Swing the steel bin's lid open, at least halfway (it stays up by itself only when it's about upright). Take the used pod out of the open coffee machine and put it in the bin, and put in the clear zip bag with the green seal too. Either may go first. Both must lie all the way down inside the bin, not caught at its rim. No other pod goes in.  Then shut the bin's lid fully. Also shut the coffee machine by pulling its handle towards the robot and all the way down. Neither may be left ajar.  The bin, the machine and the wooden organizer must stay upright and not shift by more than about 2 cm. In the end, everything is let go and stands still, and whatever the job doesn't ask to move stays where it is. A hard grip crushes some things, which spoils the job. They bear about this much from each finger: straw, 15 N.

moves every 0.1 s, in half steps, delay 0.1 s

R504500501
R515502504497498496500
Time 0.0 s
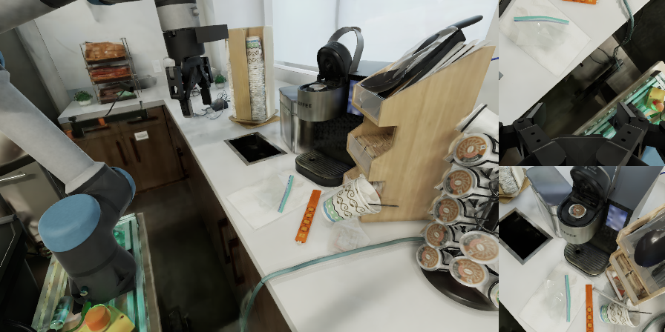C530 R468540386502600499471500404085

R532504507495494493500
R551506512492490489500
R568508517491488485500
R581508525489486482500
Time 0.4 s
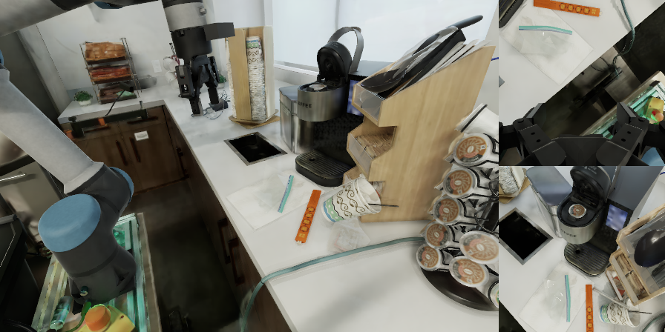C530 R475541387507600496474498403085

R593510535488484478500
R601512548486482476500
R608512561485480472500
R610512577487480470500
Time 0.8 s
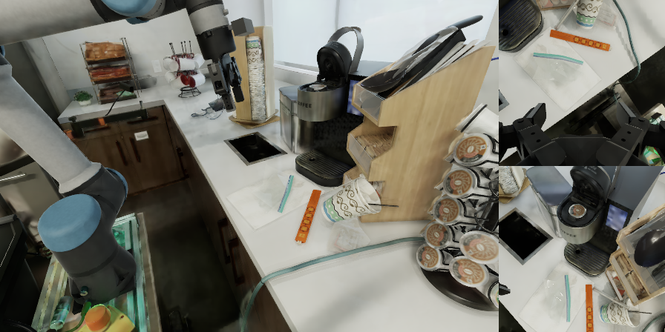C530 R492542394522597490483494402085

R609514591488480467500
R605514606490480465500
R595514618490480463500
R585516630491482461500
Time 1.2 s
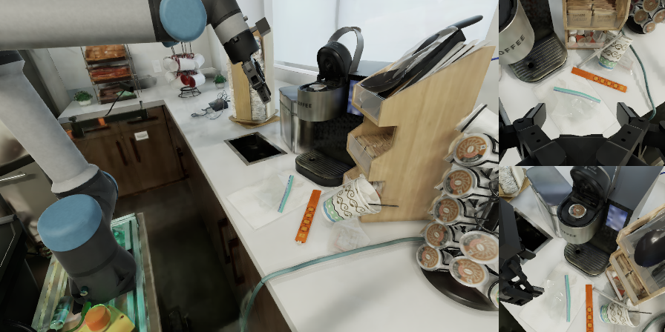C530 R511544410544589487494489401085

R570518640493482461500
R553518647497484460500
R536518652500484462500
R517522651502486461500
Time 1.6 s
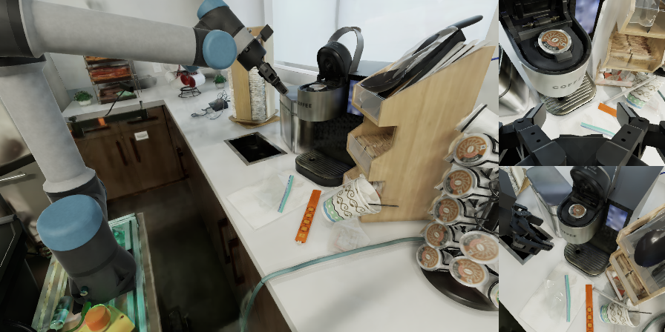C530 R524546436566574491501486401085

R500524648504486463500
R483526643506488464500
R469528633509488468500
R458530623509490470500
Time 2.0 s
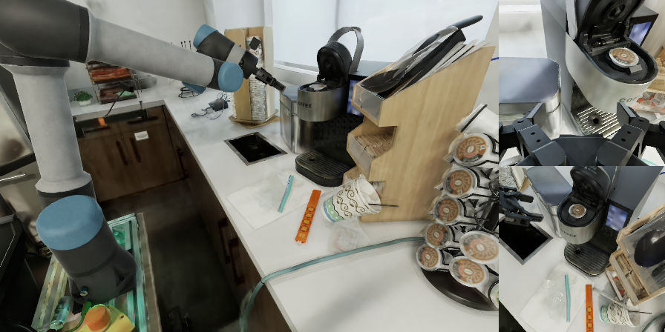C530 R524549462582557499507489401085

R449532610510492472500
R443532597510494476500
R443532583511494478500
R444530568511494482500
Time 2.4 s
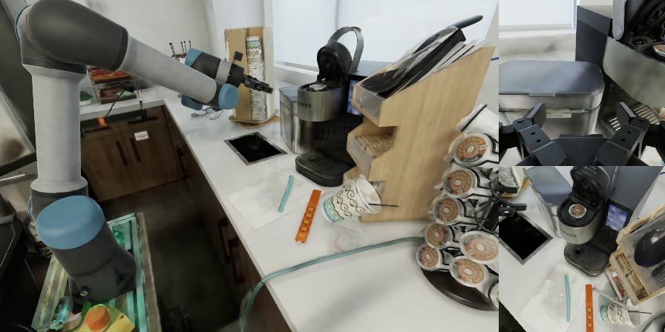C530 R515554481591541507510494401085

R449528557510494484500
R455524544508496488500
R465520530505498493500
R479514518
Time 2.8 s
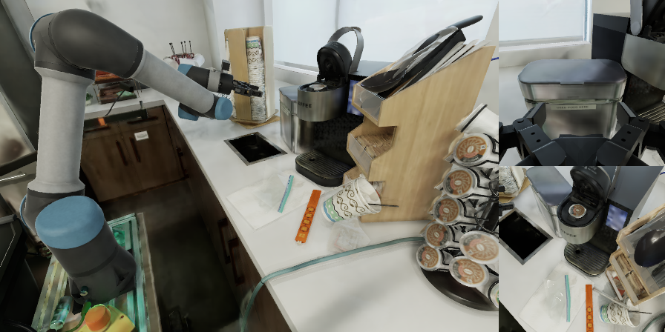C530 R506558491594532512513499401085

R491508508
R496504503
R498504500
R498506500
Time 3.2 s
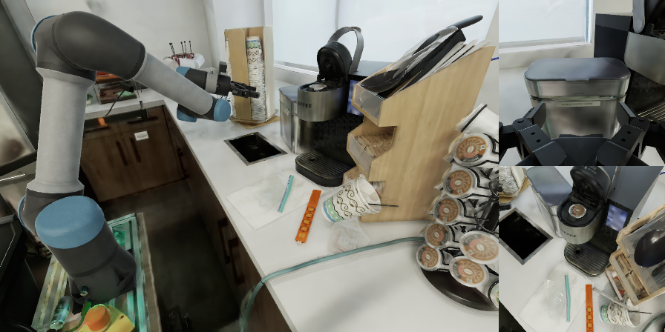C530 R504559492594531512513500401085

R500504500
R498504500
R498504500
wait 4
R511508502500500500460
R523512504500498500460
R531514505500498500460
R531512505500498498460
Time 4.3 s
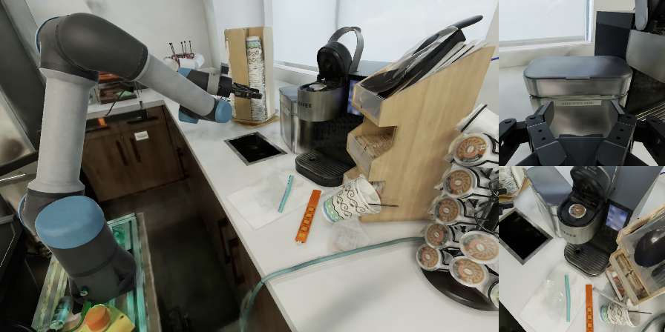C530 R506560493594531513513500401059

R532510507500500498460
R534510507502500498460
R534510507502500500474
R533512505500498500490
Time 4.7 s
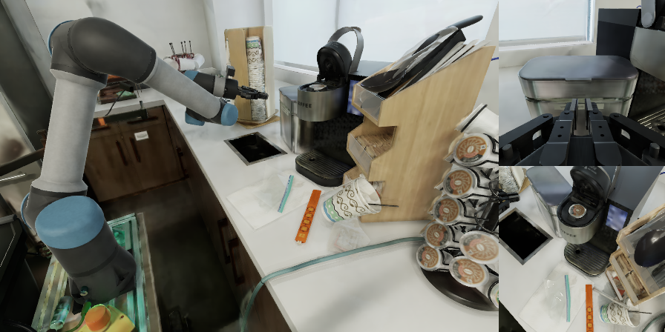C530 R512563494594531513514500401006

R534510507
R534510507
R534508507
R533510505
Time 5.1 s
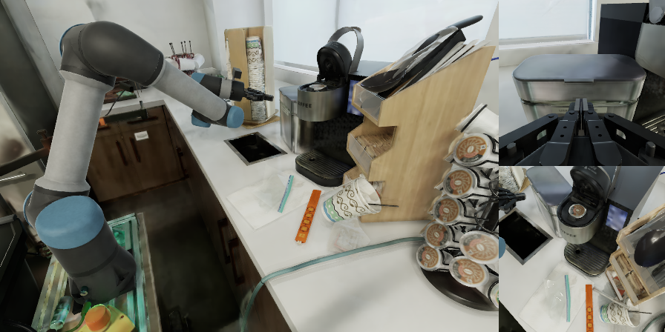C530 R517566495594531514514499401001

R533508505
R534510507502498500499
R532506507
R531504505
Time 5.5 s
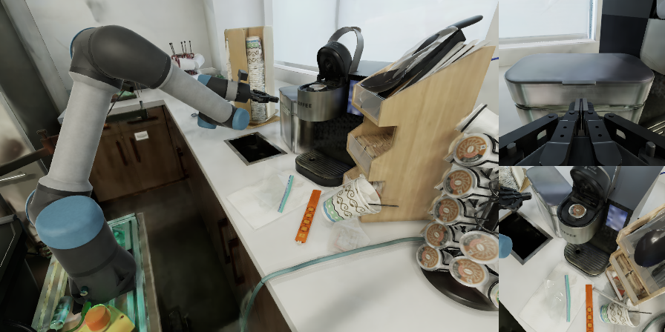C530 R522568496594531514515500401001

R527500504
R523498502
R517496503
R514494502
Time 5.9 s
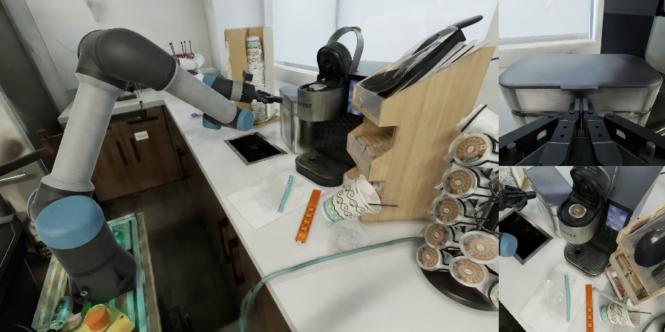C530 R526569496594531515515500401001

R510492500
R506490499
R504486499
R504478501
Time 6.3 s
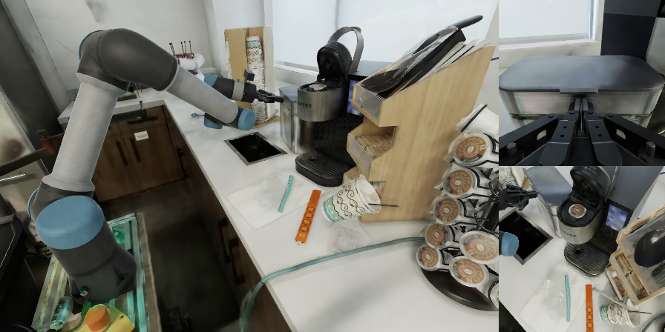C530 R527568497594531515515500401001

R506466501
R506458501
R510448500
R514442502
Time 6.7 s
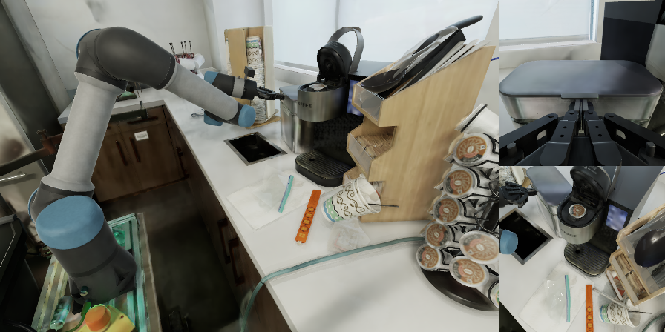C530 R528565497594532514515500401001

R527432502500500502499
R535426502499500506499
R549422504500500512499
R558424507499500516499
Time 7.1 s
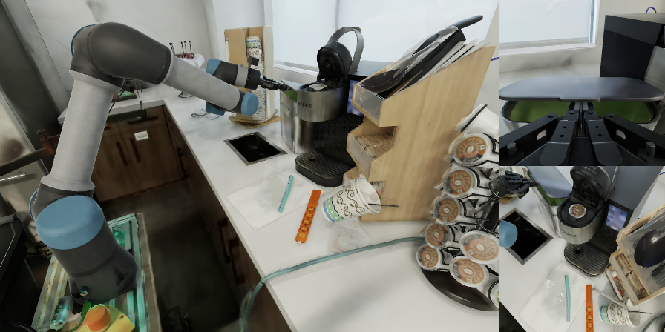C530 R533556498593535514515499401001

R568428509499500520499
R572434508498500525499
R560450506499500520499
R545466503498500514499
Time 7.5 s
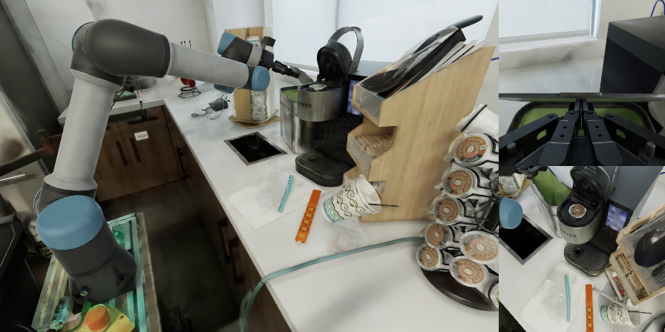C530 R544546500587548513516499401001

R533482503499500508499
R533484503500500510499
R533486503500502510499
R535488502500502510499
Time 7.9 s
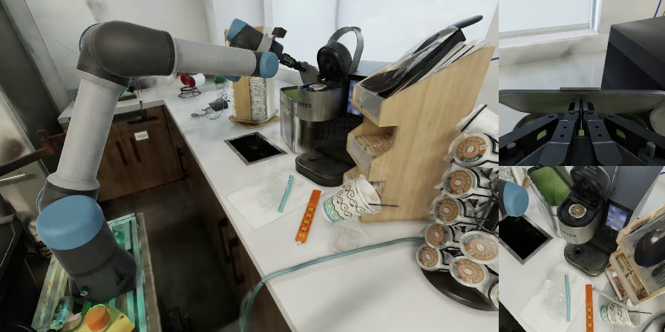C530 R550543500583554513516500401001

R535492504500500510499
R535494504500500510499
R535496504500500510499
R535498504500500510499
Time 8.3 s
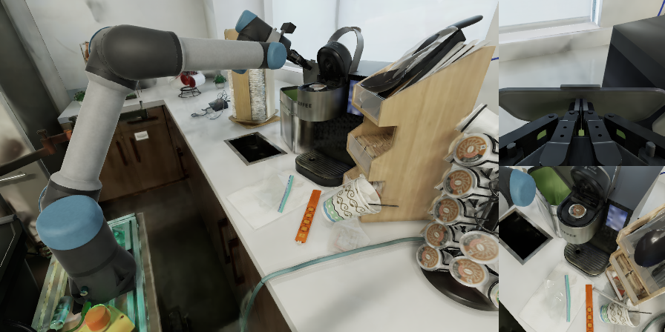C530 R556542501579560512515500401001

R535500504500500510499
R525500502499500506499
R518500501
R514500500
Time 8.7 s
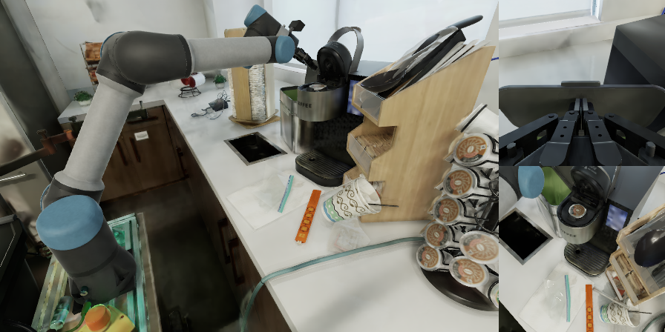C530 R561542502576564512515500401001

R493482493500498500540
R465464486500498500540
R448454478500494500540
R447456476500494500540
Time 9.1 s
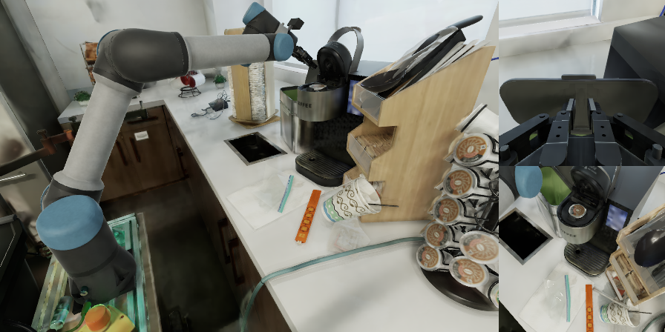C530 R558539501576564512516500401023

R467470483500494500540
R485480492500498500540
R498490500500500500531
R500490498502500500518
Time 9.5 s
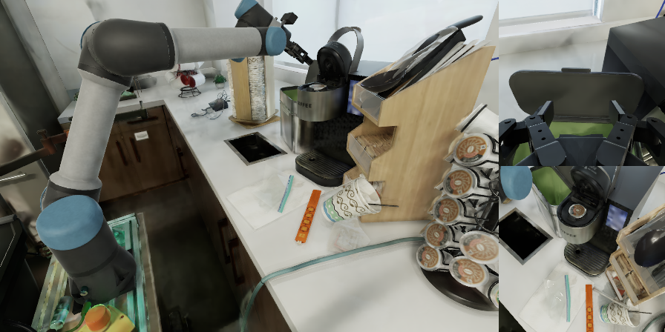C530 R553536498575565514519499402074

R500492500502500498505
R500492500
R500494500
hold
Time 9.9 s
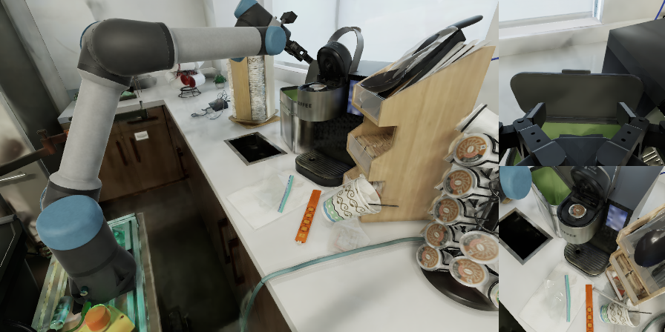C530 R553535498575564514519500402085

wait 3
R495496495
R484496478500496502500
R466496457498492502500
R448498434498488502500
R431502416498486502500
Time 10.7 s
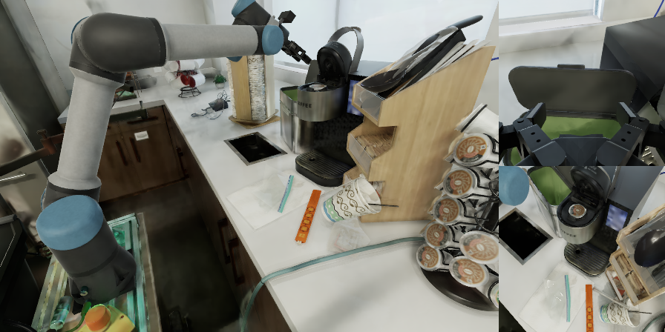C530 R549535494574565516522500402085

R415508405498484502500
R402516397498482502500
R391524396498482502500
R388532399498482502500
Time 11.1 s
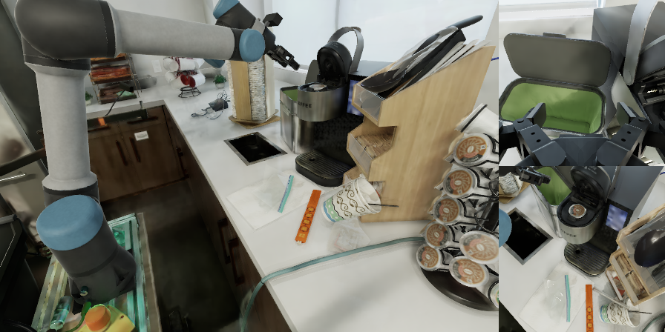C530 R533537477571566523532499405085

R391538409498484502500
R404538421500486500500
R423532440500490500500
R451522462500494500500
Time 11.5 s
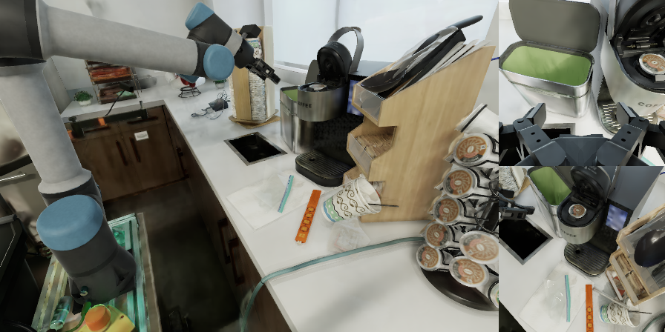C530 R515543461568567530541499409085

R479510483
R495506495
hold
hold
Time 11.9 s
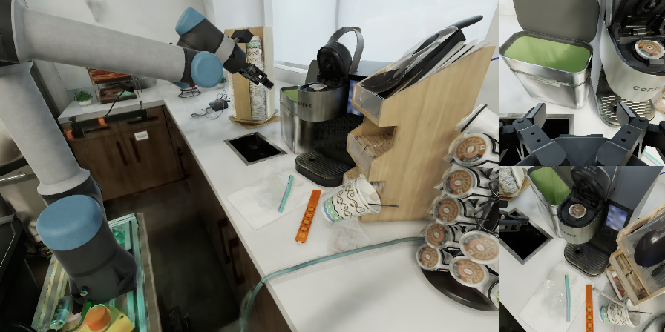C530 R510545458567567531542499409085

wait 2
R501506494498498500500
R507518481494496503500
R512536462491492506500
R516554440487488508500
R517570420484484511500
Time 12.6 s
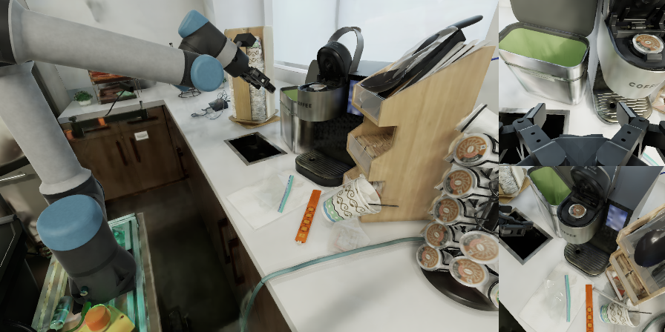C530 R512549454565570530545496411085

R516582404480482513500
R512592392480478515500
R503598386485476517500
R494602381488472516500
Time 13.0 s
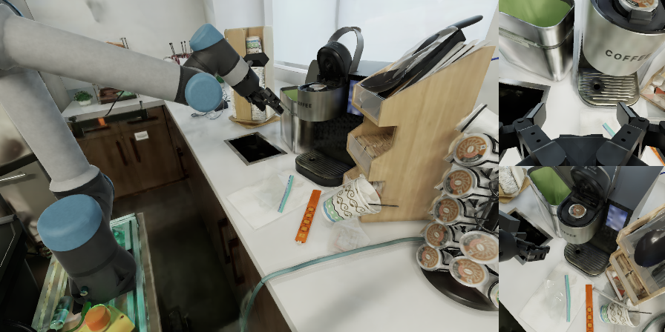C530 R514564437555578529556491418085

R484600381492472515500
R475598385496470515500
R466590392502472514500
R459584399506474509500
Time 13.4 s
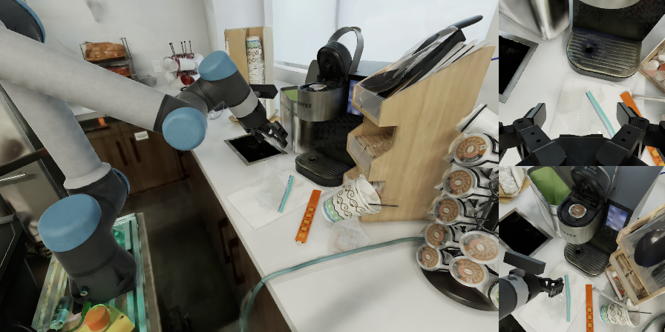C530 R511582416542584534571494430085

R457572410511476504500
R457564422512478500500
R459552436516480497500
R463544447515484493500
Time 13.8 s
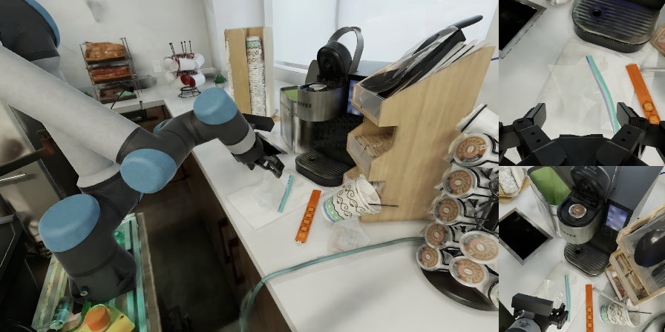C530 R504595400534583545581500441085

R466534457517488491500
R472528464515492491500
R477520473513494492500
R485514482509496492500
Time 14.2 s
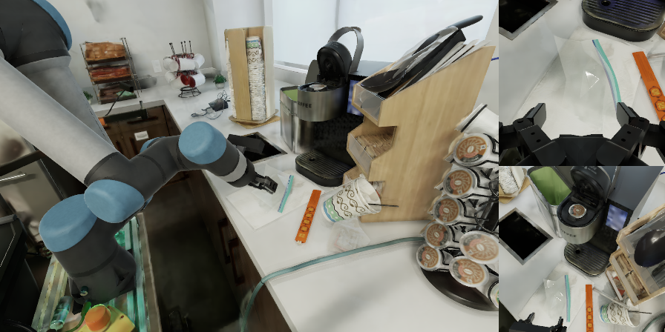C530 R498601393534576556585501447085

R490508489505498495500
R495504497
hold
hold
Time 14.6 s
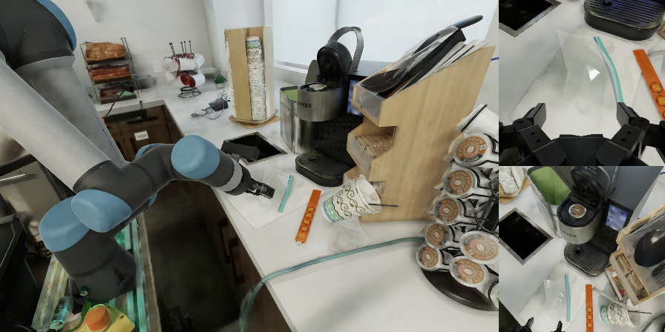C530 R497602391535573558586500448085

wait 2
R503508508506500497500
R509514517511500494500
R512520520513500492500
R512520522513500494500
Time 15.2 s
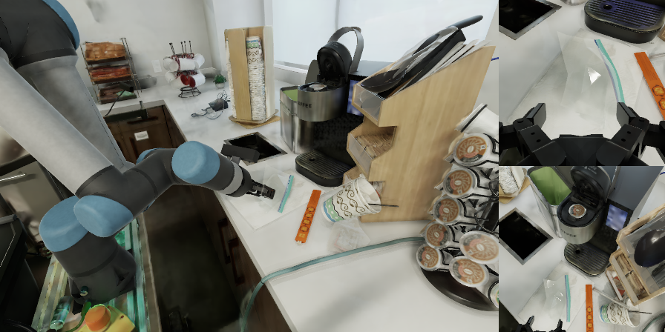C530 R497604392537570561586500448085

R512522520511500494500
R512522522513500494500
R509520519509500494500
R509518515509500494500
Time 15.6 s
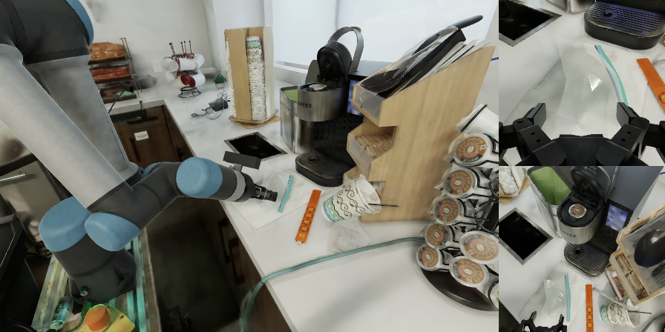C530 R500608396540564566586500448085

R506518513508500497500
R506520513508500497500
R506522513508500497500
R506522511506500497500
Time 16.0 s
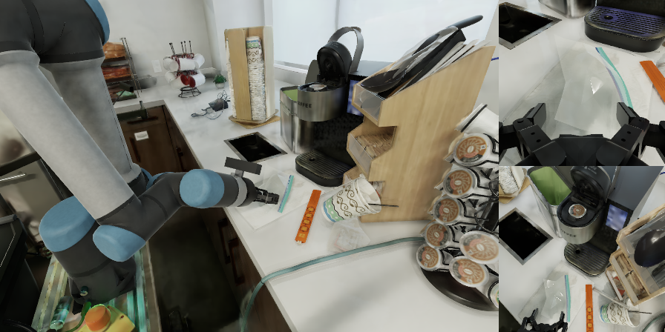C530 R501611398542559569586500448085

R503514508
R501506504
R500500502502498500460
R500500500500498500460
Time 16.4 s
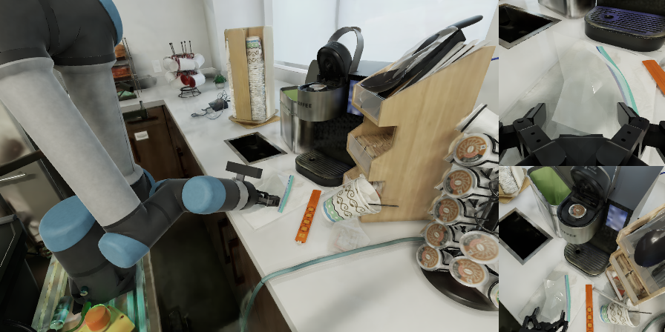C530 R502613399542557570586500448084

R500500500500500500460
R502500500500500500460
R502500500500500500469
R500502500500500500474
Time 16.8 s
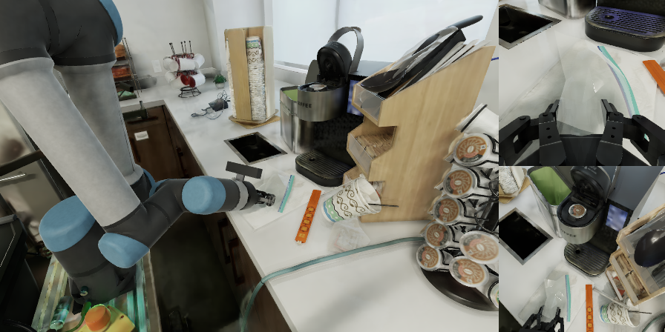C530 R502613399542557570586500449046

R500500500500500500474
R500500500500500500474
hold
hold
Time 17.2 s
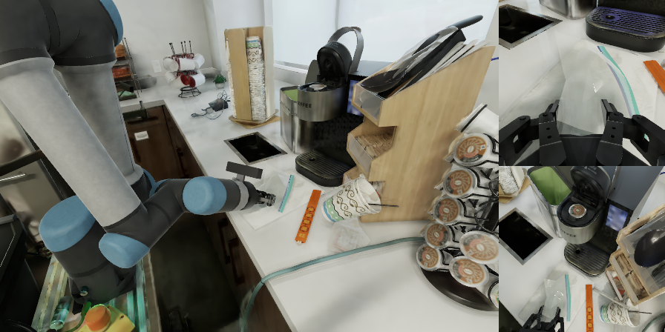C530 R502613400542557570586500449046

hold
hold
R500472500496498499490
R500444500492496499490
R500432500486494498490
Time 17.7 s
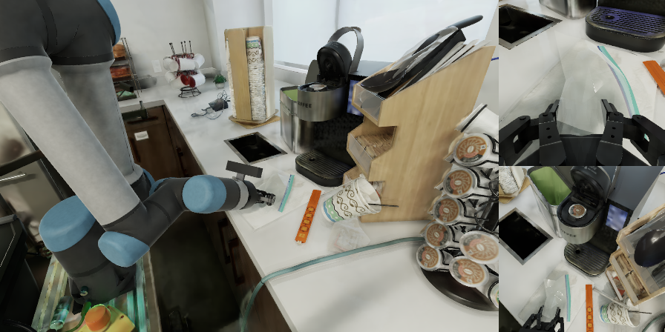C530 R501611399542558570586500449046

R500444500482492499490
R500470500486494498490
R502484500494496499490
hold
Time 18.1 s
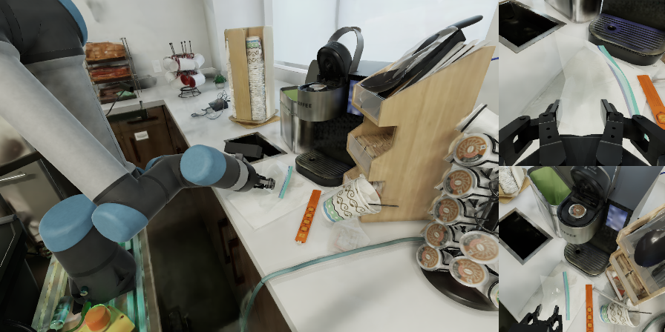C530 R501602399539564566588495453046

hold
hold
hold
R504470513491496493490
R507440527482490489490
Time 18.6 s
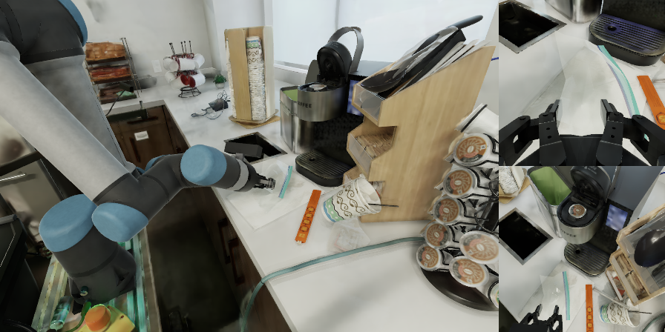C530 R501602400539564566588495453046

R511406543471484483490
R512394549468482481490
R513384553466480477490
R511382555466480477490
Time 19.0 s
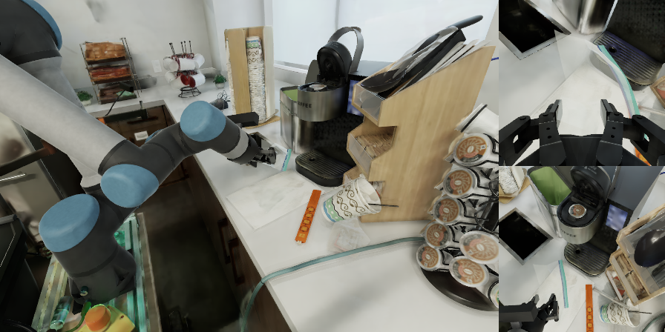C530 R503586407540571558591478464046

R514386557466478479490
R516388560466478479490
R521396565466476481490
R526400571466476481490
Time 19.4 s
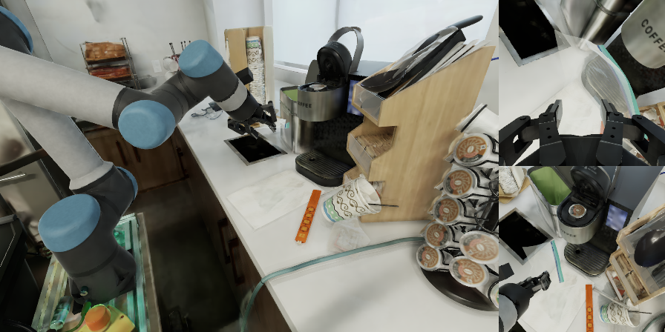C530 R506565417543577548590460483046

R531410578467474483490
R536414581467474483490
R541424588467472485490
R546430594469470485490
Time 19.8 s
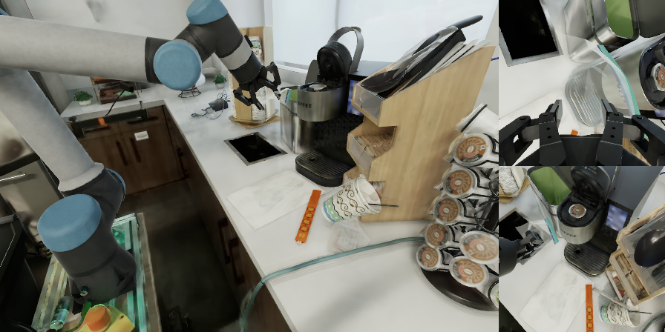C530 R512548431545581538586449506046

R537454573478478489490
R524474547485486494490
R514490526491492497490
R514488526491492497490
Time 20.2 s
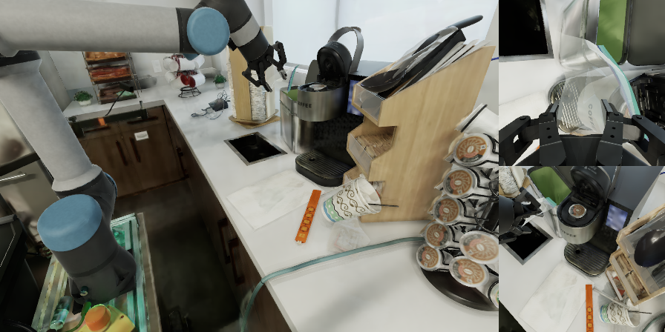C530 R518540442546582533581446524046

R514488526491492497490
R515488528492492499490
R515488528491492497490
R514488526491492497490
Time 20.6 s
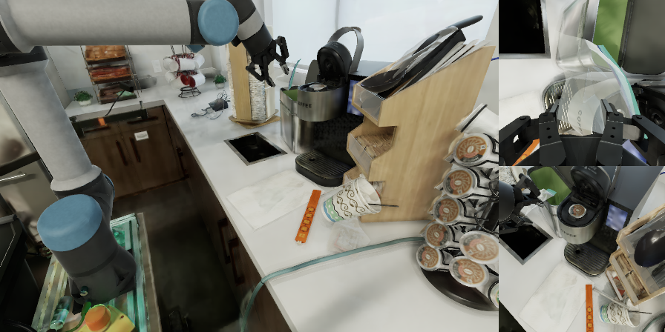C530 R521537447545583532578446530046

R513488526491492497490
R514488526492492499490
R515488528491492497490
R514488526491492497490
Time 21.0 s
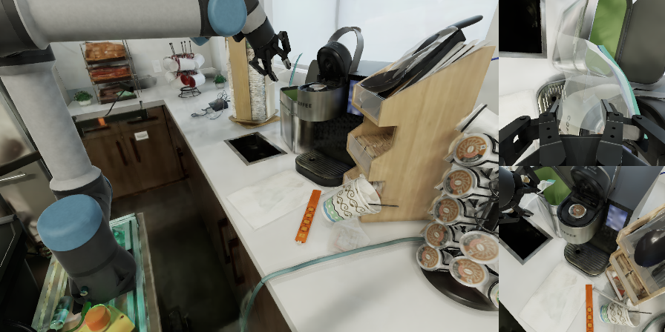C530 R523535451545584530576446537046

R513490528491492497490
R515488528493492497490
R515488528491492497490
R514488526491492497490
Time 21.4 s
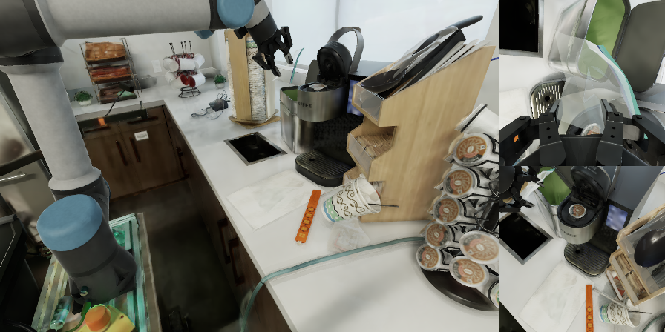C530 R525532456546584528573446543046

R514490526492492499490
R514490526493492497490
R515490528491490497490
R513490528491490497490
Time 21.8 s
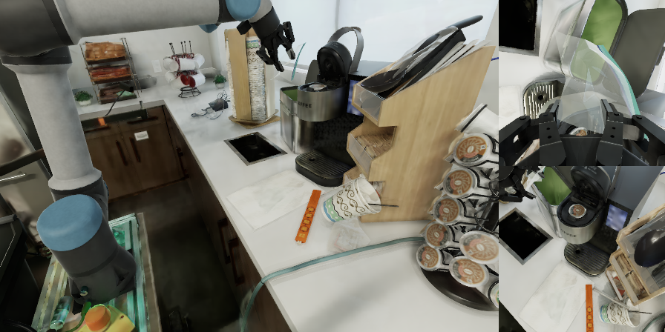C530 R528529461546585526570447549046

R515488528491492497490
R515488528491492497490
R515488528491492497490
R514492526492492499490
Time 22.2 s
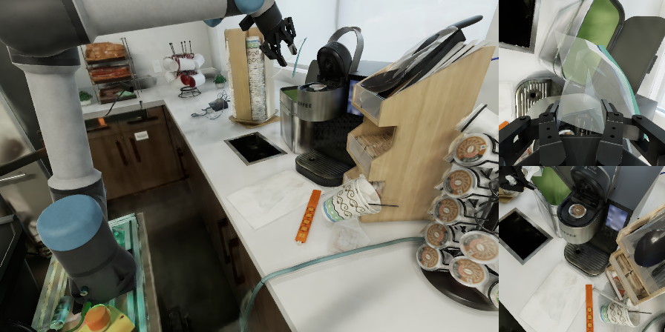C530 R531526465547585524566448555046

R514494526491492497490
R515494528489490498490
R515494530489488496490
R515494530489488498490
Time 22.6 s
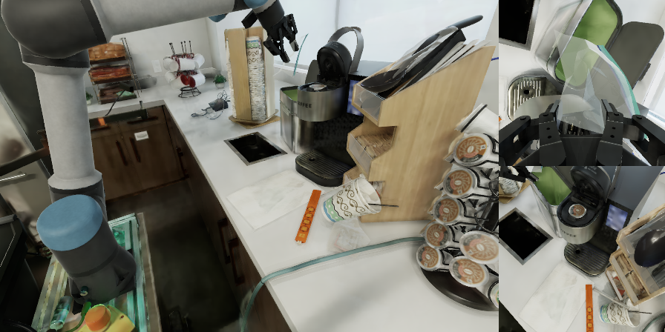C530 R533524470547585522561450561046

R517496528489488496490
R514496526489490498490
R514500526487488496490
R515502528488486498490
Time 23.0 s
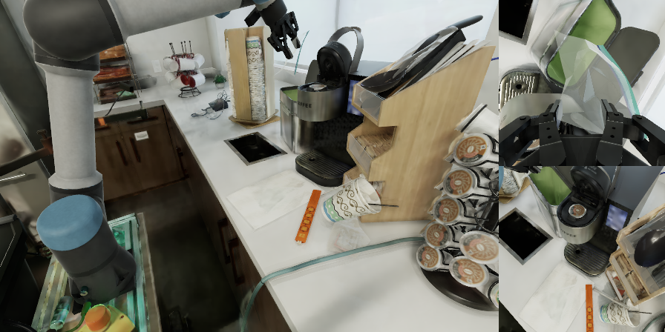C530 R536523475548586520556453568046

R517504530485484496490
R519504531485484496490
R514504524487488496490
R514508522488488498490
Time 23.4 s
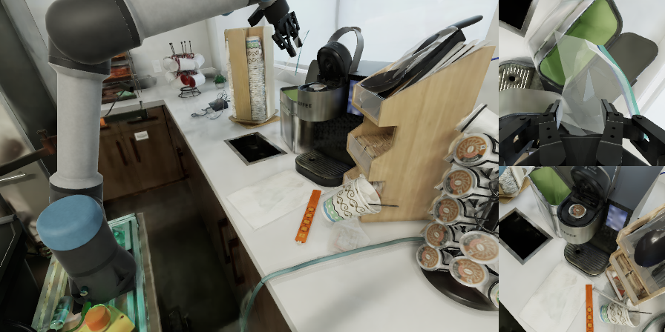C530 R539522479548586517548458577046

R512510524487486496490
R517512530483482497490
R514510526485484496490
R516510526485484496490
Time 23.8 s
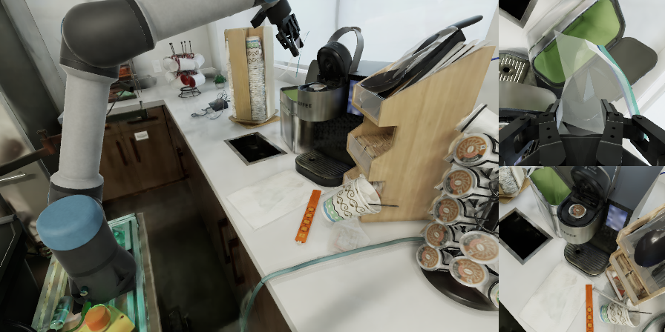C530 R541523484549586515540463584046

R516512526485482494490
R517514530483480495490
R514512524485484496490
R514514526485484496490
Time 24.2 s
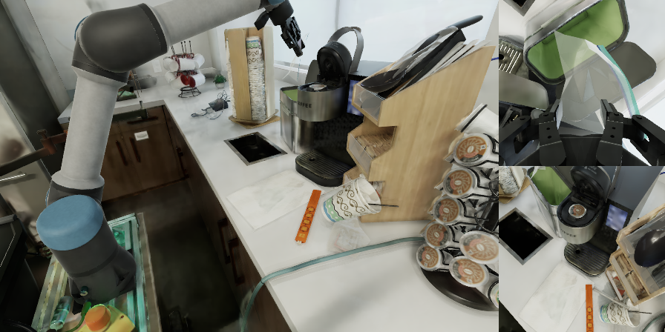C530 R544524488550586512529470591046

R514516526485484496490
R517518530483480497490
R514516526485484496490
R512522522488484498490
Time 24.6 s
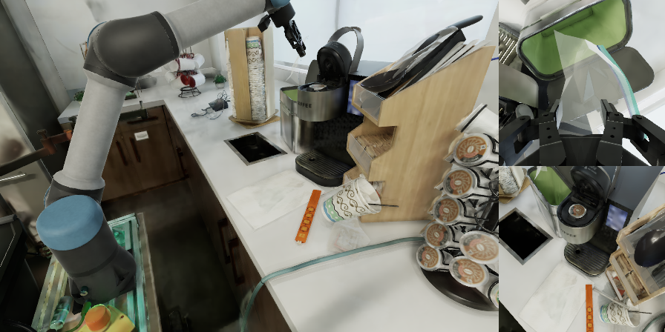C530 R547526492551585510519478596046

R508528521491486497490
R508532521494484499490
R508534521494486499490
R508536521492486499490
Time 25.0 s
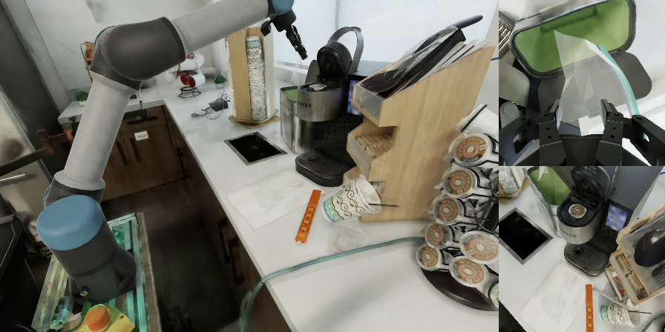C530 R548529496552585510509483598046

R507534519492488499490
R505534515496488499490
R502538512498490500490
R500540512500490500490
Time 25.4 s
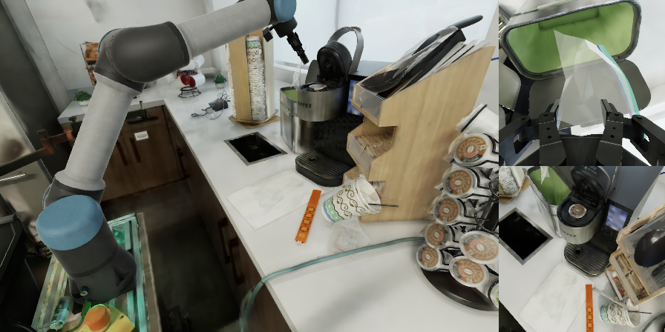C530 R549534499552585511502486599046

R500536510500492500490
R500534510500490500490
R499532508498490500490
R501532508498490500490
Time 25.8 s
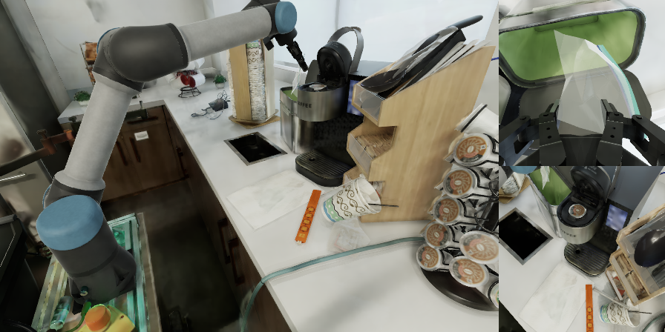C530 R550541501551585514496486599046

R501532508500492500490
R502536510500494500490
R501536508500494502490
R501536508
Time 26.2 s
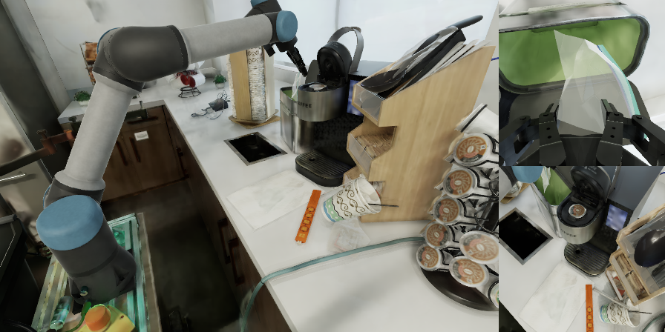C530 R550546502551585516491486599046

R499540508500494502490
R501540508
R501542508498494500490
R501538508
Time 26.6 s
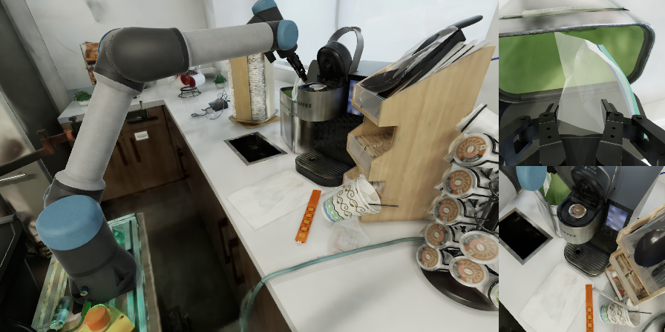C530 R550551504550585518488486598046

R500542510498494500490
R500542510
R500544510
R499544508
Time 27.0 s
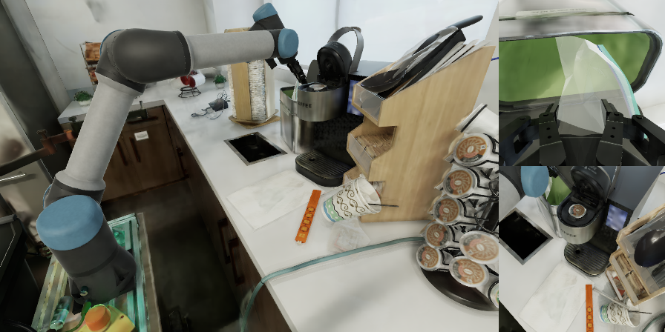C530 R550556505550584519486486598046

R499544508
R499544508
R500544510
R500544510
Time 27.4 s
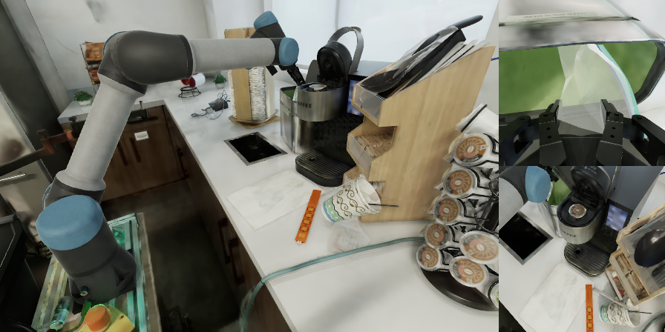C530 R550562506550584519485486598046

R500544510
R499544508
R499544508
R499544508
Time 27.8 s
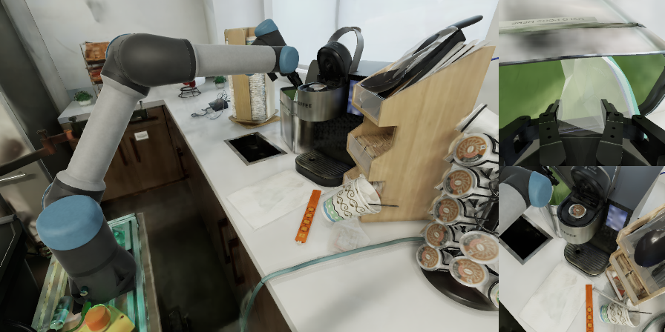C530 R550568508550584519485486598046

R499544508
R499542508
R499530506500500502529
R498520502500500502529
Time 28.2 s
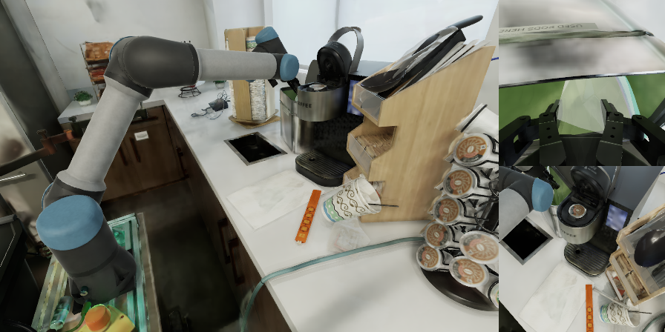C530 R551573509550584519485486598046

R498512500500500502529
R498510500498500500520
R500508500498500500507
R500508500
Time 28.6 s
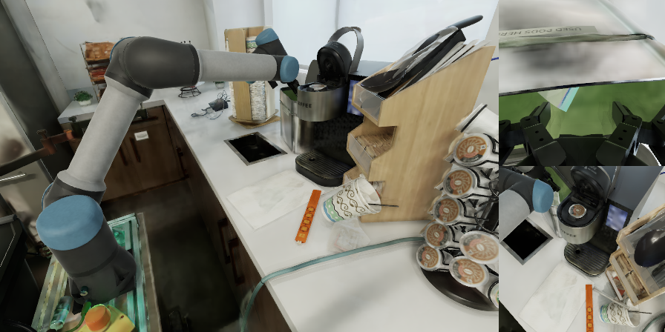C530 R550574509550585519485486598075

R500506500
hold
hold
hold
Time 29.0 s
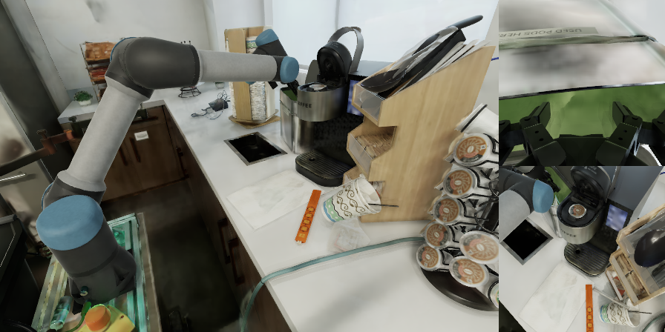C530 R550575509549585519485487598075

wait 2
R491470497
R483440497
R472404480500496500483
R466390465498494502483
R464392433496488503485
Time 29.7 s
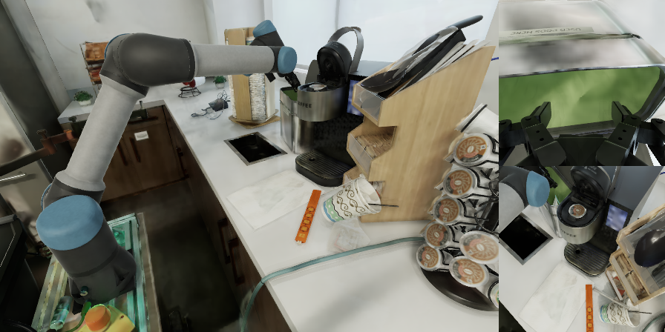C530 R547566508548585519484487598066

R467404412493484505500
R469414398492480503500
R468418396491482506500
R468422396493482505500
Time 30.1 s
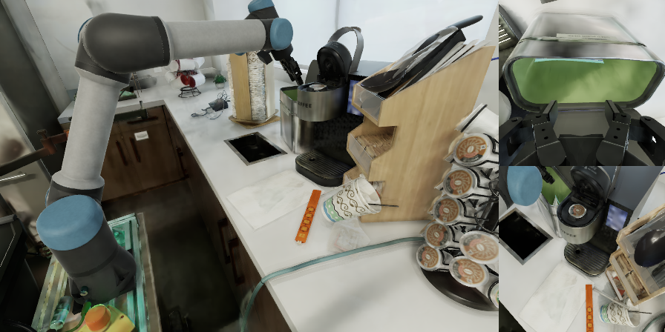C530 R542550493544588519475491596058

R470422395491482506500
R473432411492484503500
R477442425494486503500
R485466458498492502500
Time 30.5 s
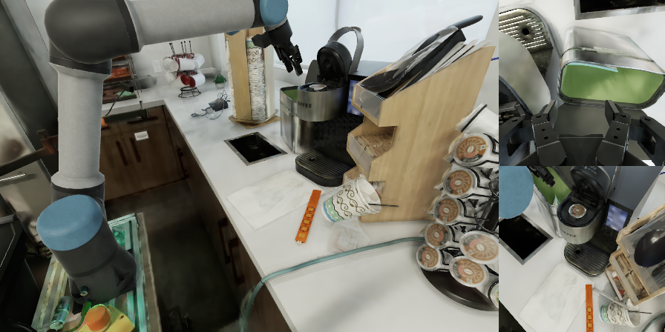C530 R537539476538590519465496594058

R492480479
R498492498
R498492498
R498492498
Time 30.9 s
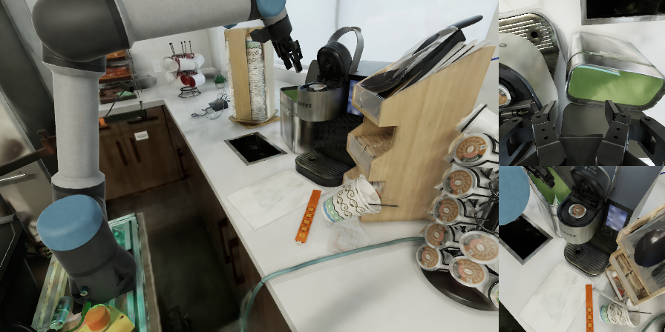C530 R536536472537591519463496593058

R498494498
hold
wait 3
R509502482498498500500
R532508438494492503500
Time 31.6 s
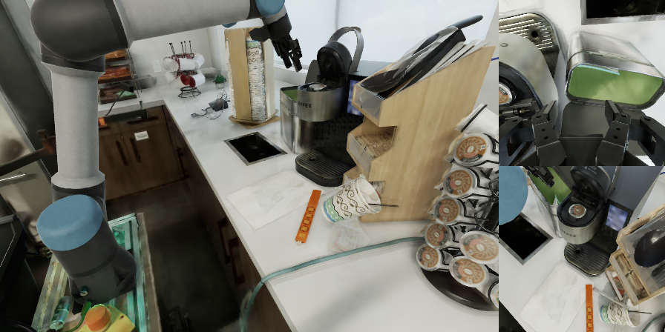C530 R535535472537591519463496593058

R556516383489482506500
R564520347489476508500
R556520351489476508500
R536516390495484507500
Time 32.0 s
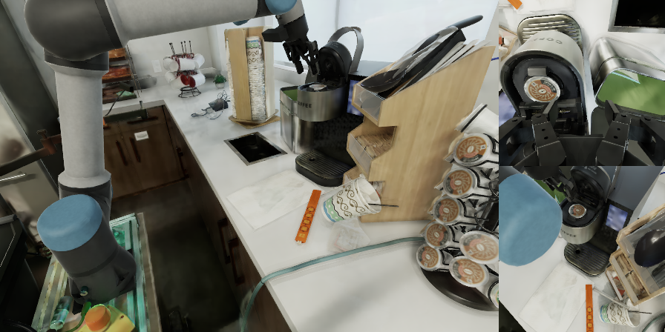C530 R544538452532593518453499588058

R517508446497492505500
R502504486
hold
hold
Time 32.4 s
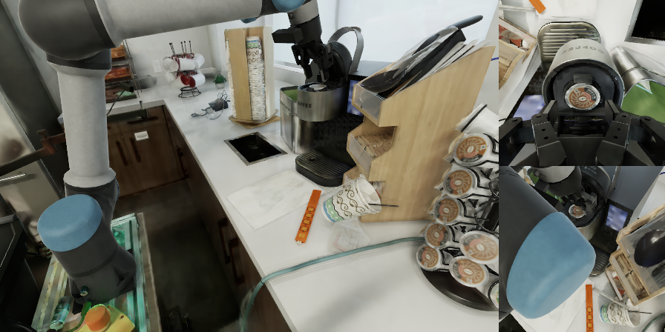C530 R548539441529594518449500586058

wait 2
R503506504498500502500
R505512505497500505500
R507514507495500507500
R505514505495500505500
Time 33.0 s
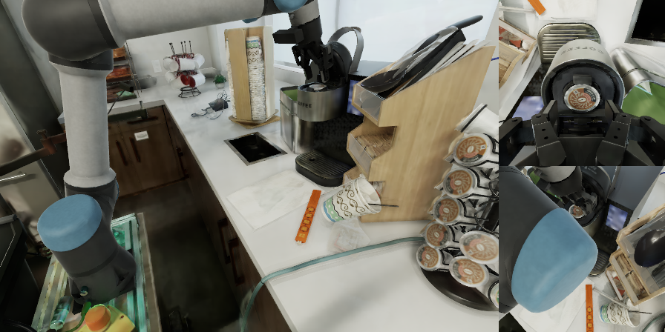C530 R548540442527595517448500586058

R505512505497500505500
R505512503
R505512505499500504500
R505512503
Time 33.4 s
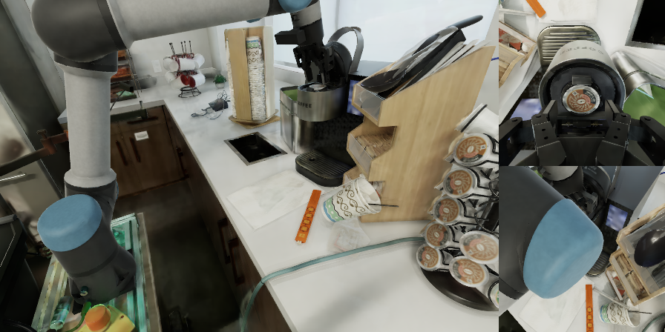C530 R548541442525596515448500586058

R505512503499500504500
R505512503
R505512503498500502500
R505512503
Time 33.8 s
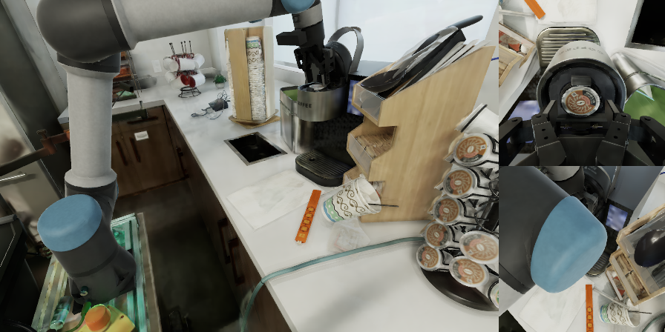C530 R549543443524596514448500585058

R505510503498500502500
R505510503
R504510501
R502510502
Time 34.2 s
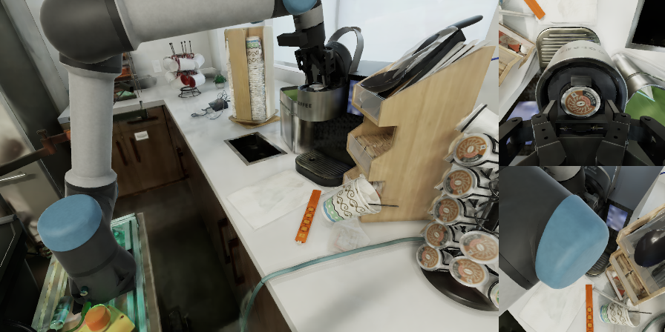C530 R549544443523596514448500585058

R502512502
R502512502
R502512502
R502512502
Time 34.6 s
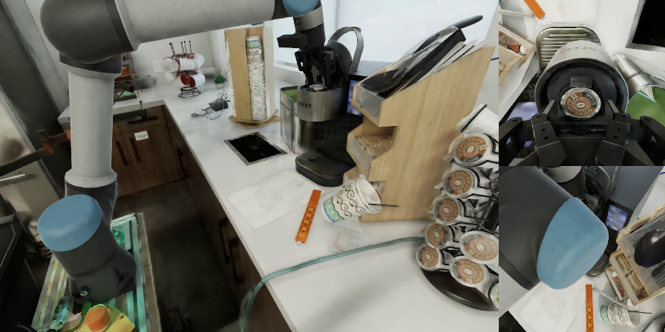C530 R549544443523596514448500585058

R502514502
R502512502
R502510502
R502508502
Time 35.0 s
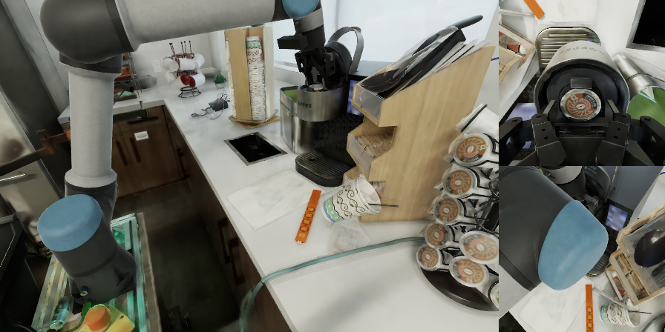C530 R549545443523596514448500585058

R502508502
R502506502
R502504502
R500504502
R500504502
R500506500
R500506500
R500500500498500502494
R500496500498500502494
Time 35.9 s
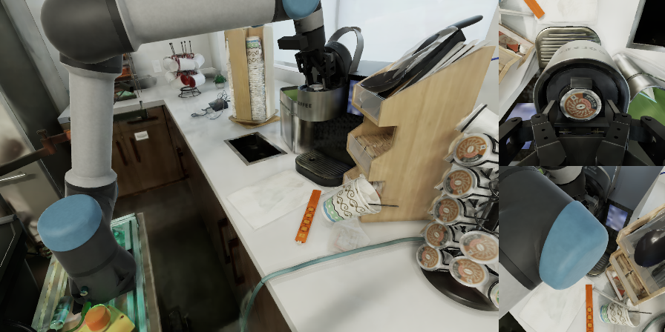C530 R550545443523596514448500585058

R500498500498500502478
R500502502500500500483
R502502502500500500485
R502502500500500500489
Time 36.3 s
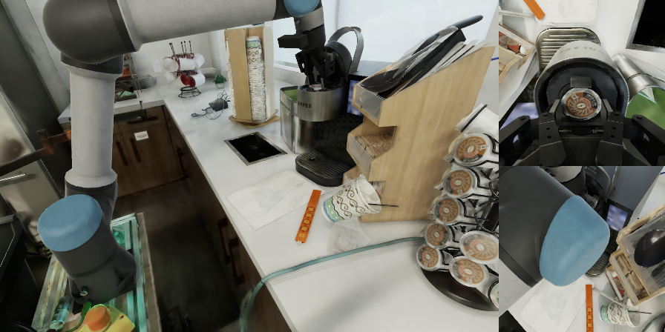C530 R550545443522597513448500585046

R500502500500500500489
R500502500500500500489
hold
hold
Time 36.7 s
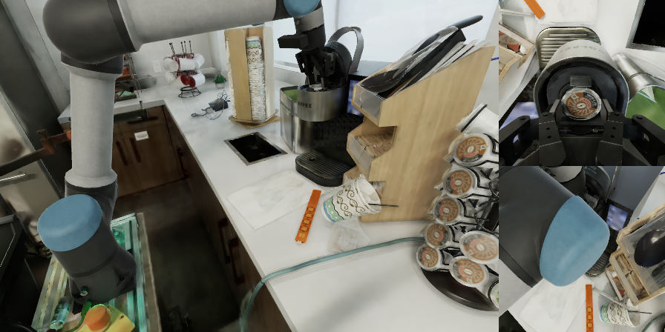C530 R550545443523596513448501585046

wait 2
R500482498
R498462498
R493442495502500498490
R489436494503500495490
R468426501505500491490
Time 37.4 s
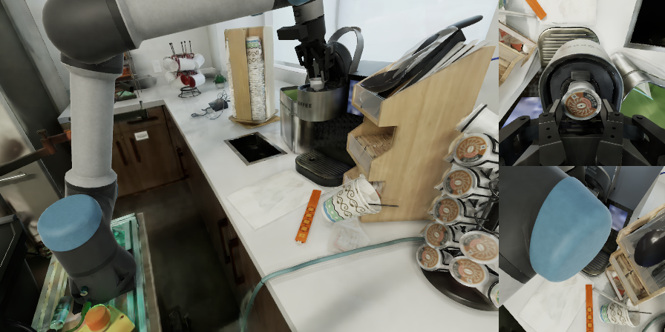C530 R549539443523596514448500585046

R447416511506500489490
R425418527506500489490
R419424536507500491490
R427440537505500493490
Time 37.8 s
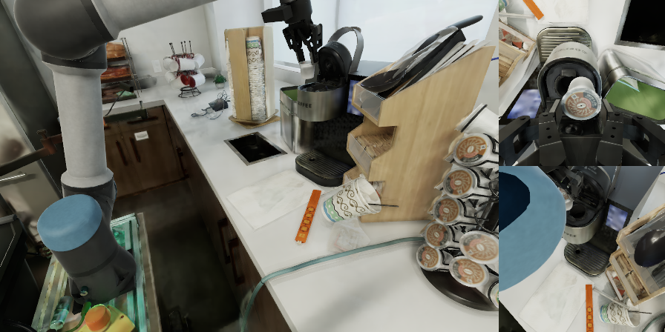C530 R539526446528595517448500585046

R440450528503500495490
R466472514
R485484507
R498492500
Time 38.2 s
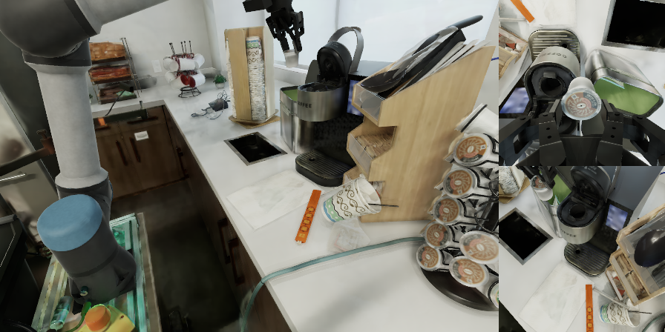C530 R530519450530594518448500585046

R498492500
R498494498
R498494498
R498496498
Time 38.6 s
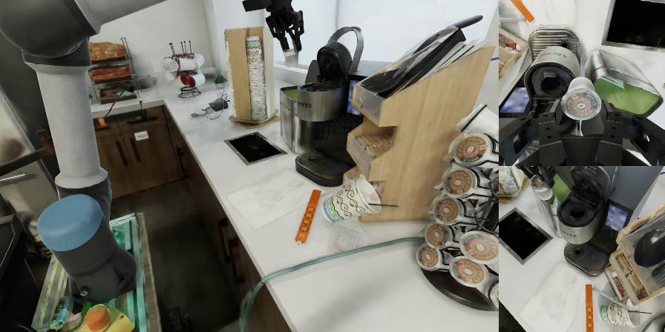C530 R530519450530594518448500585046

hold
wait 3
R508504509500502502490
R524518533499508508490
R544544568498518514490
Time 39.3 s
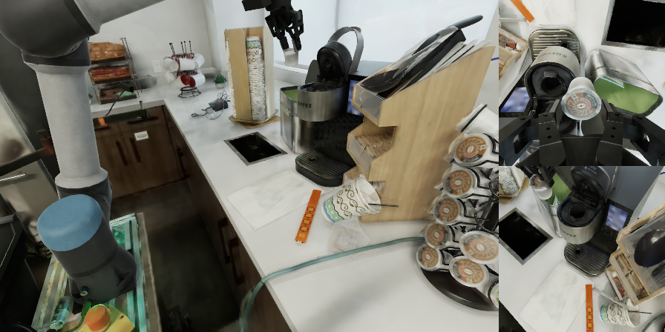C530 R531518451530594518449500586046

R560572602497526521490
R561600624496532525490
R555620635494536527490
R540636633492536526490
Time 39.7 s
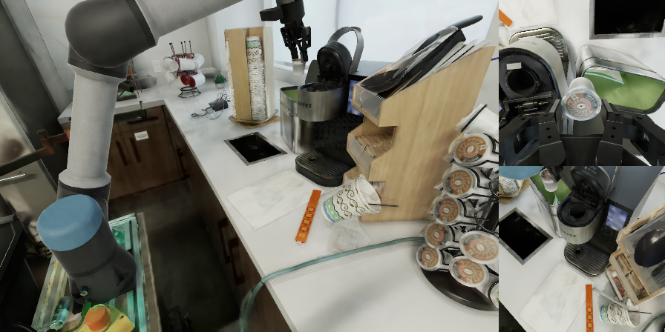C530 R540531469520597513464496593046

R526634619489532522490
R514618593490526516490
R506580560493518509490
R501544528497508505490
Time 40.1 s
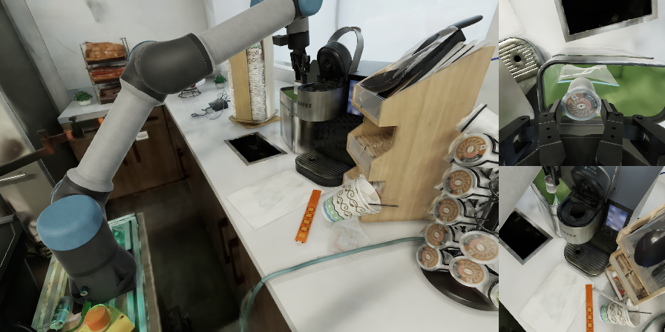C530 R545552488510599504483497598046

R500516510
R500508502
R503506504
R500508502
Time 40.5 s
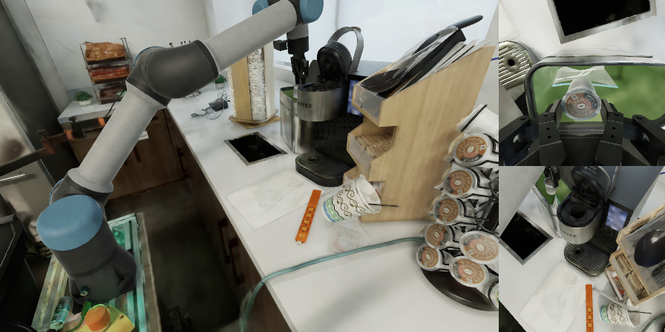C530 R545555490509600503485498599046

R500508502
R500506500
hold
hold
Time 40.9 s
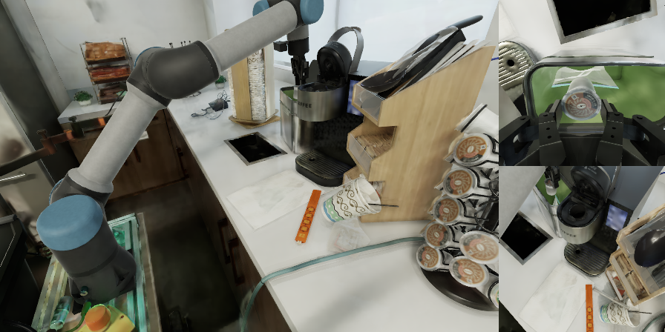C530 R545556490509600503485498599046

hold
hold
R501514504504500501490
R501524508509500505490
R501532508513500504490
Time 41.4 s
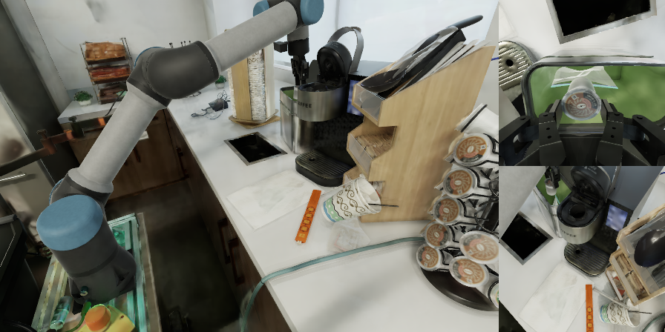C530 R545557491508600504485497599046

R501526508513500504490
R500518502511500502490
R501516504509500503490
R502518502509500503490
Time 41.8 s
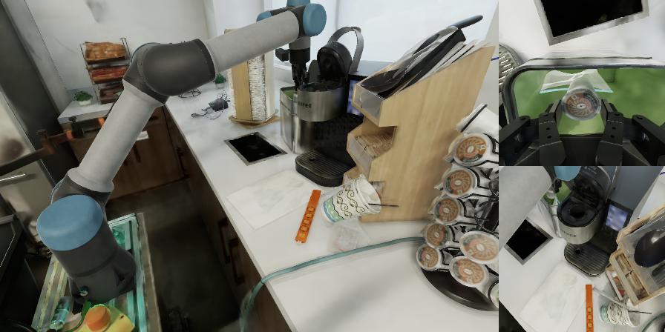C530 R545563493505599511485490598046

R501524506509500503490
R503522504509500503490
R501524506508500501490
R503522504510500500490
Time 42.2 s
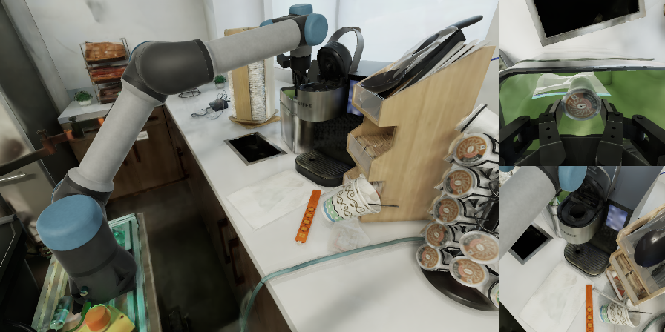C530 R545568494503599516485485598046

R501524506510500500490
R503522504506500501490
R503524504504502499490
R503524504
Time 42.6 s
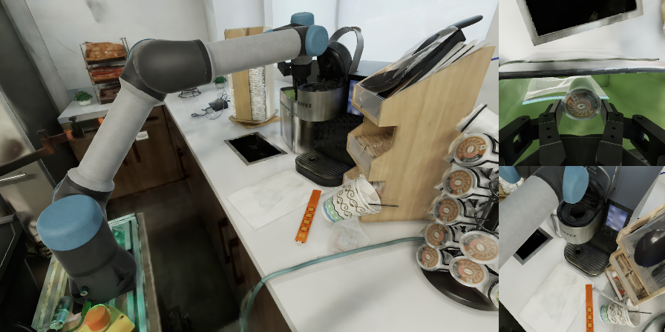C530 R545574495502598521485480597046

R503530504
R503526506500500498490
R501532506
R501534508500500498490
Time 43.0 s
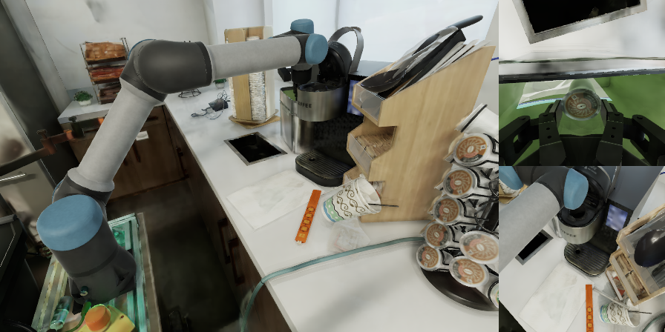C530 R546578496504598521485479597046

R501528504
R501528504
R499530504500502498490
R499536506
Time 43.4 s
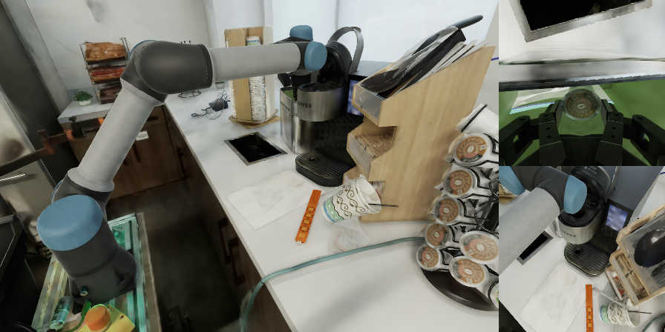C530 R546583497504598522485479597046

R499538506
R499526506
R498516502500500500514
R498506500500500500512
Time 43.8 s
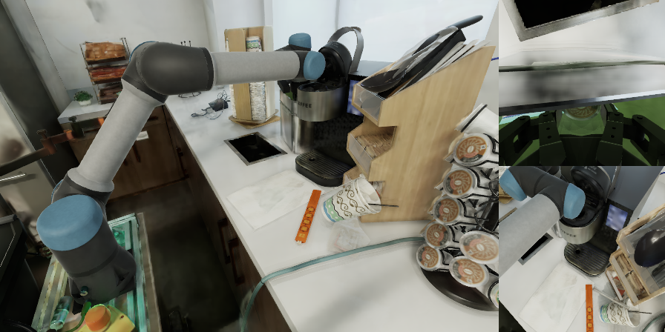C530 R546588498506597522485479597046

R500504498500500500512
hold
hold
hold
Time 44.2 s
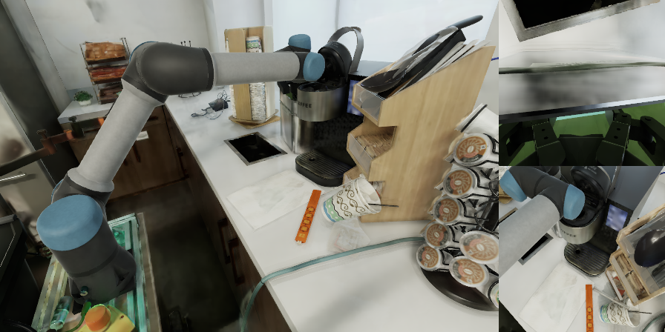C530 R546589499505597522485479597059

hold
hold
hold
hold
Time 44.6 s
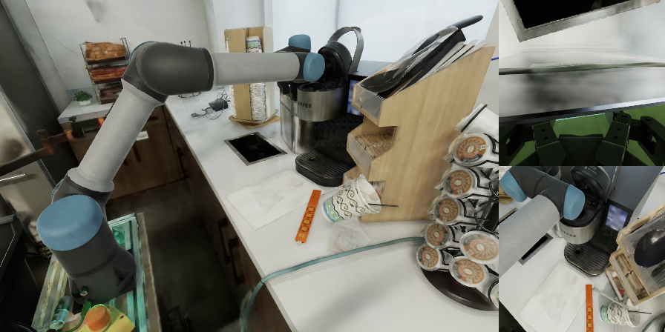C530 R546589498505598522485480597059

hold
R499468496
R501436492
R500398486
R501382482
R502390486501514496500
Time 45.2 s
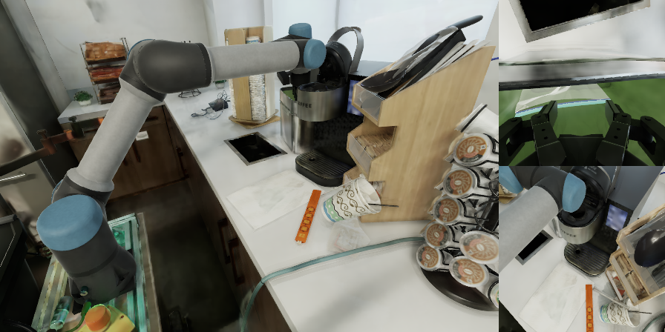C530 R546578497505598521485480597059

R503408493501528492500
R502434500500540490500
R503446504498540488500
R501454506498542488500
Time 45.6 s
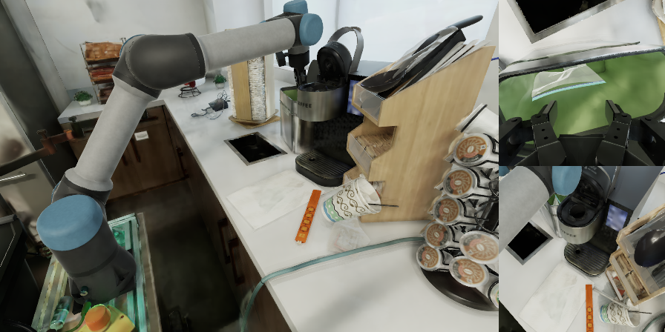C530 R546563495513597520501480598059

R501456506498542488500
R501454506500542488500
R501454506500540488500
R503454508502540488500
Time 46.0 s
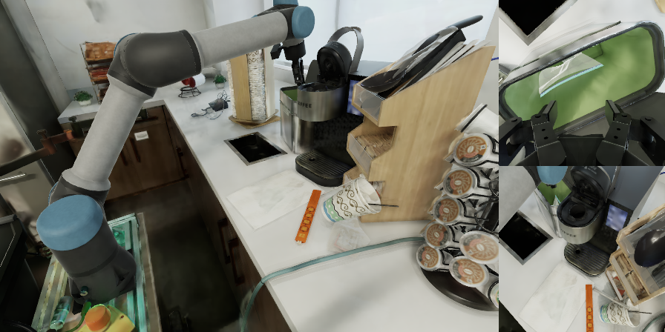C530 R547556496524596513526481595059

R505456507502540488500
R512462510506540489500
R514466512510540488500
R520470513516538487500
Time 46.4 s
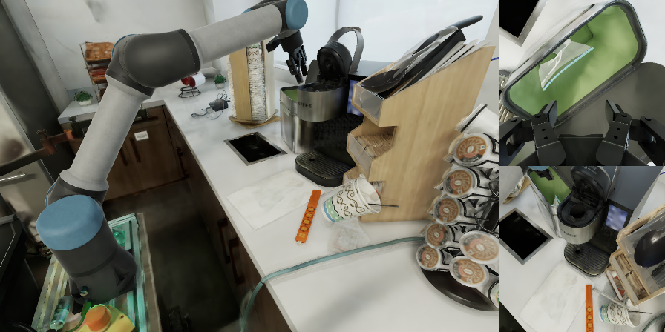C530 R548549496534594508547476585059

R525474514518536487500
R529474513520534487500
R531474515520534487500
R531476515522534486500
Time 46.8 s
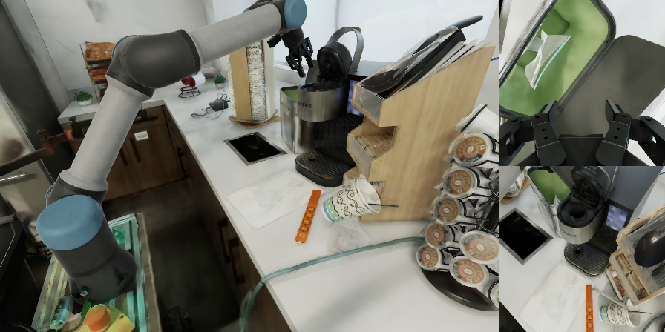C530 R553543498544589510562462568059

R531478515522534486500
R531480515522534486500
R531480515522534486500
R531480515522534488500
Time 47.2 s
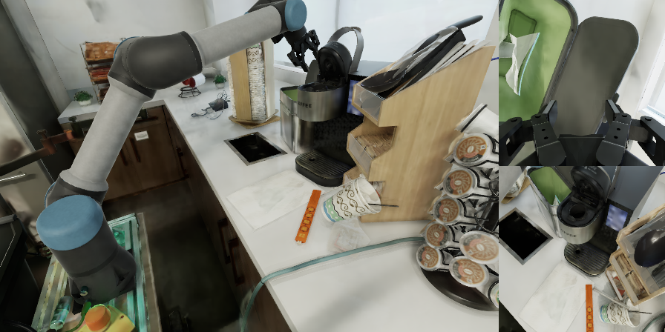C530 R559538500554584511571448547059

R531480515522534488500
R527484514516528489500
R520488513513522492500
R510496509507510495500
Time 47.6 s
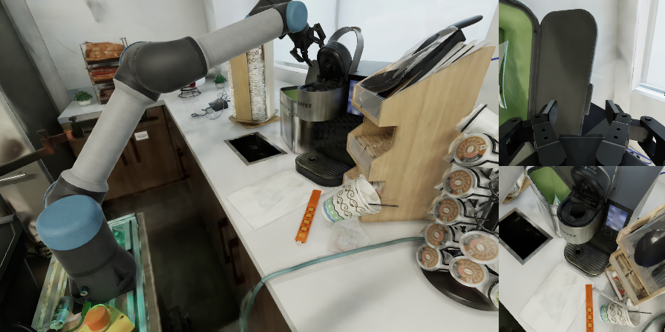C530 R564534502562578510574438526059

R503502508
R499506504
R499502504
R499502504
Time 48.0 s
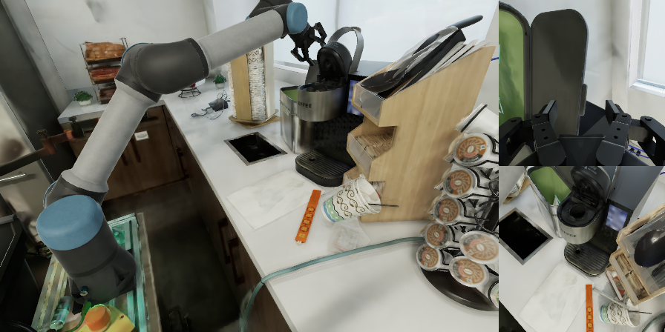C530 R565533502564576510574436522059

R499504504
hold
hold
hold
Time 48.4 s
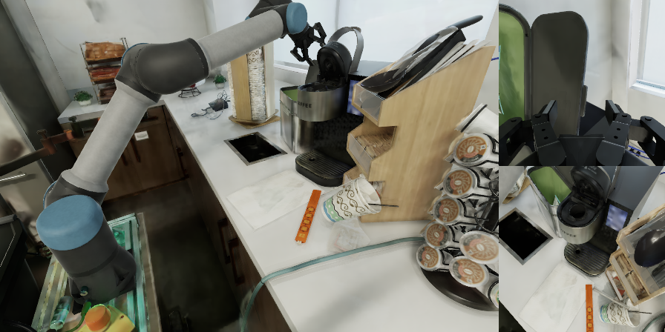C530 R565534503564576510574436522059

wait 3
R510508500502506502500
R518516501507510503500
R527520504511514502500
R518514501508510501500
R512516500504506501500
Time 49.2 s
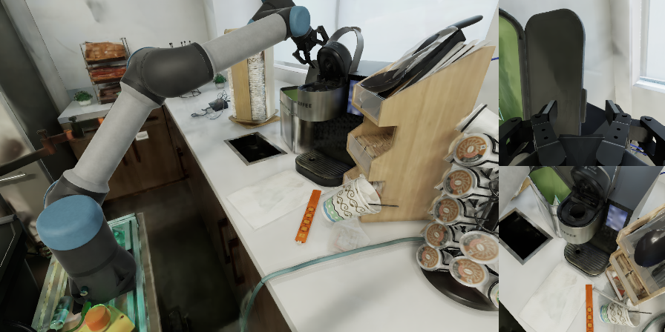C530 R567536503563577510575436515059

R508522497
R508530497502502500500
R508532497
R506526497502504500500
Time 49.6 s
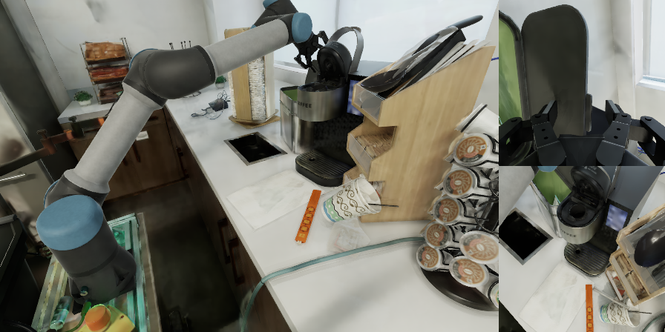C530 R569541504563577509576436513059

R491508495
R478500491
R468494491
R466490491
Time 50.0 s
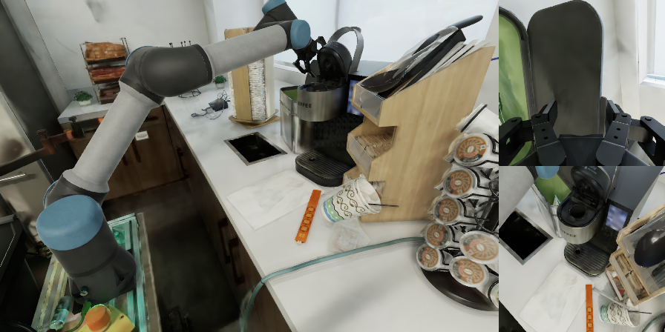C530 R567545503563577509576437512059

R471490495
R470490493
R470488493
R464484492
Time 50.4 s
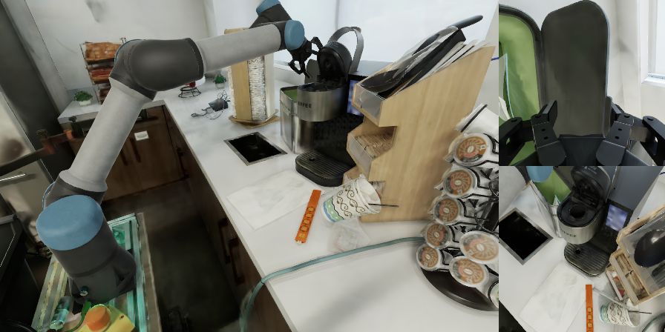C530 R562544502563577509576436512059

R464484494
R471486495
R471486495
R468486493502500498500
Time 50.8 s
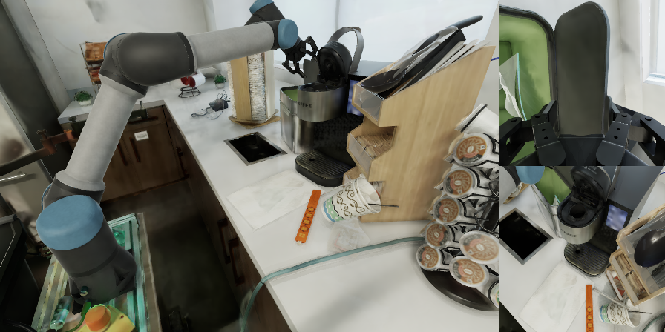C530 R557544501563577509576437512059

R464486492
R464488492503500495500
R471488495
R471490495503500491500
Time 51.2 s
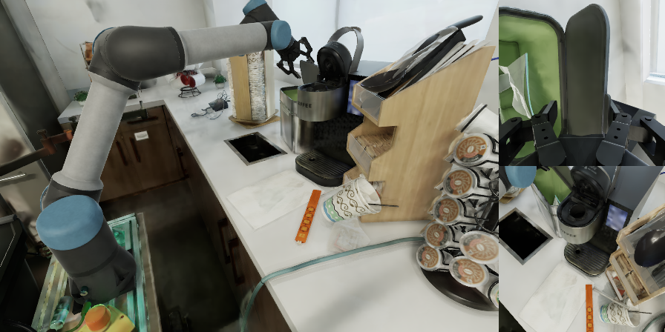C530 R551544500564577509576436512059

R471492495502500489500
R464496492504500485500
R466496491504500485500
R472494492502500489500
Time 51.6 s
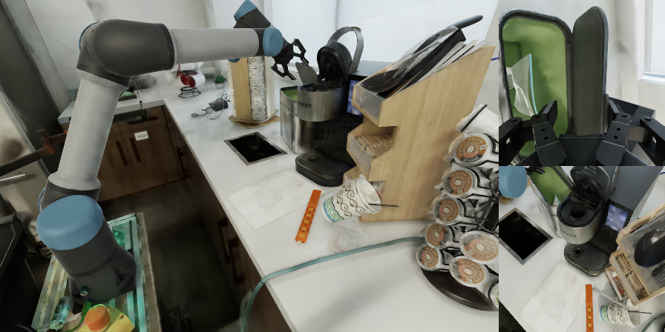C530 R546544500568572510571431511059

R477500494501500492500
R477504496503500491500
R475512494502500489500
R475510494502500489500
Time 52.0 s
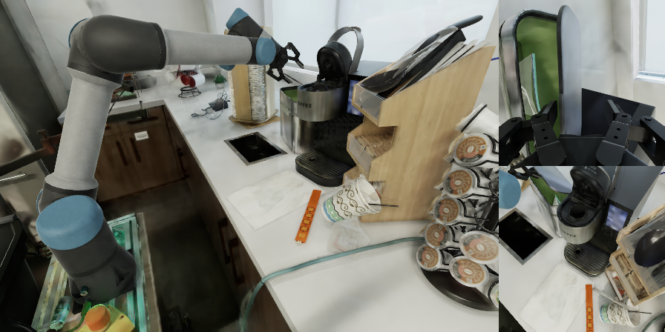C530 R542547499572568511567427511059

R479508493502500489500
R479508495503500491500
R479510495503500491500
R483508495501500494500
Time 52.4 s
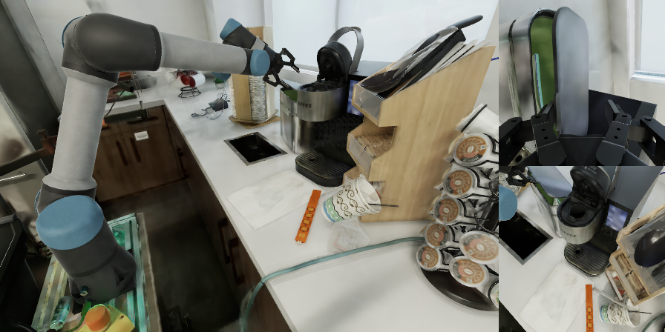C530 R538550499576564511563423510059

R483508495501500494500
R483510495501500494500
R481516495501500494500
R483516495501500494500
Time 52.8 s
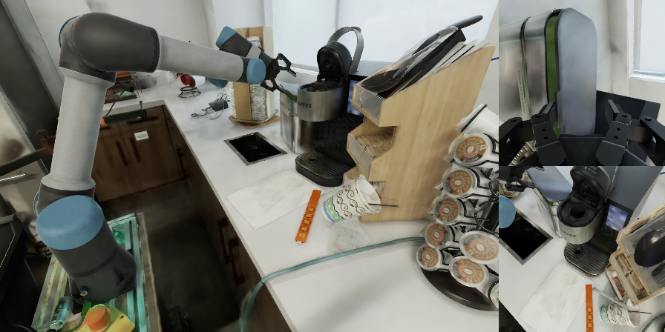C530 R535554498578561511561421510059

R487506496
R487506496
R487504496
R487504496
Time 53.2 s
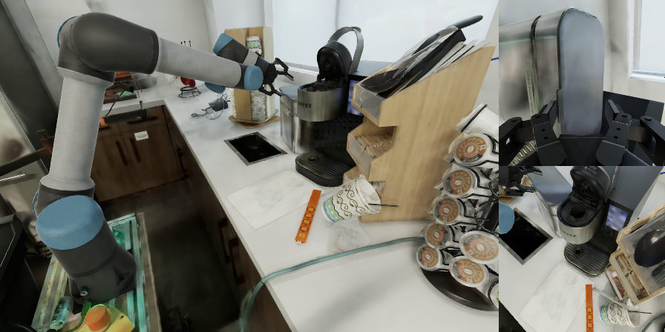C530 R533558498579560511559420510059

R485496496
R483492497
R481490495
R487490496
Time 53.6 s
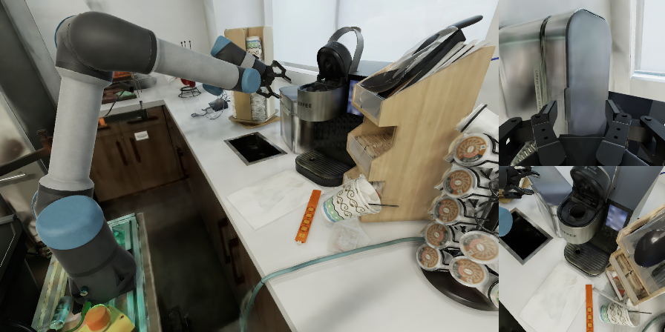C530 R531559497579560511559420510059

R477470494
R464452492
R466456493
R483476497
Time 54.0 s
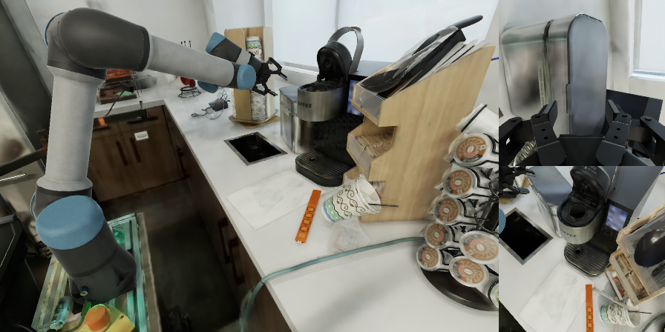C530 R526555497579560511559420510059

R498492498
R500492498
R500492498
R500494498
R500496498
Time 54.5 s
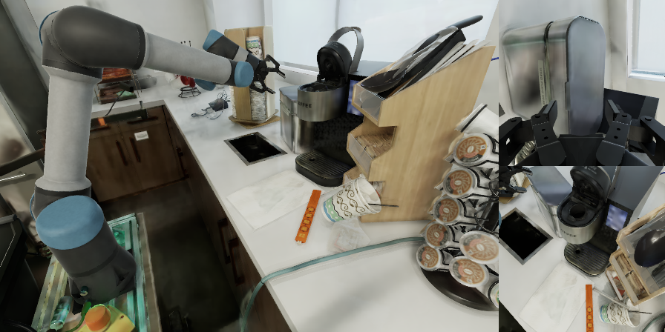C530 R525553496579560512559420510059

hold
hold
hold
R514474489500494502460
R529452481501490504460
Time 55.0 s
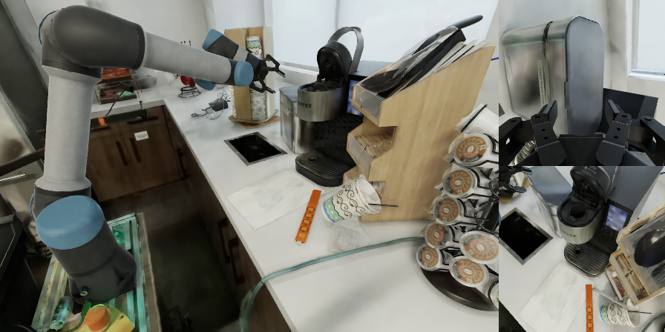C530 R525553496579560512559420510057

R548420470499484506460
R555408466497482507460
R560398462497478509476
R560398460497478509485
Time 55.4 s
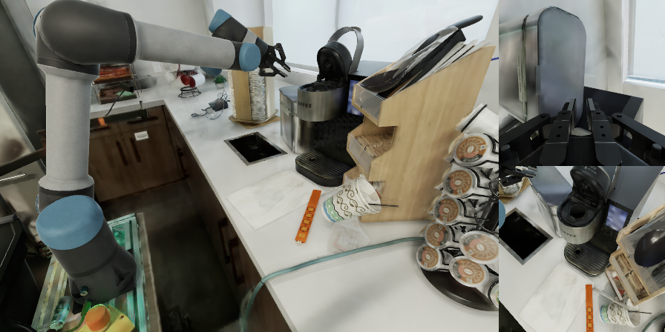C530 R533540491575563519561422516008

R561402455497480509500
R565404455497482507500
R569408450497482507500
R570410448497482507499
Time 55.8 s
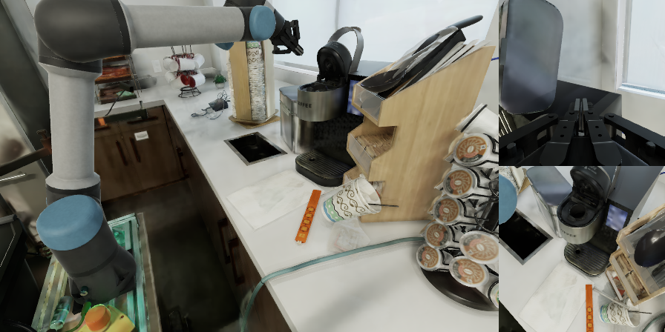C530 R544523483569567527563426525001

R572420443497484507499
R574426443497484507499
R577432440497486507499
R579432440497486507499
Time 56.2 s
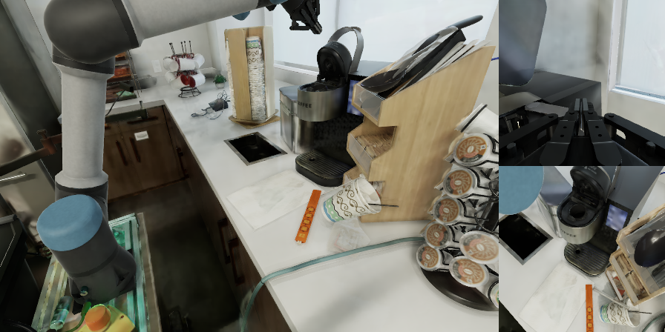C530 R556507473563570532563429532001

R568446448499488504499
R556456458499488504499
R531482479498494502499
R517494493
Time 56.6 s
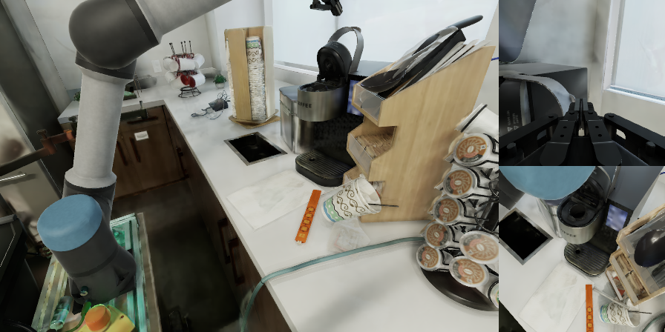C530 R567497464559572536562431538001

R504508501
R504506501
R504508501
R504504501
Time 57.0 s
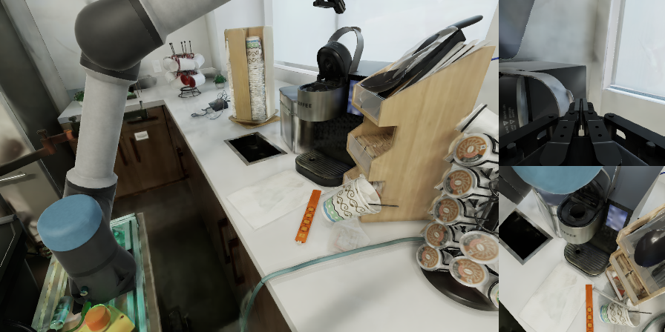C530 R568496463558573536562431538001

R502504502
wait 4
R512504500
R522508500498500502499
R533512501
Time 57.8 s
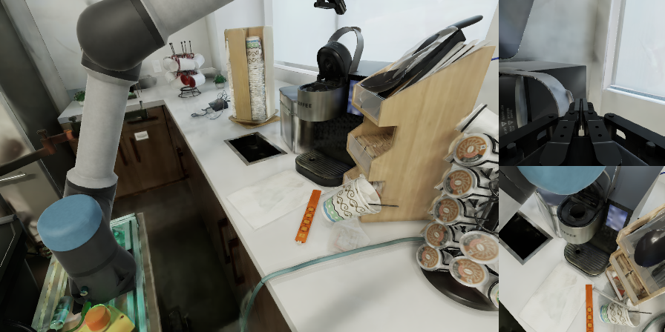C530 R570497463558573536562432538001

R533512501
R532512499498500502499
R526508500
R524514500
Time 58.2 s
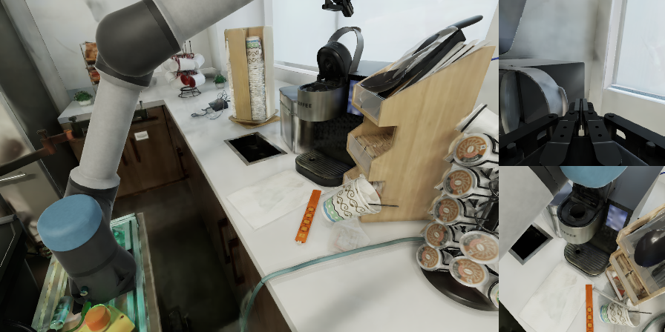C530 R575499464557574535563433539001

R525518502
R527522502500500502499
R527522502
R525522502
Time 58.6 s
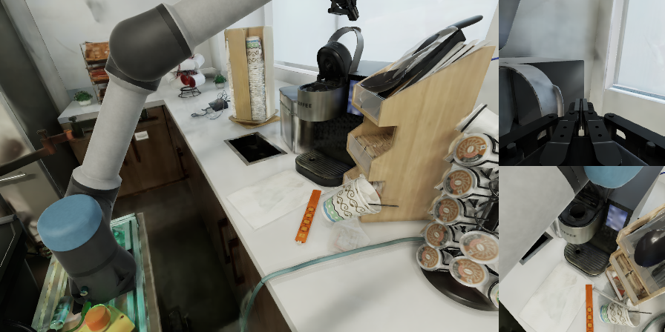C530 R579502464557575535564433539001

R525522502498500502499
R525520504
R520516501
R501512494
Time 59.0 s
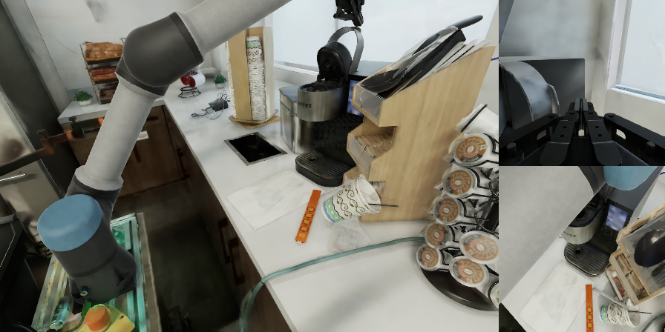C530 R583506465555576535564435540001

R485508484
R477506482
R475498482
R474500480
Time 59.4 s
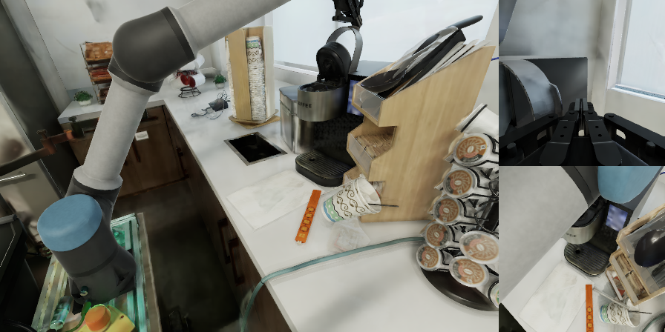C530 R581507463556575535564434539001

R472500480
R472498480
R481502485
R479500483
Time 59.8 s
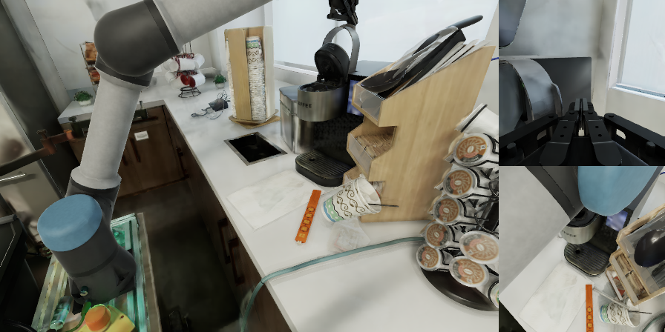C530 R577505460556575535564434539001

R477500482
R470498479
R472498478500500500499
R479498483
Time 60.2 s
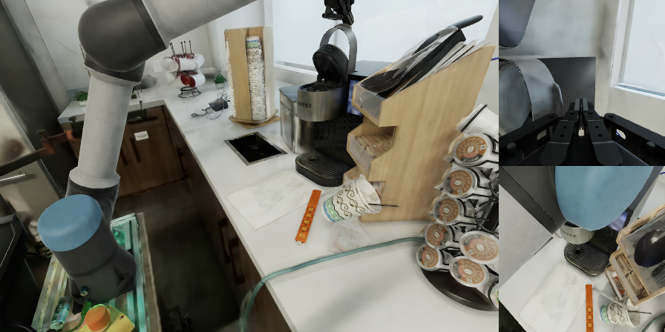C530 R573505458556575535564434540001

R477498484502500498499
R477498482
R470498479502500498499
R470498479502500498499
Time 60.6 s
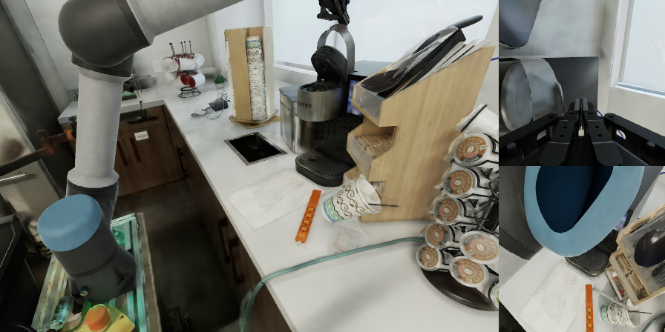C530 R569504455557574536563433539001

R475498484
R477500484501502496499
R475500484
R470502481503500495499
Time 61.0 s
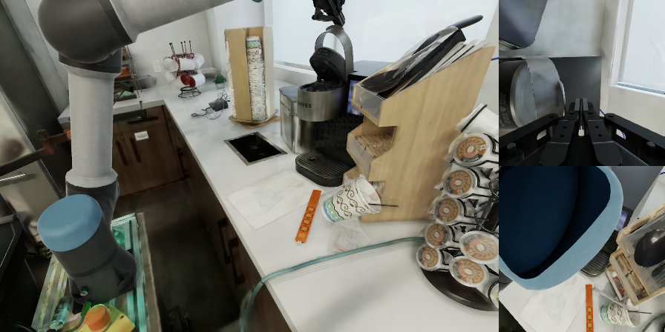C530 R565505453558573536562431538001

R470502481503500495499
R477502484
R477504484503502495499
R475504484503500495499
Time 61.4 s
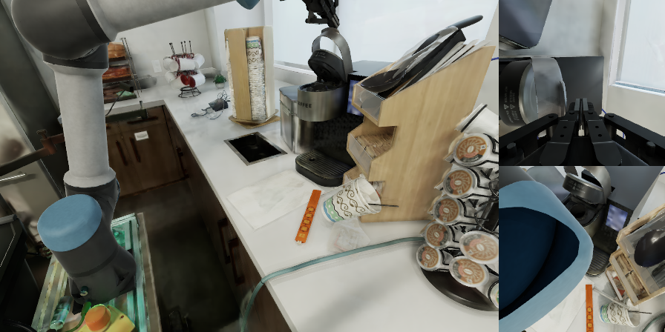C530 R560505450560571538560429537001

R470506481503500493499
R470506481503500493499
R477504484
R477506486503500495499
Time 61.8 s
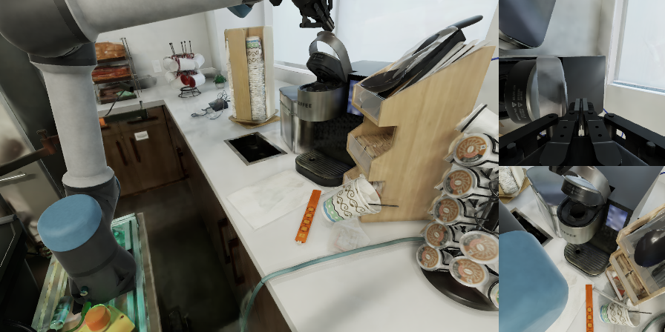C530 R556507447563568539557426536001

R477508486503500495499
R473512482505500493499
R473512482505502493499
R479508485503502495499
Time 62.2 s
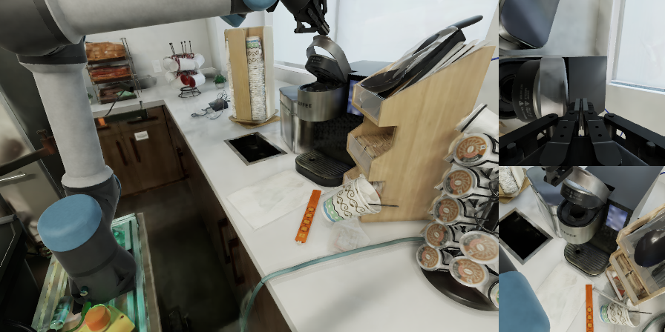C530 R552509445565565541555424534001

R480508487503502495499
R479512485503500493499
R475516484505500493499
R475516484505500493499
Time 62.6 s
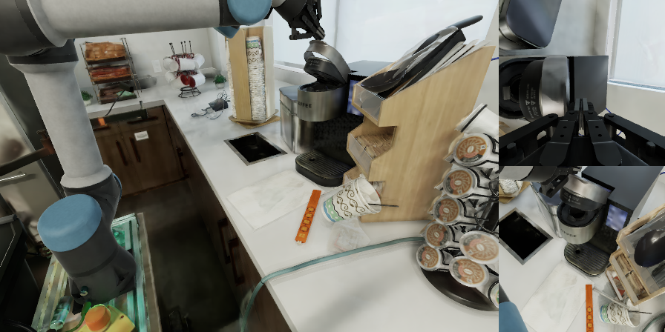C530 R549511443567562542552421532001

R480510487505500495499
R480512487503500493499
R482514487503500493499
R477520486505500493499
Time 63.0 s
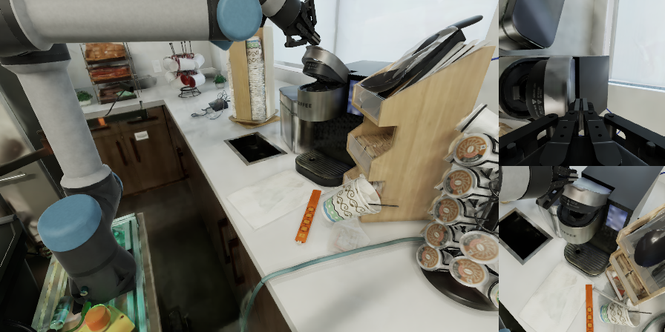C530 R545514440569558543549419531001

R479520485505500493499
R482514489503502495499
R484516490503502495499
R484518490503502495499
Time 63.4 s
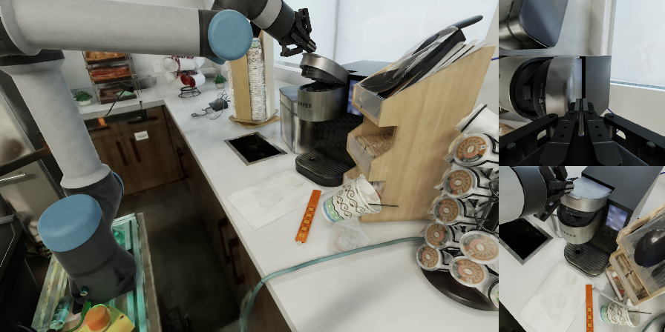C530 R542518438571555544546416529001

R482524489505500493499
R482522489505500493499
R484516490503500493499
R487518492503500495499
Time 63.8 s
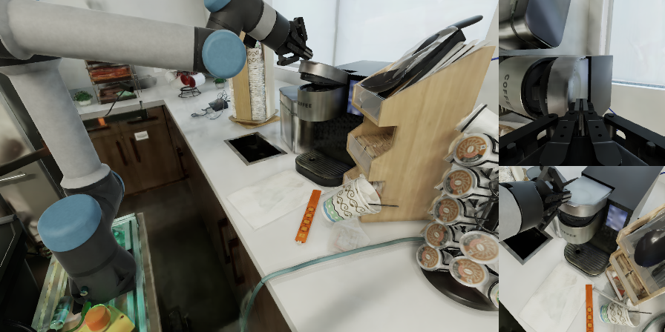C530 R540522437573551546543414527001

R487520492503500495499
R486528490505500495499
R484526490503500493499
R489520494503502495499
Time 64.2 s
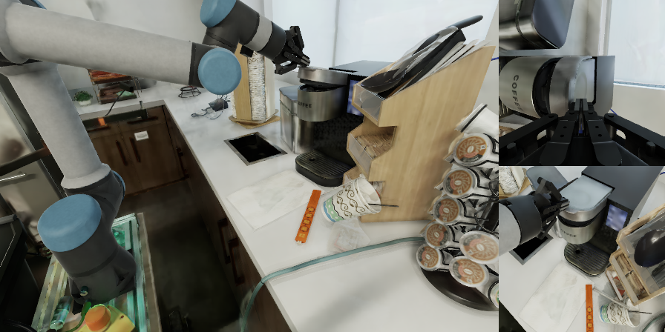C530 R538527436574548547541412525001

R489518494503502495499
R491522493
R491526493501500496499
R493524497
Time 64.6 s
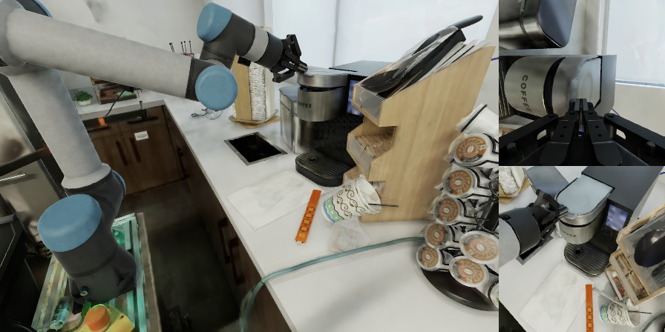C530 R536531435576545547538411523001

R493526497
R495522497
R495518497
R500510498
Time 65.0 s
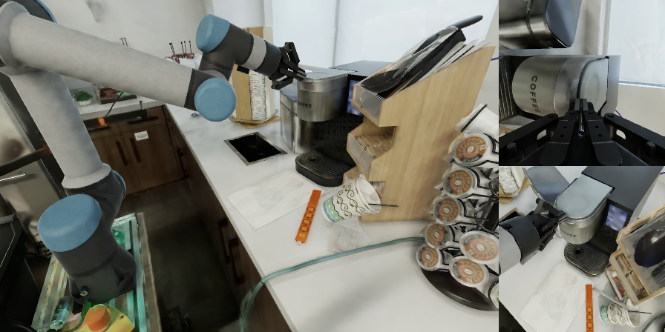C530 R535535434576544547537410523001

R500510498
R500506500
R500506498
R484482488500500502540
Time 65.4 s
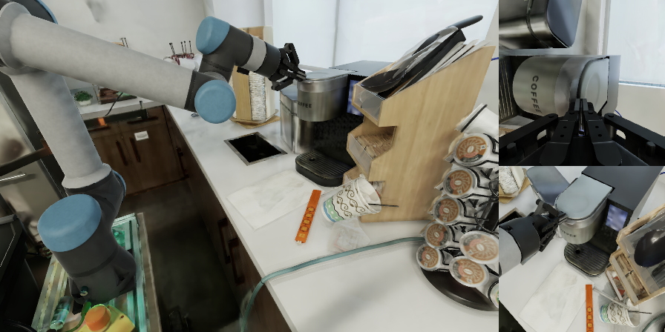C530 R535535434577544547537410523001

R468460481500500502540
R441436463500500502540
R425432454500500500540
R425438452500500500540
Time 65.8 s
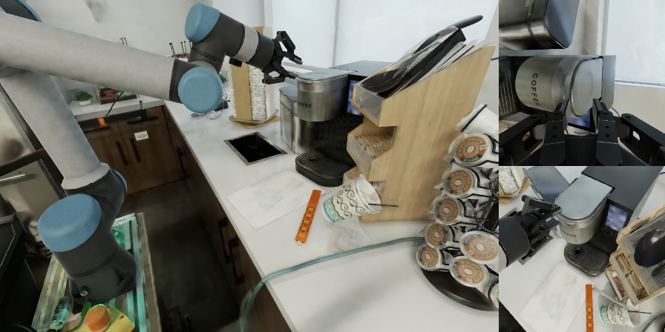C530 R529528430576544548538410523035

R437450462500500500540
R466472479500500500531
R484488490500500500518
R498500498500500500505
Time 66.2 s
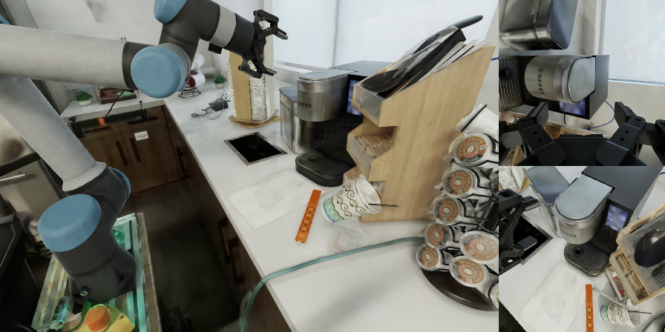C530 R519520424576544548538410523082

hold
hold
hold
hold
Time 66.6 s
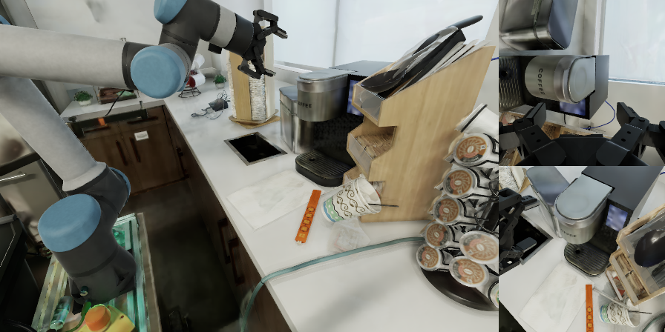C530 R519520424576544548538410523085

hold
hold
hold
hold
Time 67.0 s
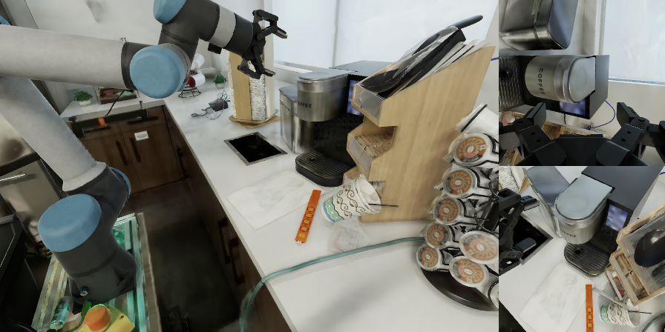C530 R519520424576544548538410523085

hold
hold
hold
hold
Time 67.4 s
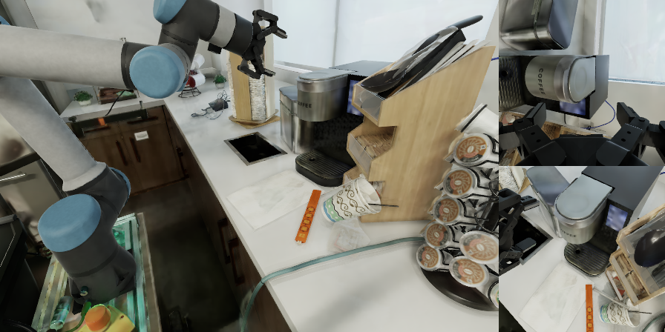C530 R519520424576544548538410523085

done
